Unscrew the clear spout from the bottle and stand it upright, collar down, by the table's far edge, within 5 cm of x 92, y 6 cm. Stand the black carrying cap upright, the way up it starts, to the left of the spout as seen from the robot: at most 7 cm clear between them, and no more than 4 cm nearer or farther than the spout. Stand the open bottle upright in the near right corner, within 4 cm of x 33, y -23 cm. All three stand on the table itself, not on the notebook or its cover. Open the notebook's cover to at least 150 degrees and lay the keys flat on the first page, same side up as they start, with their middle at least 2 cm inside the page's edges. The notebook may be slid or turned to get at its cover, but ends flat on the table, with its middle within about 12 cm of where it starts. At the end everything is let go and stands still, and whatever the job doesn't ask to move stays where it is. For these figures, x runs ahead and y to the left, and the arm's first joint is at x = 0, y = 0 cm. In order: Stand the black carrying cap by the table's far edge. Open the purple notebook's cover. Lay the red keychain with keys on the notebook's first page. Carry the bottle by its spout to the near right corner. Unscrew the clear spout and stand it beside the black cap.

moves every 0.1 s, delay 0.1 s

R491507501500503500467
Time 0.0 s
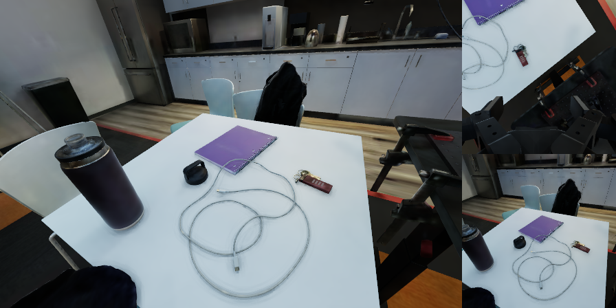C536 R572490341500600499592500539085

R482514502500506500467
R465527504500511500468
R455535505500514500482
R447543506500517499500
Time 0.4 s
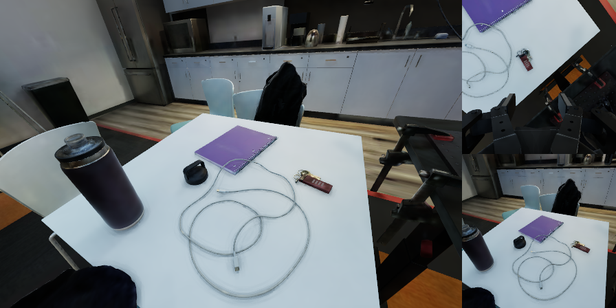C536 R563496343500600500595501531054

R446544505499517499500
R445545505499517499500
R445544505499517500500
R445544506500518500500
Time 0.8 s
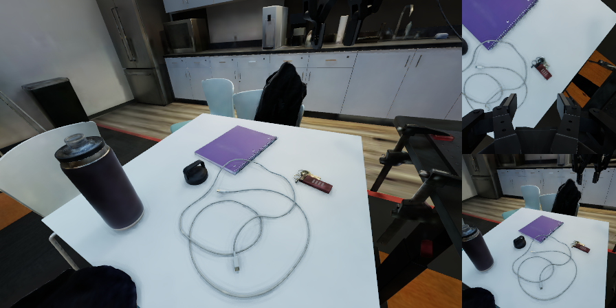C536 R543511345500600499600500509052

R445543506500518500500
R445543506500517499500
R445543506500517499500
R445544506500517499500
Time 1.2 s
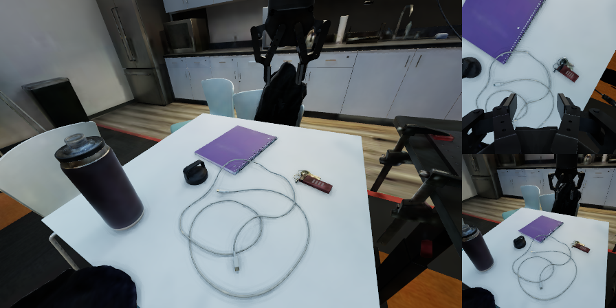C536 R522527348500600499599500487052

R445544506500518500500
R446544506500518500500
R446544506500518500500
R446544505500517499500
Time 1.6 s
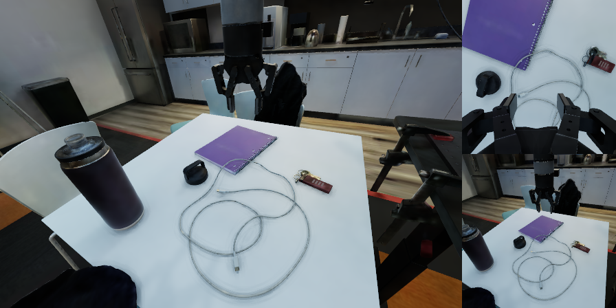C536 R502542351499600500594501465052

R445544506500517499500
R445544506500517499500
R446544506500517500500
R452540504500516500500
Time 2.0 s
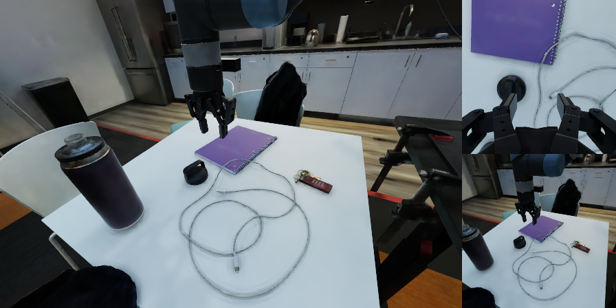C536 R481557353500600500584500445052

R458536504500514500500
R470526502499510499500
R479520501499507499500
R492511499499503499500
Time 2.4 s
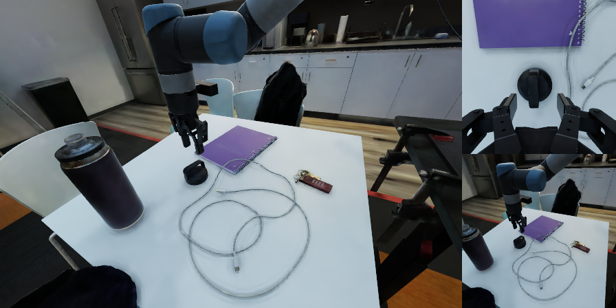C536 R466568355499600500573501432052

R498507499
R502503498
R501503499
R501503499
R501502499
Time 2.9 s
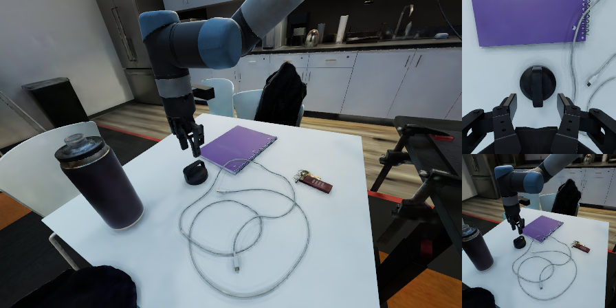C536 R465570355500600500572500431052

hold
hold
R500510499500497500500
R499519499500495500500
R499526498500494500500
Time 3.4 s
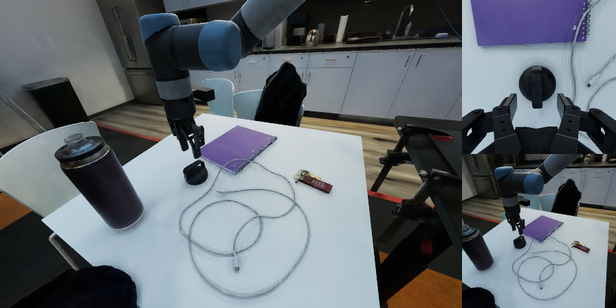C536 R465572355500600500574500432052

R499526499500496500500
R500523499
R500520500
R500512500
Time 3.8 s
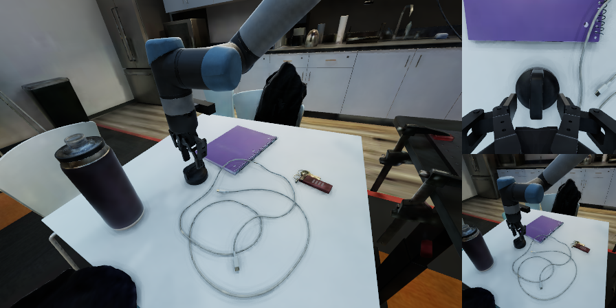C536 R464581355500600500577500436052

R500506500
hold
hold
hold
R500500500500500500460
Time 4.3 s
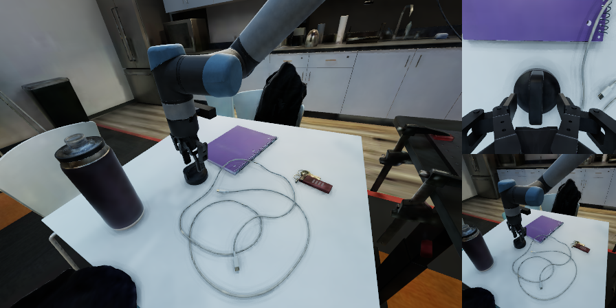C536 R465583354500600500577500436052

R500500500500500500460
R500500500500500500460
R500500500500500500463
R500500500500500500478
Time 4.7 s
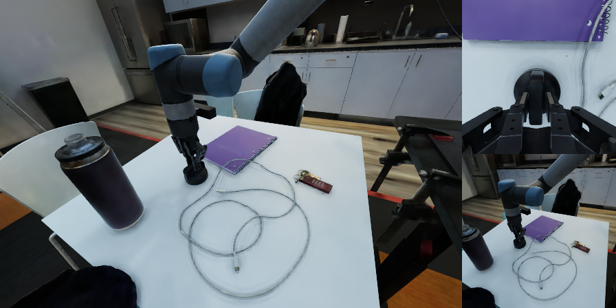C536 R465583354500600500577500436020

R500500500500500500483
R500500500500500500483
R500500500500500500483
R498490500
R497479501
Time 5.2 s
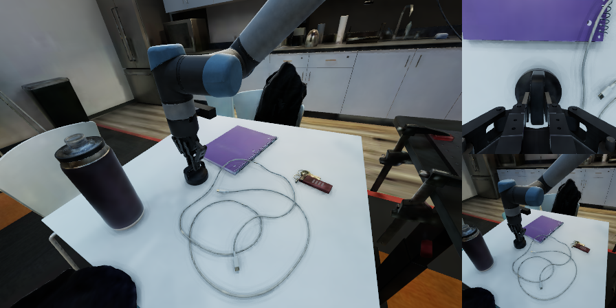C536 R465583354500600500577500436017

R476473508
R457473515
R439483521
R438491521
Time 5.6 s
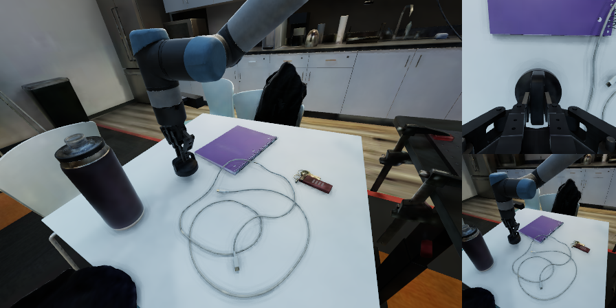C536 R455575358500600500577500436017

R442499520
R449501517
R461505513
R467507511
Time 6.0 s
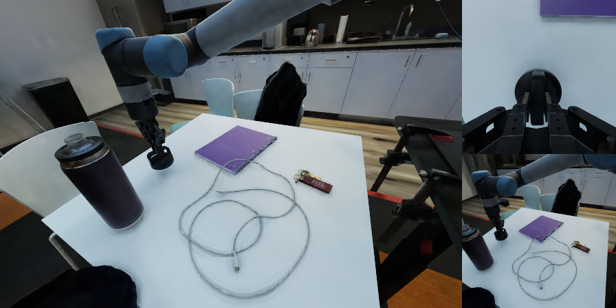C536 R434574365500600500577500436017

R481514506
R490520503
R499519500
R499514500
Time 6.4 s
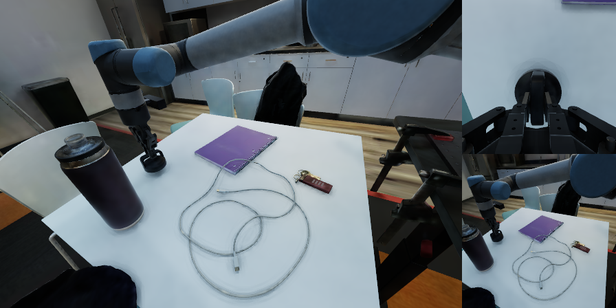C536 R428580367500600500577500436017

R499506500
R499503500
hold
hold
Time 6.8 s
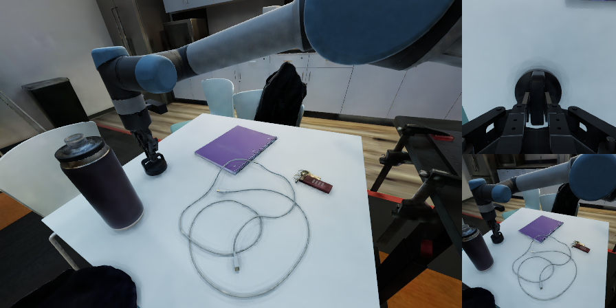C536 R427582367500600500577500436017

hold
R500499500501500500535
R500499500501500500535
R501490500500500500535
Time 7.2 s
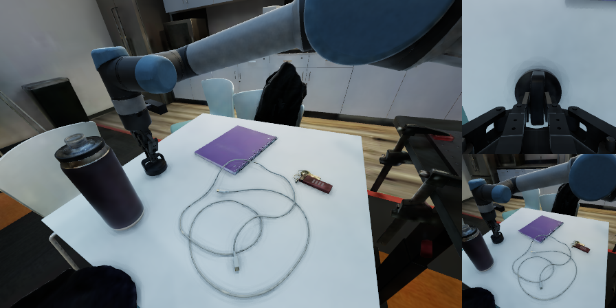C536 R427583367500600500577500436021

R502478500500500500526
R523478499498500502515
R542483498496500504500
R559494496493500507500
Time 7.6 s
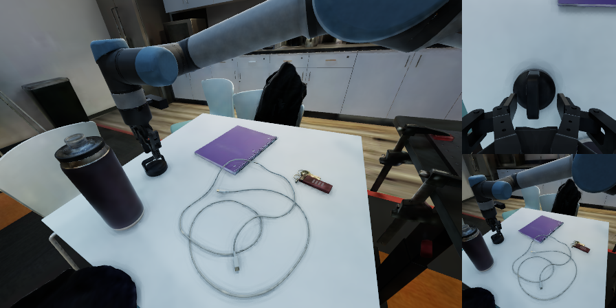C536 R432579366499600498577499436052

R559501497491500509500
R562508497490500509500
R561508497490500509500
R554506497491500508500
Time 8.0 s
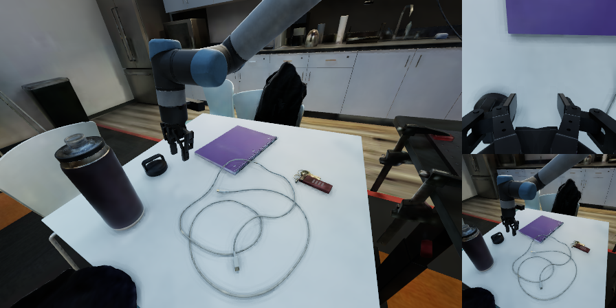C536 R454581365490599486577499436052

R547505498493500508500
R532502499495500506500
R523501500497500504500
R510498501
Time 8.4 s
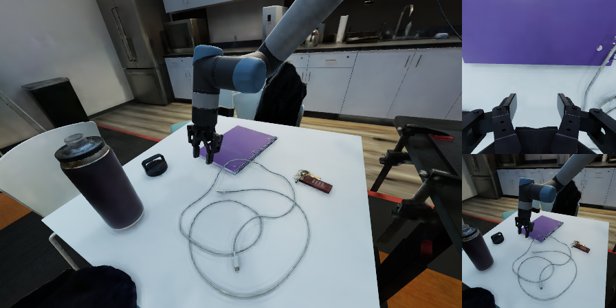C536 R471584363481595477577500436052

R505497502
R500496502
R500496501
R500497501
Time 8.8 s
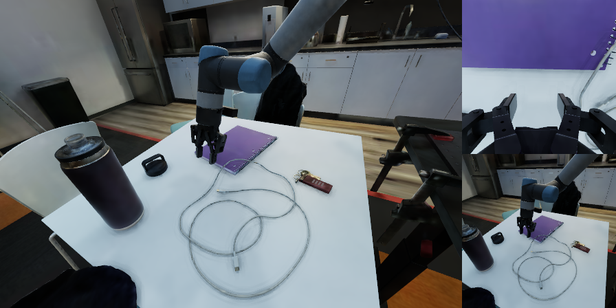C536 R472584363480595477577500436052

hold
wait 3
R501507501
R501513503
R501520504500501500500
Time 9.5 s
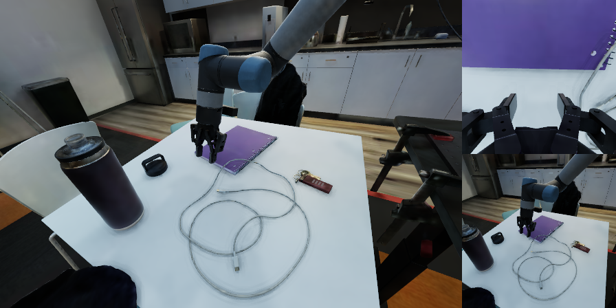C536 R472584364480595477577500436052

R502522505
R508517511
R515511517499501499500
R521506522
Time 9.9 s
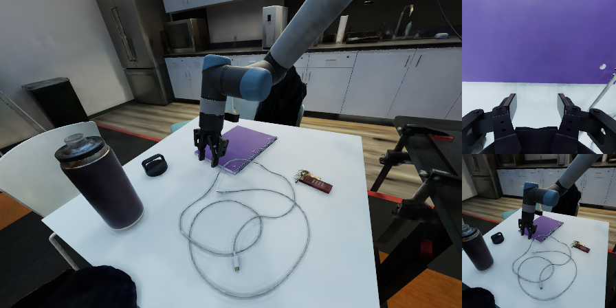C536 R474590367480595477576501435052

R522504524
R522502525
R522501525
R523500525
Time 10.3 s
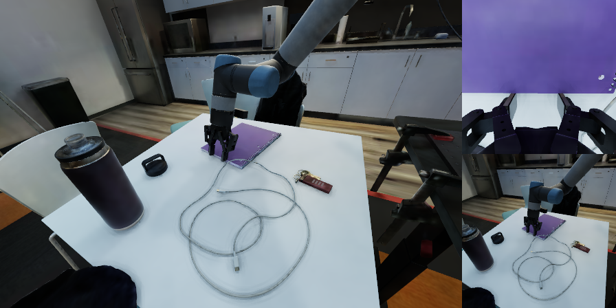C536 R481591376480595477576500435052

R523500525
R520497522
R517494518
R510482521499500496500
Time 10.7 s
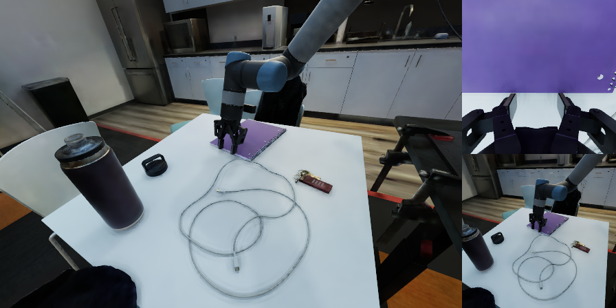C536 R489590384480595477576500435052

R504473527499499491500
R505474545497497482500
R510484558496496476500
R514491568495496472500
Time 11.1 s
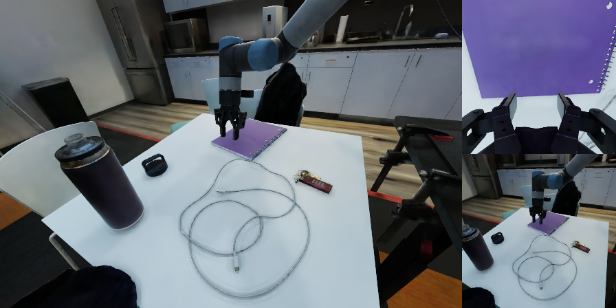C536 R492582397495596474576487436052

R515493567495497471500
R513495560495497474500
R512497552495497477500
R508509536497498486500
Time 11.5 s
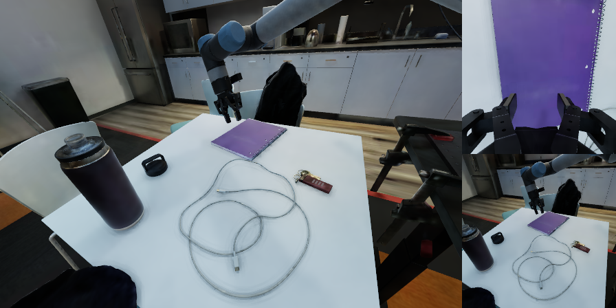C536 R496577420529590469569457441052

R506519526498499493500
R503526511
R502525505
R502518499
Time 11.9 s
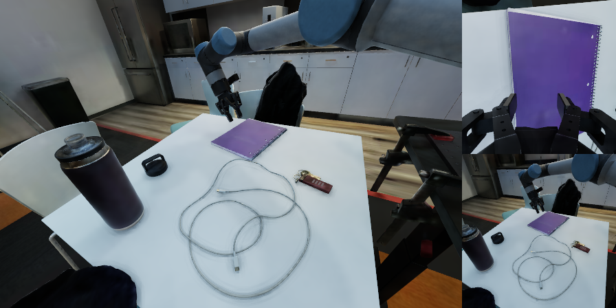C536 R498582429538587468566450443052

R501511499
R501506499
R501505499
R501505499
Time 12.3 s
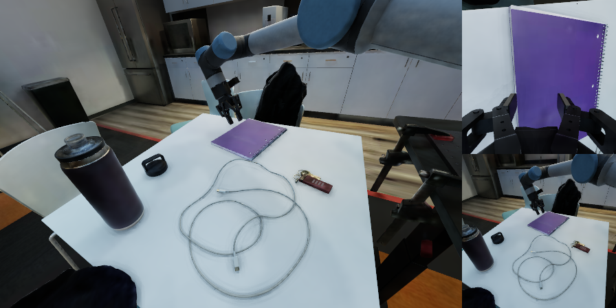C536 R498584429538587468566450443052

R501505499
R500502500
R501502499
R501502499
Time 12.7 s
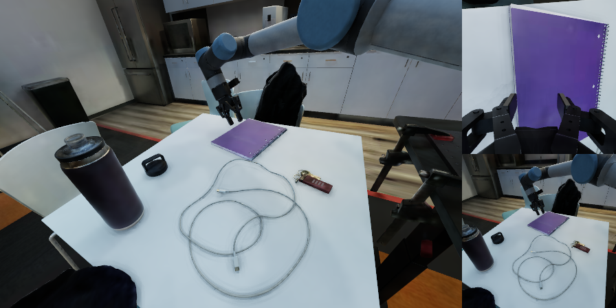C536 R498585429538587467566450443052

hold
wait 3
R499499500
R498500499
R497500499501500501500
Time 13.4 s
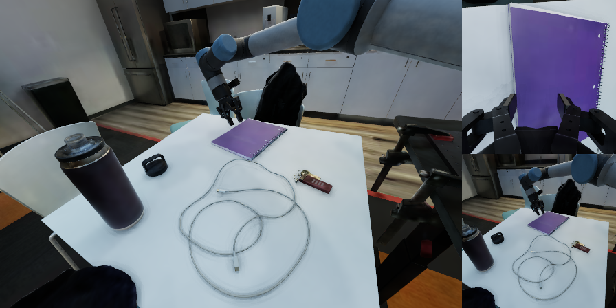C536 R498585429538587467566450443052

R497502498
R497502498
R497501497
R497502497501500501500
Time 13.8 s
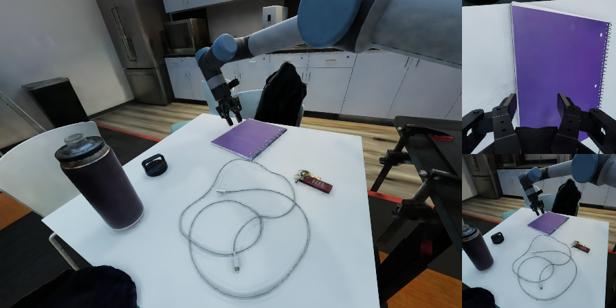C536 R498585429537587468566451443052

R497502497
R497500497
R496499497
R496500497501499501500
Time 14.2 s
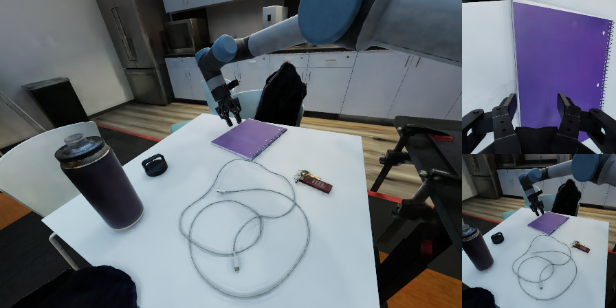C536 R497586428537588469566452443052

R496500498
R497501497
R497500497
R497501497
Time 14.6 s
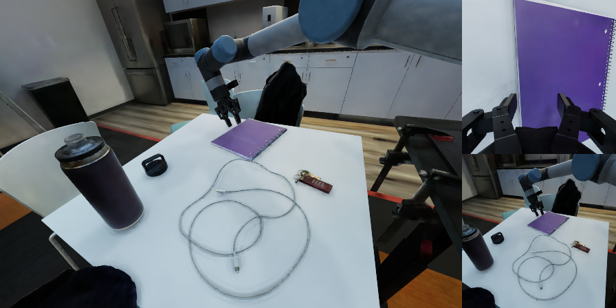C536 R496586428536588470567453443052

R497501497501500501500
R496501497
R497501497
R496500498
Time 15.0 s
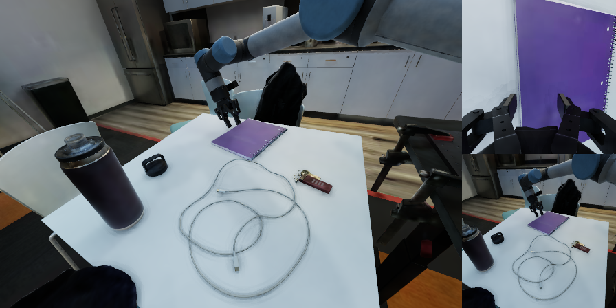C536 R495587427535589471567454442052

R498502498
R498503498
R499504498
R499504498
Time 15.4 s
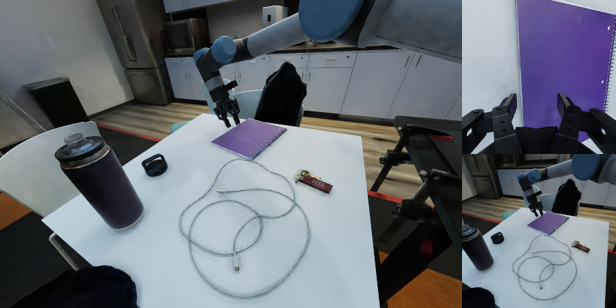C536 R495587427535589471567454442052

R499505498
R499505498
R499506498
R499505498
R499506498
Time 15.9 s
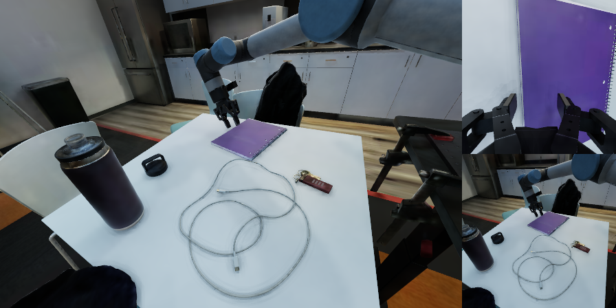C536 R495588427535589471567454442052

R499505498
R499506498
R499505498
R499505498
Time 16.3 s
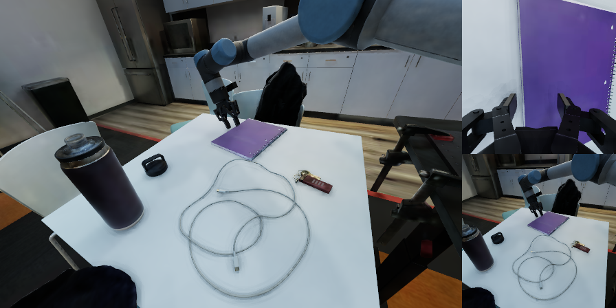C536 R495588427535589471567454442052

R499505498
R499506498
R499505498
R500505498
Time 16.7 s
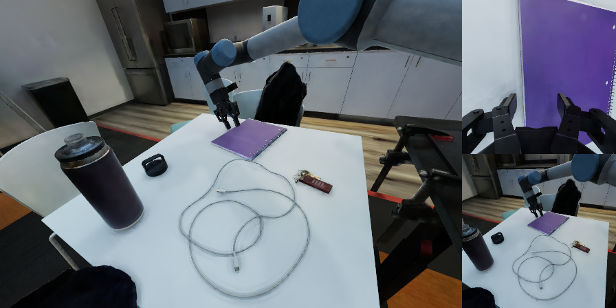C536 R495589427535589471567454442052

R499505498
R499506498
R499504498
R500505498
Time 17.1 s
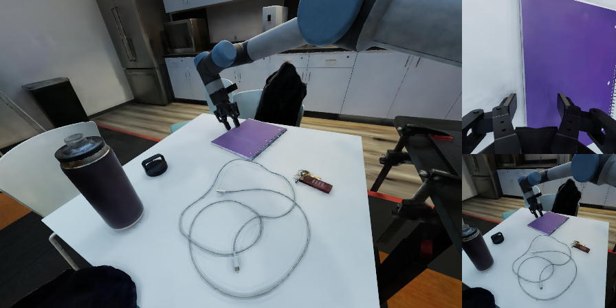C536 R495590427535589471567454442052

R500500500
R500500500
hold
R501504498
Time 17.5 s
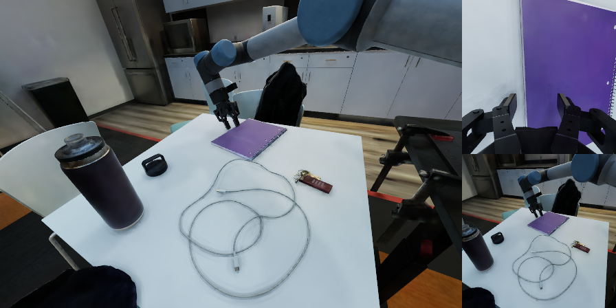C536 R495589427535589471567454442052

R501504498
R500503499
hold
hold
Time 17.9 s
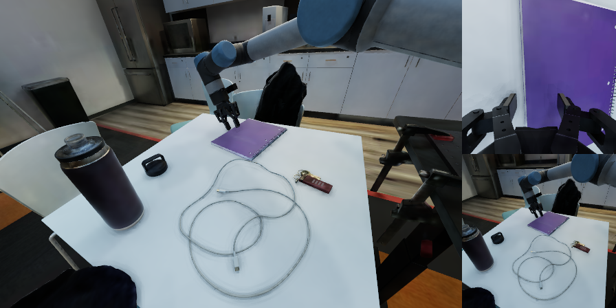C536 R495590427535589471567454442052

R502499496
R503497494500499501500
R504497492
R504496493
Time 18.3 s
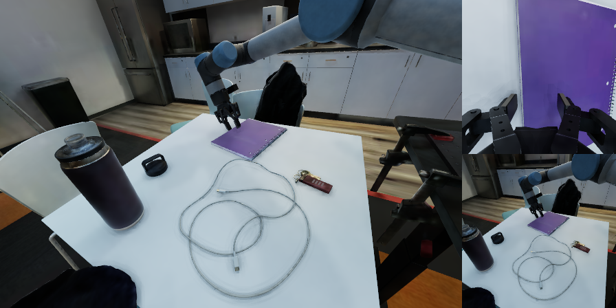C536 R496590426535589471568455443052

R505495492
R506492493
R506486493498500498500
R507482493496500496500
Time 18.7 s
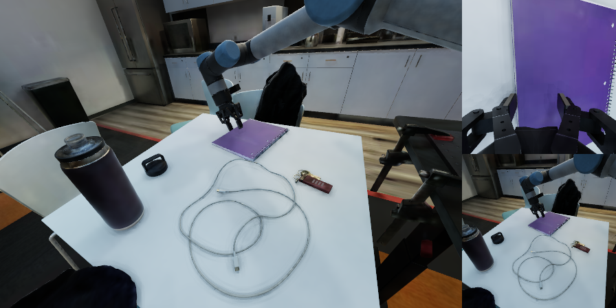C536 R498589423535589470568454443052

R508473493493500492500
R509469492491500489500
R511462491491500489500
R512460489493500491500
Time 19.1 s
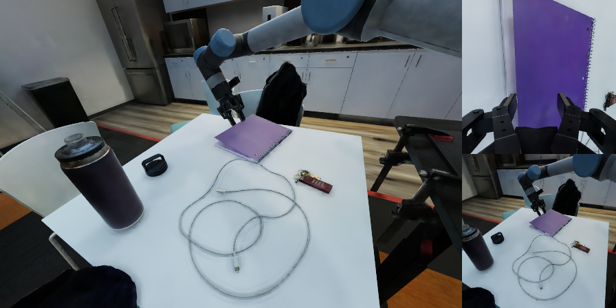C536 R501580420544581462562442448052

R515457487494500492500
R517455486494500492500
R519462484498500497500
R520469484503500503500
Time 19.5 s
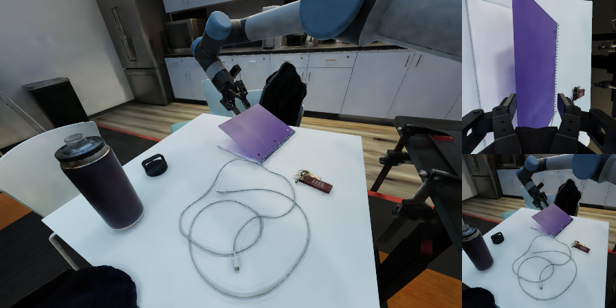C536 R507566415553572456556431454052

R520476484506500507500
R518479486506500507500
R516481488506500507500
R514479489506501507500
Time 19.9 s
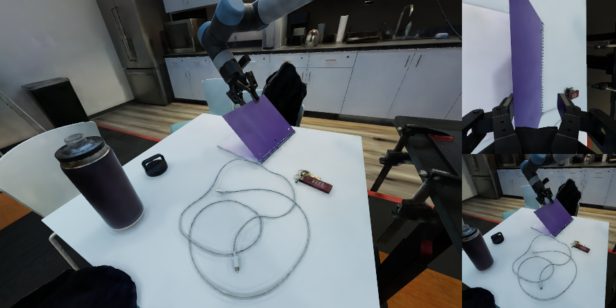C536 R516558408547579460560438450052

R508484494504501505500
R503490498
R499496502
R500496502
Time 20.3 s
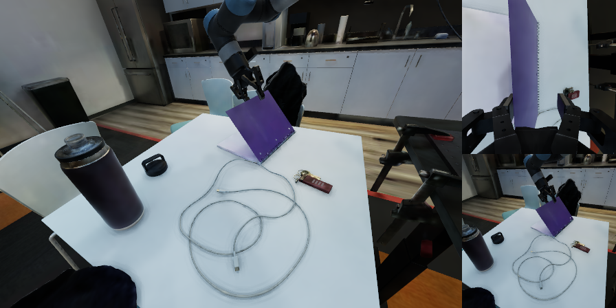C536 R518555406544582462562442447052

R500496502
R500497501
hold
hold
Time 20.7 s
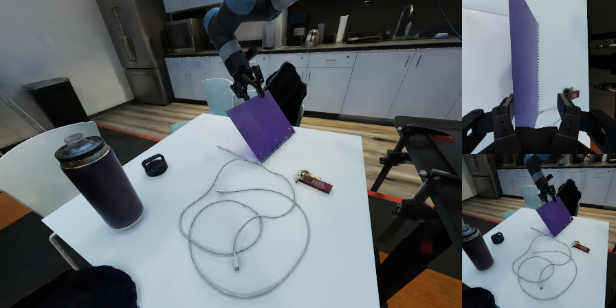C536 R518555406544582463562443447052

hold
R500496500501500501460
R501494499502500502460
R504493497503500504460
R506494495504500505463
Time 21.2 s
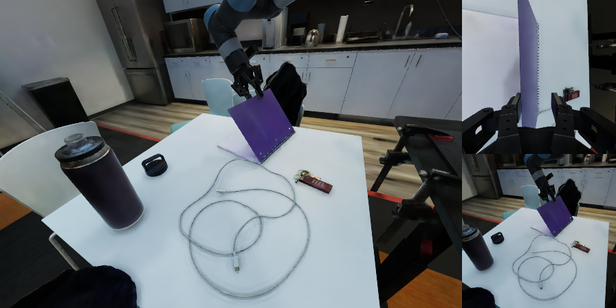C536 R518553406542583464563444446030

R509492492506500506478
R511490490507500507489
R512487490508497510500
R511485491509494512500
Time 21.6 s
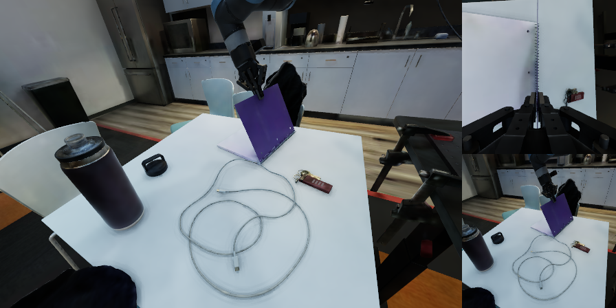C536 R521550403535589471568454443003

R516483490514490519500
R522482488517487524497
R529487490519485529497
R531493494518485530497
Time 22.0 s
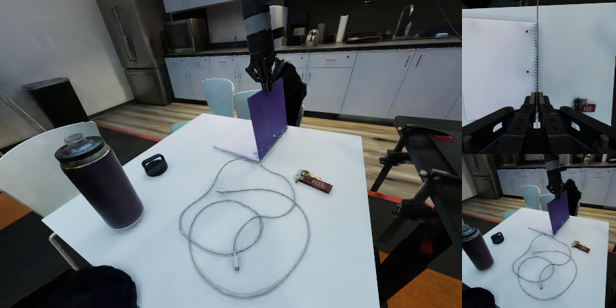C536 R529543399509599494585489449003

R532503500515486528497
R530507503513487526497
R522509504509491519497
R516508503506494514497
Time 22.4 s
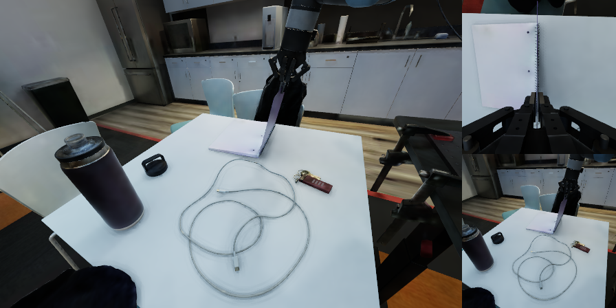C536 R540545400475596510590527464003

R507505502502497506497
R503503500501498503497
hold
hold
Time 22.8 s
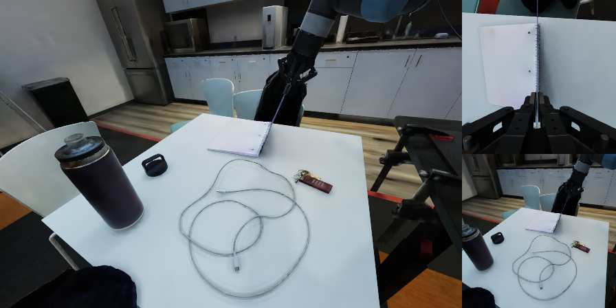C536 R541546400469595511589533468003

hold
R508510497501500503540
R515519494502500505540
R525525491502500505540
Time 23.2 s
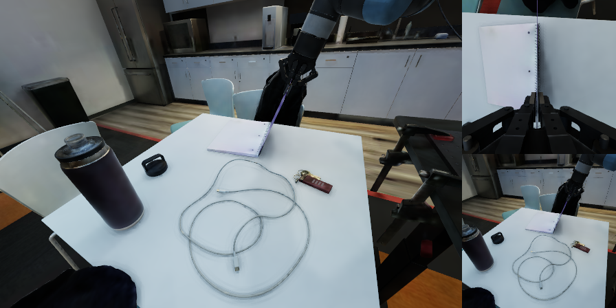C536 R544549399466593513588536468015

R529524489501500504537
R531528488500500502526
R529531488499500501514
R530539488
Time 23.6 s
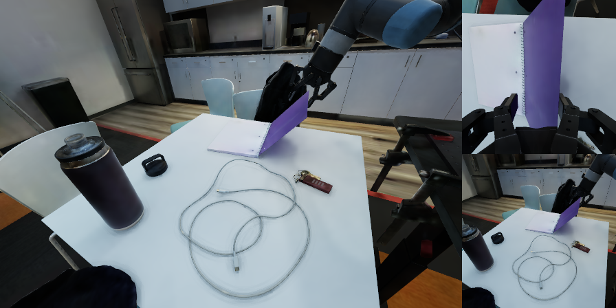C536 R553557396463592514586540469051

R532545488
R529549489
R524548490
R518542492
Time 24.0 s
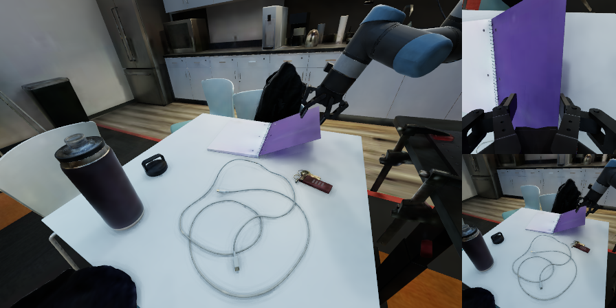C536 R563572392463592514586540469052

R514537493
R511527494
R510522494
R515511492
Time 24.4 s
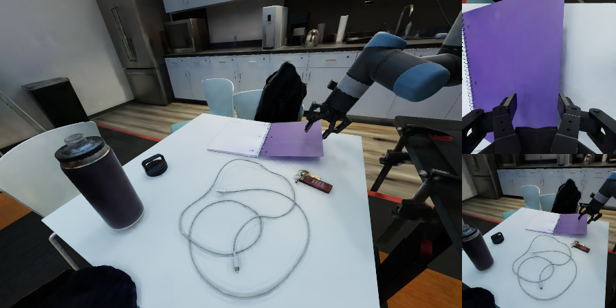C536 R569584390463592514586540469052

R521504490
R516500492
R507500497
hold
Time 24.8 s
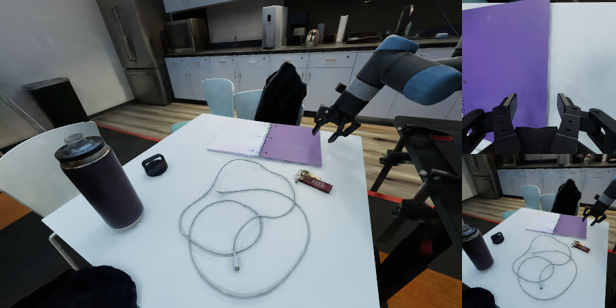C536 R574585388463592513586539468052

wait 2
R500490495501494497500
R501479491501487495500
R493479468502475491500
R485487448503467488500
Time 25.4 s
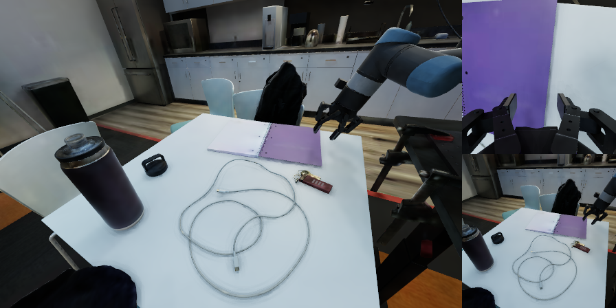C536 R574581386466593510591536478052

R477497431504461486500
R476501431504460485500
R475504430503460485500
R475504431503460485500
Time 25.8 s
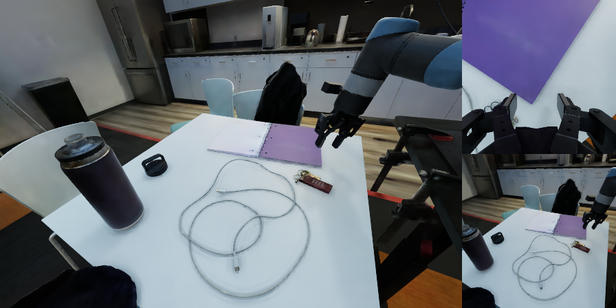C536 R565580359483598501594516531052

R478503437503464487500
R480503444503468489500
R486502460502477492500
R489501472501483494500
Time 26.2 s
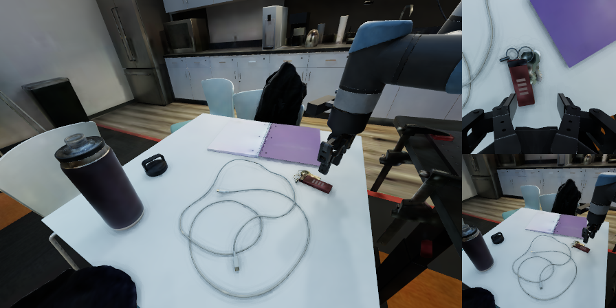C536 R559581340496600499577503564052

R496501488501492497500
R498501495500497499500
hold
hold
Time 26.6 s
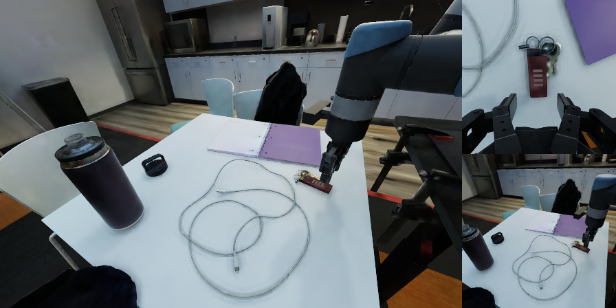C536 R557581335500600500569500572052

hold
hold
R501510500500498499500
R501519500500496499500
R502524500500496500500
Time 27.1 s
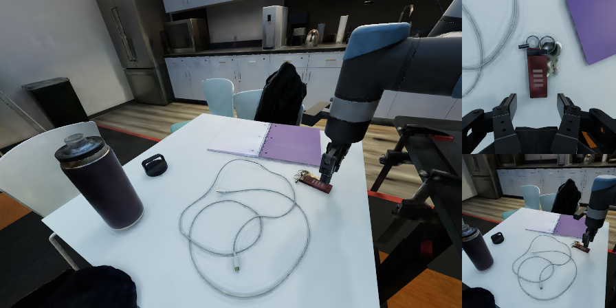C536 R557584335500600500568500573052

R501521500
R501519500
R500517500
R500510500
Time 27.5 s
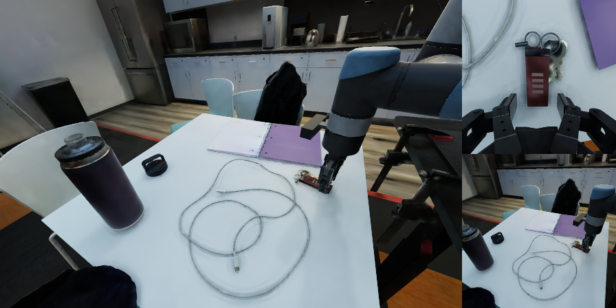C536 R557590335500600500567500575052

R500504500
hold
hold
R500500500500500500460
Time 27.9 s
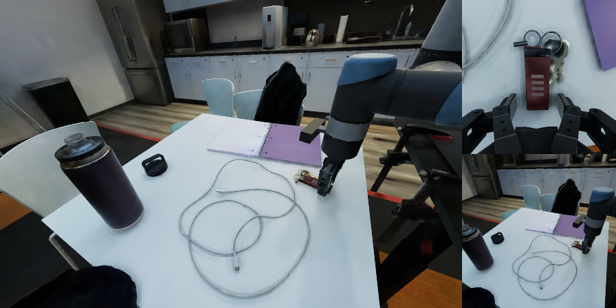C536 R557592335500600500567500575052

R500500500500500500460
R500500500500500500460
R500500500500500500463
R500500500500500500472
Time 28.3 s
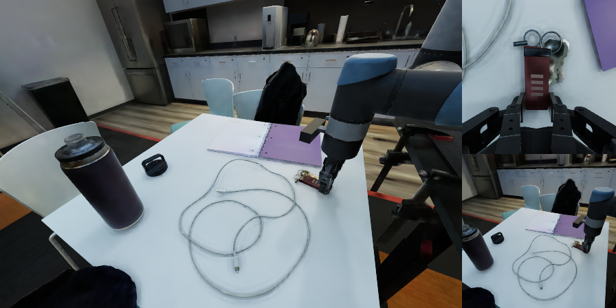C536 R557592335500600500567500575028

R500500500500500500472
R500500500500500500472
hold
R499489501
R498477502
R484470520
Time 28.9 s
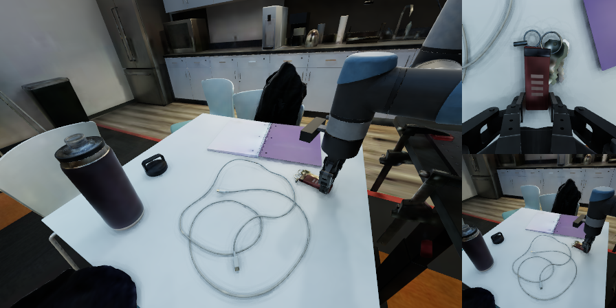C536 R557589335500600500567500575028

R470472537
R458482553
R455490556
R454497558
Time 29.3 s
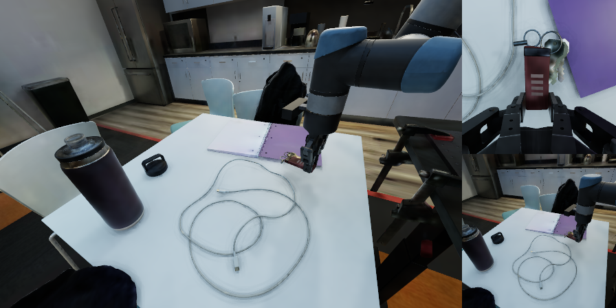C536 R546582348500600500567500575028

R454497557
R455497557
R455497557
R456498556
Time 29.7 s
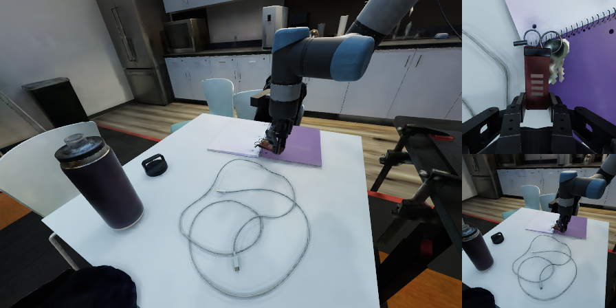C536 R527580372500600500567500575028

R457499555
R463500548
R469502540
R476506530
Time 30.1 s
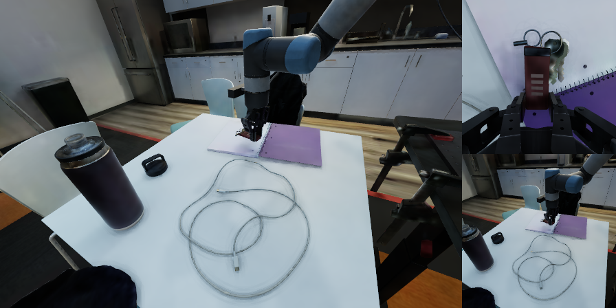C536 R513580390500600500567500575028

R479509526
R488517516
R494523508
R500522502
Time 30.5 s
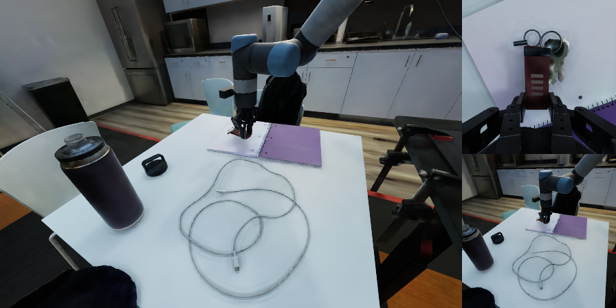C536 R507584397500600500567500575028

R499517501
R500508501
R500504500
hold
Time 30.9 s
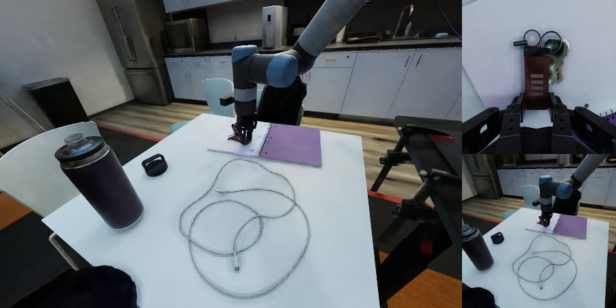C536 R507590397500600500567500575028

hold
R500500500500500500540
R500500500500500500540
R499490499500500500540
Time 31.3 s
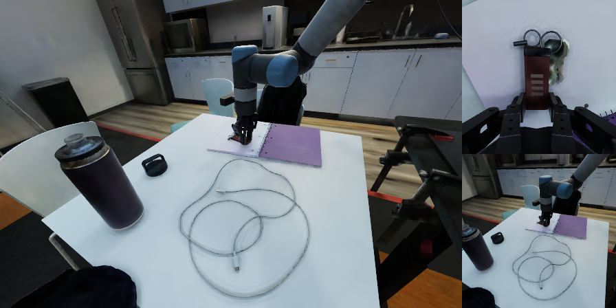C536 R507590397500600500567500575032

R497480498500500500540
R486465486500498500537
R474458476500496500525
R463455465501492500514
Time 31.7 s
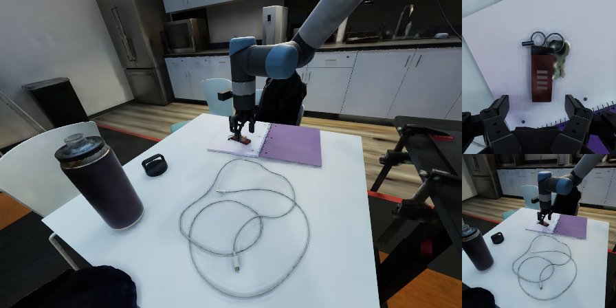C536 R505582394500600499566500575077

R459458462501490500500
R458460459501489500500
R458460460500489500500
R458460460500489501500
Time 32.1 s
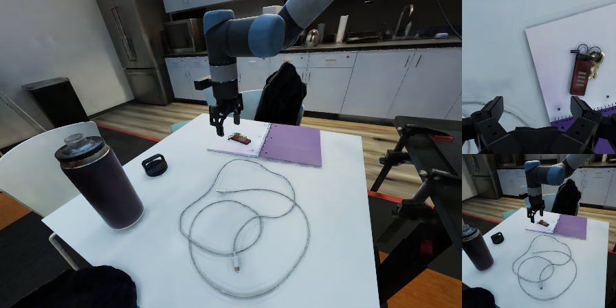C536 R491568380501600500556500583085

R457460460500489501500
R457459459501489501500
R458459459501489500500
R458461458500489500500
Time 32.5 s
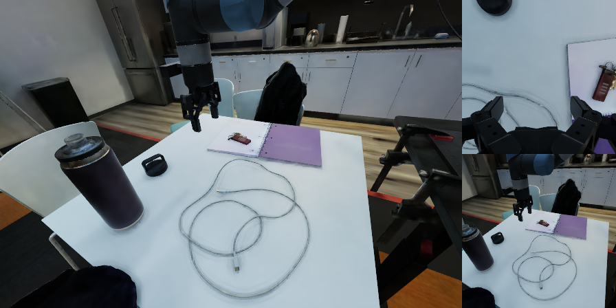C536 R476555365501600500544500590085

R458463459500489500500
R457466458500489501500
R457467457500489500500
R457470456500489500500
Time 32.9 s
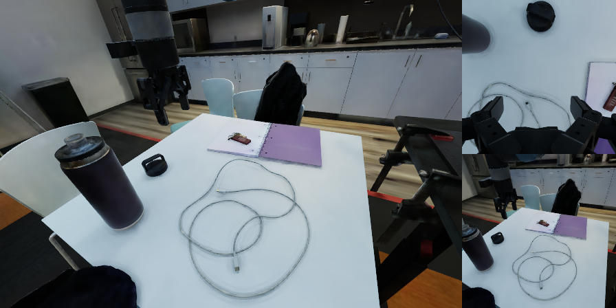C536 R460541350500600500531500595085

R456473455500489500500
R455477454500489500500
R455480454500489500500
R460486458500490500500
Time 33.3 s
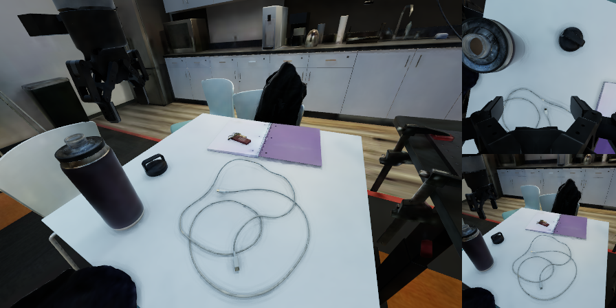C536 R444531333500600500518500598085

R464491463500491500500
R474496474500494499500
R481498481500496499500
R492500491
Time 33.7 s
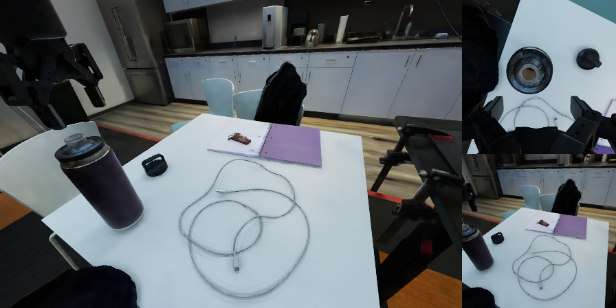C536 R432528321501600500508500600085

R497500495
hold
hold
hold
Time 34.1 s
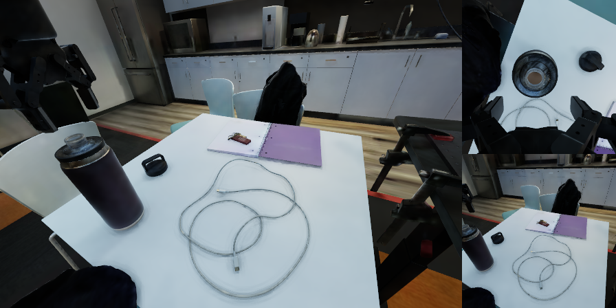C536 R430528320501600500507500600085

hold
R492505498500499502467
R485511497500499503467
R484516497500499503468
R488517498500500502482
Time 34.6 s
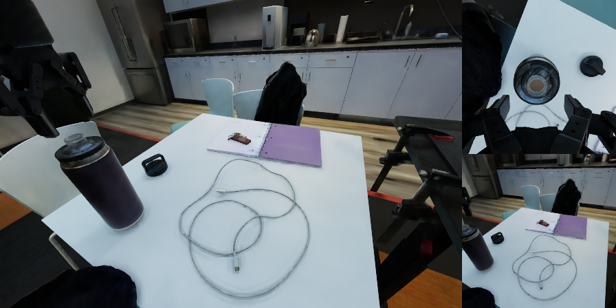C536 R427530319499600500506500600062

R493517499
R496517499
R499511499
R500506499
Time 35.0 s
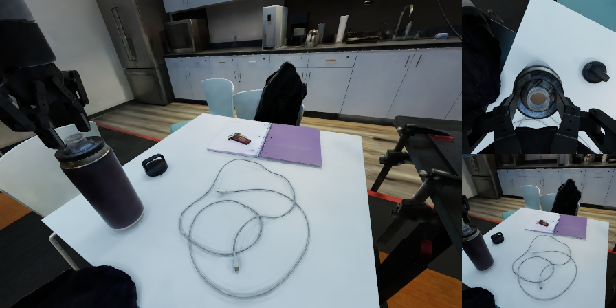C536 R425535319497600500506500600052

R500503500
R500503500
R500503500
R500502499
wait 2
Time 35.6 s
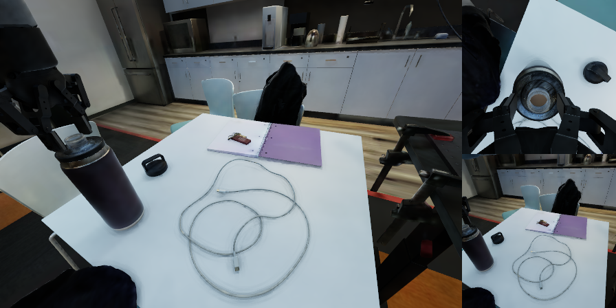C536 R425536319497600500506500600052

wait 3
R500500500500500500460
R500500500500500500460
R500500500500500500460
R500500500500500500464
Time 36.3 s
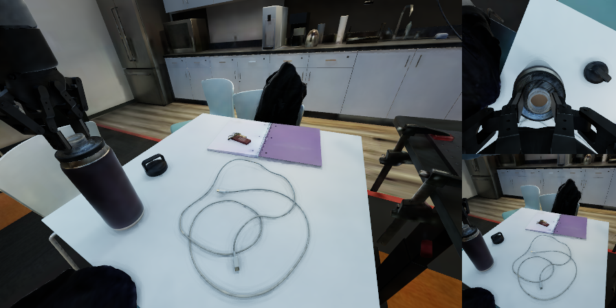C536 R425536319497600500506500600029

R500500500500500500471
R500500500500500500471
R500500500500500500471
hold
R503491500
R506481500
R518464503
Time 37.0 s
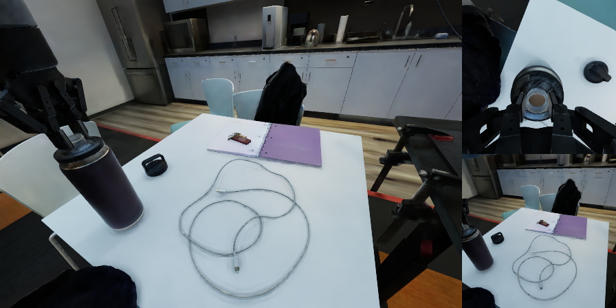C536 R425535319498600500506500600029

R527452507
R546459517500504501490
R557473525500509502490
R567487530501513502490
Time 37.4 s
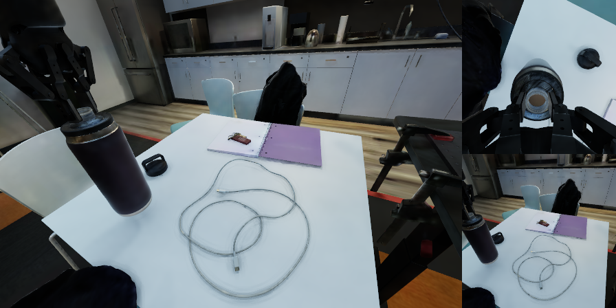C536 R437524322498600500509500600029

R566488531501515502490
R567491531501515501490
R567490532500515501490
R566491532501515501490
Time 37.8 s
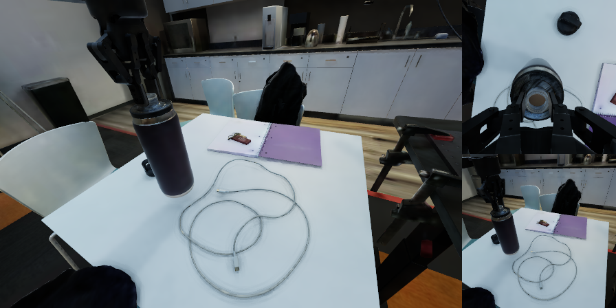C536 R462524333498600501527500596029

R566491532501515501490
R566492531501515501490
R567493531500515502490
R567493532501515502490
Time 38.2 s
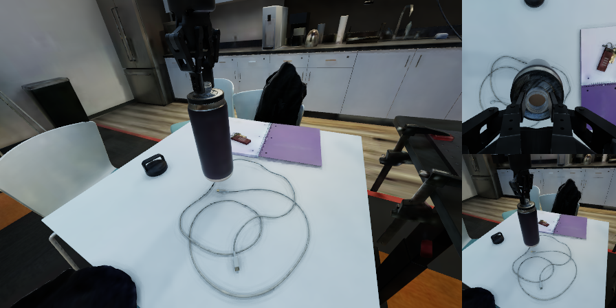C536 R487523344499600501544500590029

R567494532501515501490
R566494531501515501490
R566494531501515501490
R567494531501515501490
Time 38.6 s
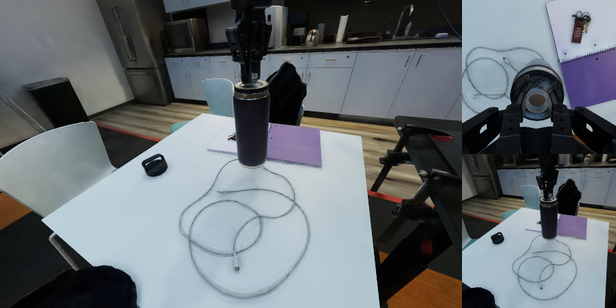C536 R515523356499600501563500578029

R567494532501515501490
R567495531501515501490
R567495531501515501490
R567496531501515501490
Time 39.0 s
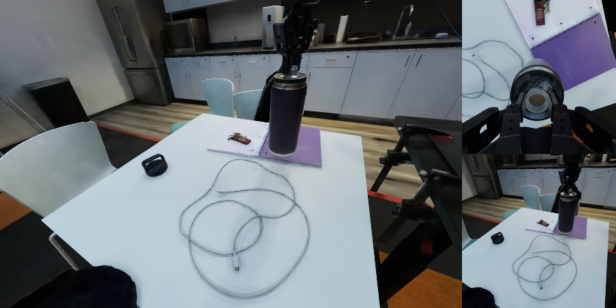C536 R536522366499600502575500566029

R567496531501515501490
R567496531501515501490
R567496531501515500490
R565497530501514500490
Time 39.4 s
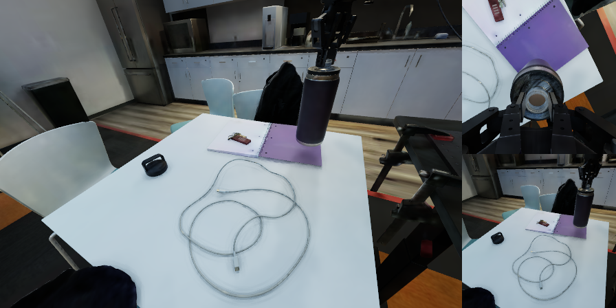C536 R561522378499600502586500551029

R563497528501513500490
R554499524501511501490
R545500520501510501490
R535504516501506500490
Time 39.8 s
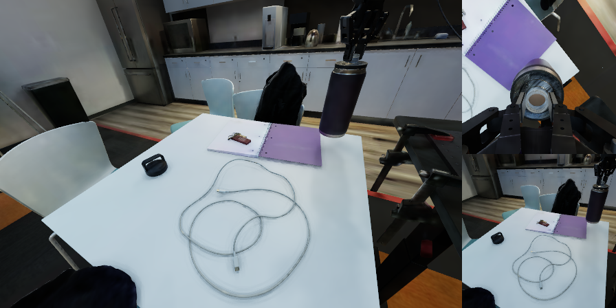C536 R584523388499600502594500535029

R531505514
R523514510
R517521508
R508525504
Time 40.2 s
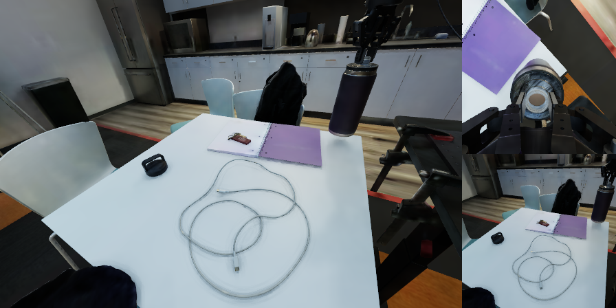C536 R593528392500600503595499533029

R504524502
R501519500
R501515501
R500506501
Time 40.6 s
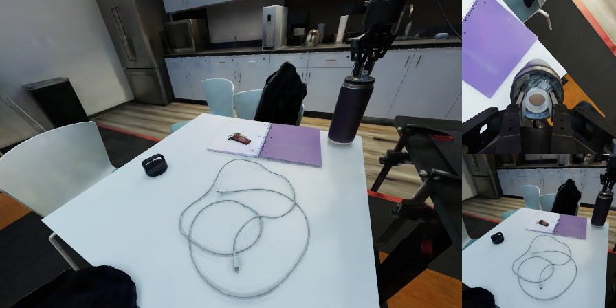C536 R594535392500600503595499533029

R500502501
R500500500
R500500500
R500498499
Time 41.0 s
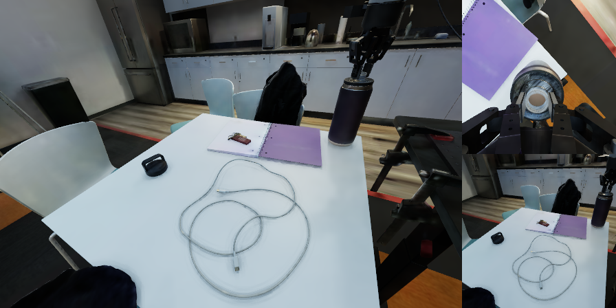C536 R594536393500600503595499533029

hold
R500498500
R500497501499500500514
R500495501497500500509
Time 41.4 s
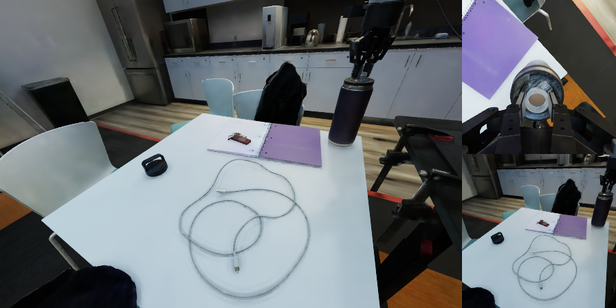C536 R594536393500600503595499533029

R500496501498500500509
R501498500499500500505
R501500500
hold
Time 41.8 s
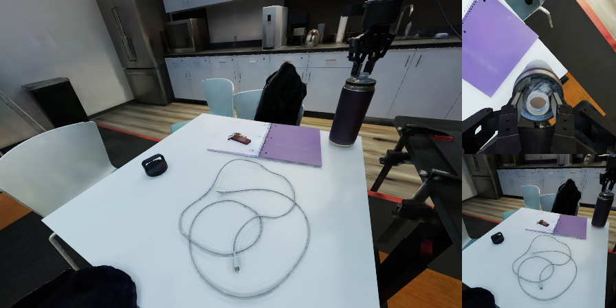C536 R594535393500600500595500533038

hold
hold
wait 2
R501499498500500500462
R502500495500500500462
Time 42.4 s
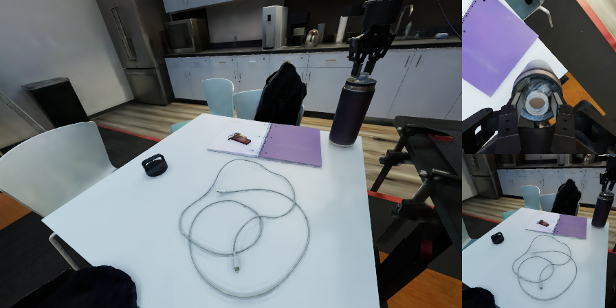C536 R594535393500600500595500533038

R502501495500500500462
R501502497500500500472
R500502498499478499471
R500502498499456499471
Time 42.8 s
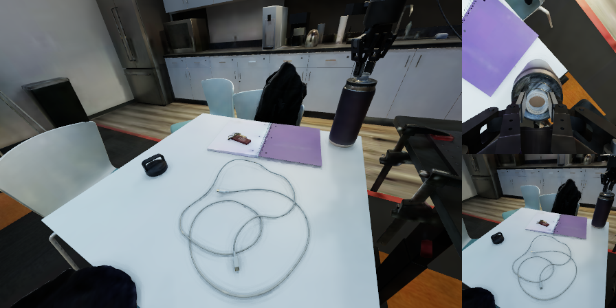C536 R595534392500600501594500535029

R501503498499440499490
R501503499500440500490
R500503498500440500490
R500503498500441500490
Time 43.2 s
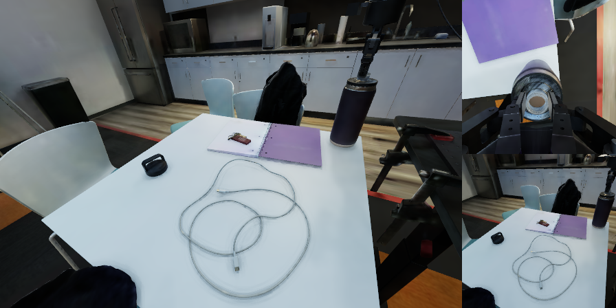C536 R595534392500600501549499587029

R500502498499441499490
R500506496499408499490
R500505498499414499490
R500504498499419500490
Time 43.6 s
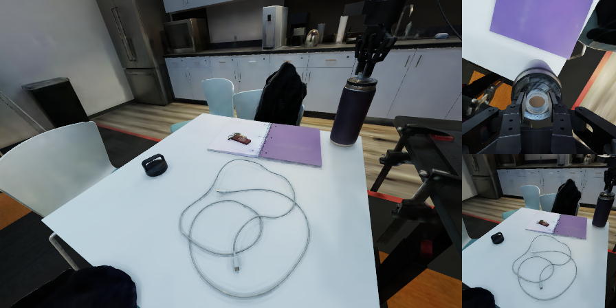C536 R595534392500600501479499598029

R500497498499446500490
R500494497499444499490
R500483498500467500490
R500476499500491500490
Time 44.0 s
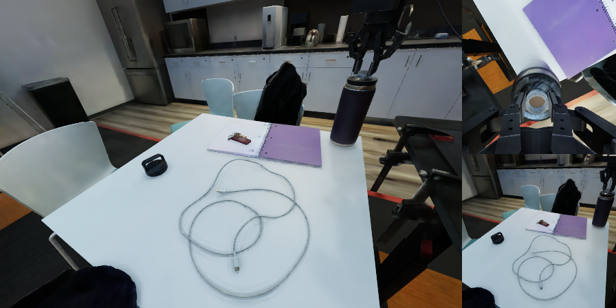C536 R595532392500600500440500580029

R500484500
R500494500
R500502500
R500502499
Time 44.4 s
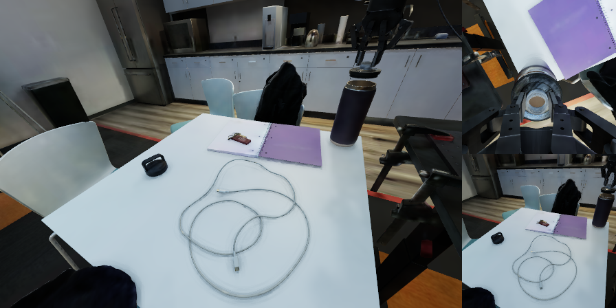C536 R595527392500600500437500578029

R500500500
hold
hold
hold
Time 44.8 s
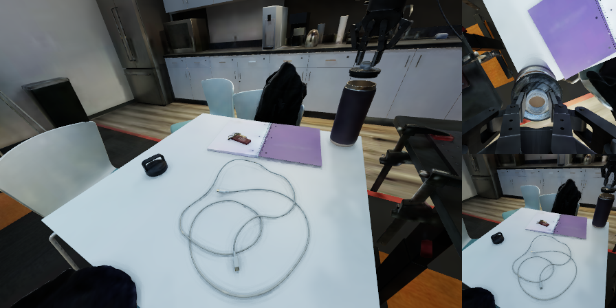C536 R595527392500600500437500578029

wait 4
R489501500
R478500500
R456499500
R442498500
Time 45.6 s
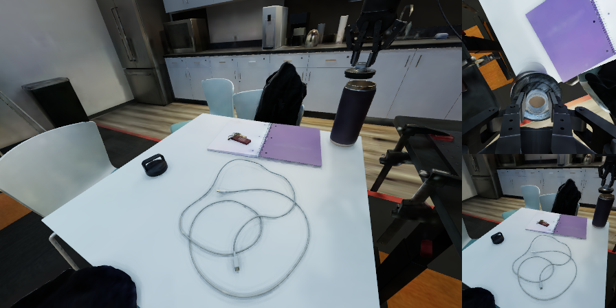C536 R590527392500600500437500578029

R431505501
R431510501
R431518501
R432520500
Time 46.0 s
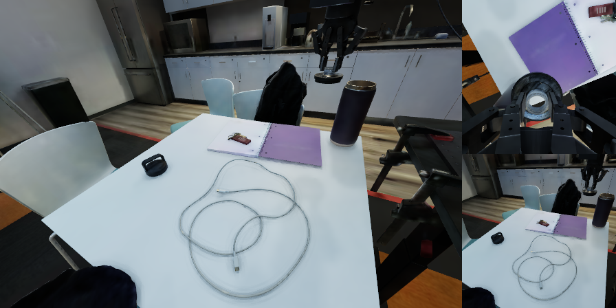C536 R566530392500600500437500578029

R433523500
R433523501
R432523501
R432523501
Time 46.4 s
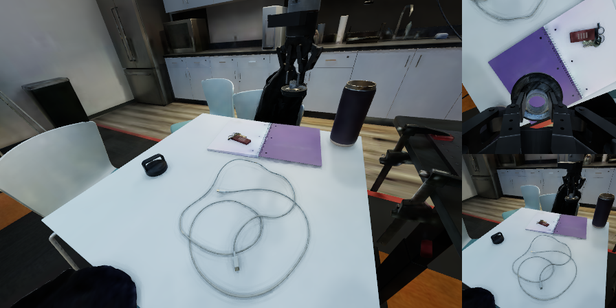C536 R541538392500600500437500578029

R433523500
R433523500
R433523500
R432523500
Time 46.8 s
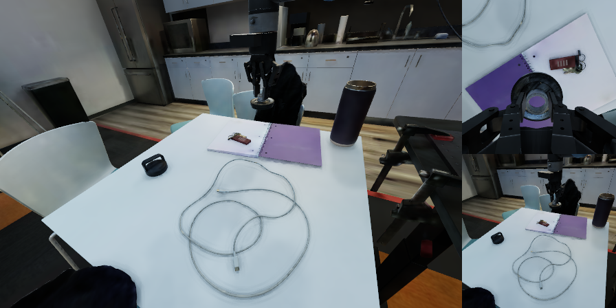C536 R514547392500600500437500578029

R433524500
R433524500
R433525499
R433525499
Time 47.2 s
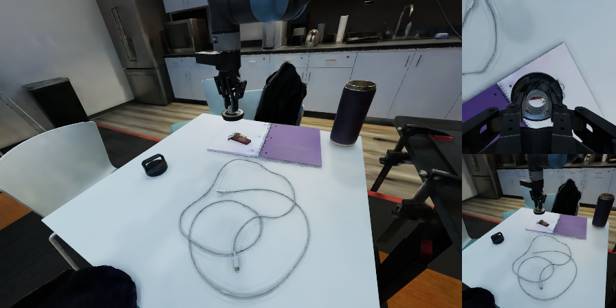C536 R492554392500600500437500578029

R433525499
R433524500
R433524499
R434525499
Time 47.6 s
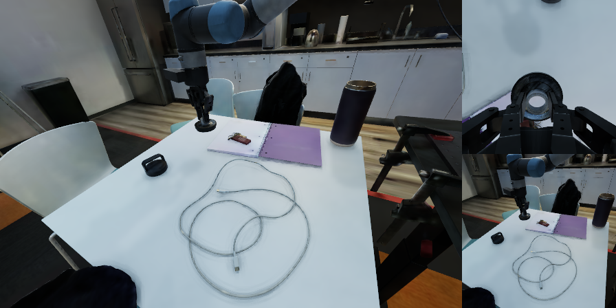C536 R467563392500600500437500578029

R441524499
R449522499
R461519498
R468518498
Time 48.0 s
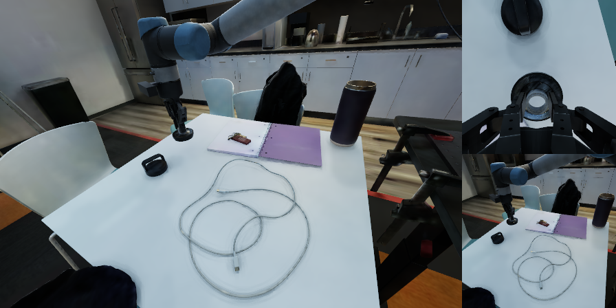C536 R445571392500600500437500578029

R475521499
R478524499
R487527499
R495527499
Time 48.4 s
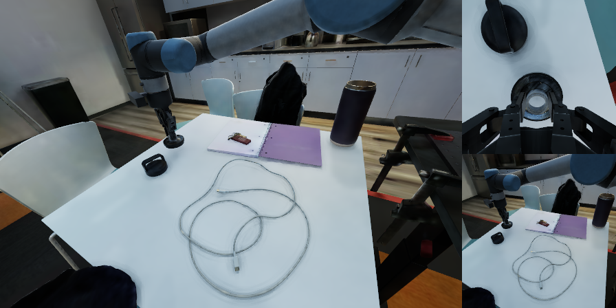C536 R437577392500600500437500578029

R500523499
R500518499
R500510499
R500505499
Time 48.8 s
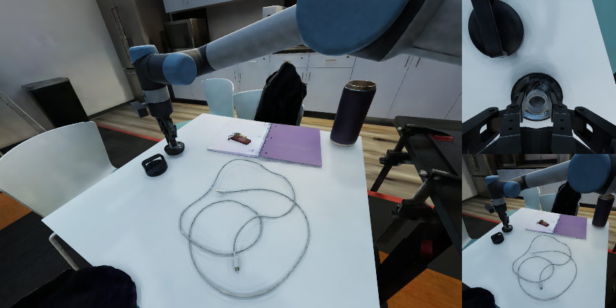C536 R436584392500600500437500578029

R500503499
R500503499
R500502499
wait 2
R500501500500500500531
R500501500500500500531
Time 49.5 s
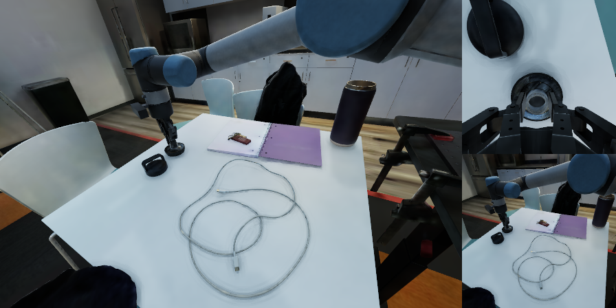C536 R437585392500600500437500578029

R500491500500500500531
R500482500500500500524
R505462498500500500512
R510448496
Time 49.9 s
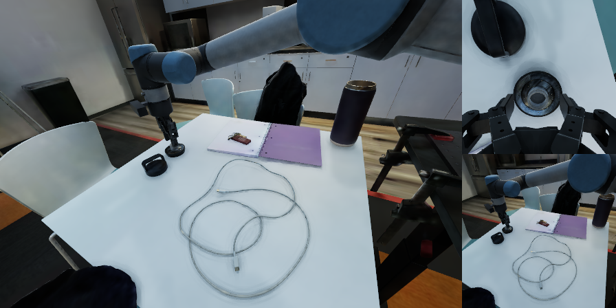C536 R437582391501600500437500578059

R514444494
R515450495
R512463497
R509471499
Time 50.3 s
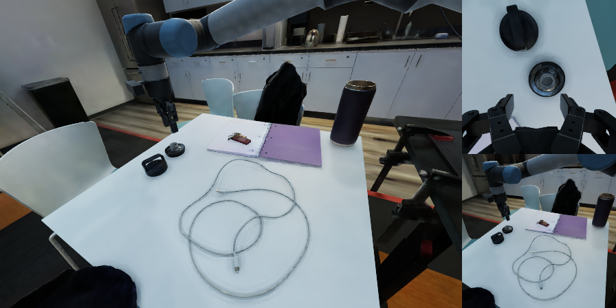C536 R442566389501600500437501578060

R504484500
R502490501
R500494502
R500494502
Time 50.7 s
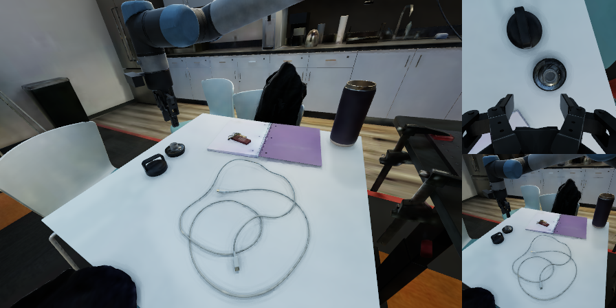C536 R443562388501600500437501578060

R500494502
R500494502
R500496501
R500497501
hold
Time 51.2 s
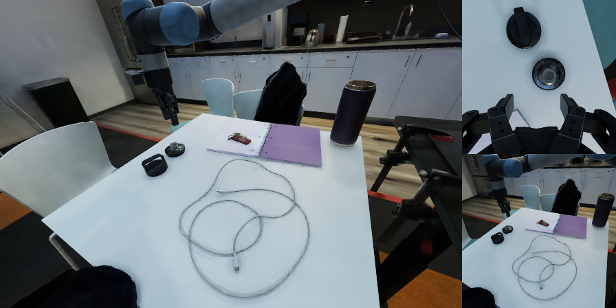C536 R443561389500600500437500578060

hold
hold
hold
hold
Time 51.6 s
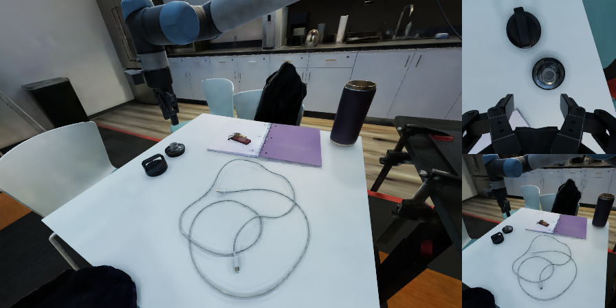C536 R443560389500600500437500578060

hold
hold
hold
hold
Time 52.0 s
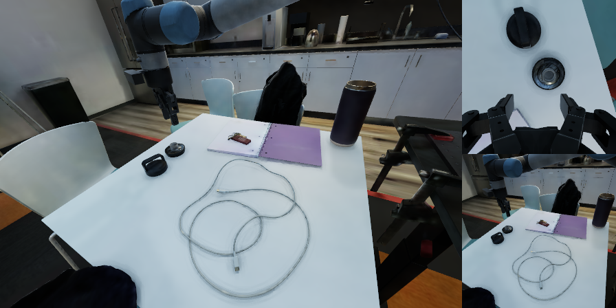C536 R443560389500600500437500578060

hold
hold
hold
hold
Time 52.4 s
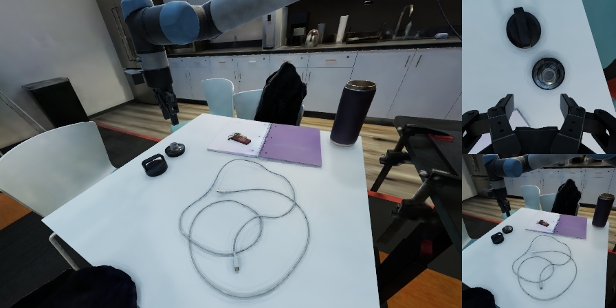C536 R443560389500600500437500578060

done
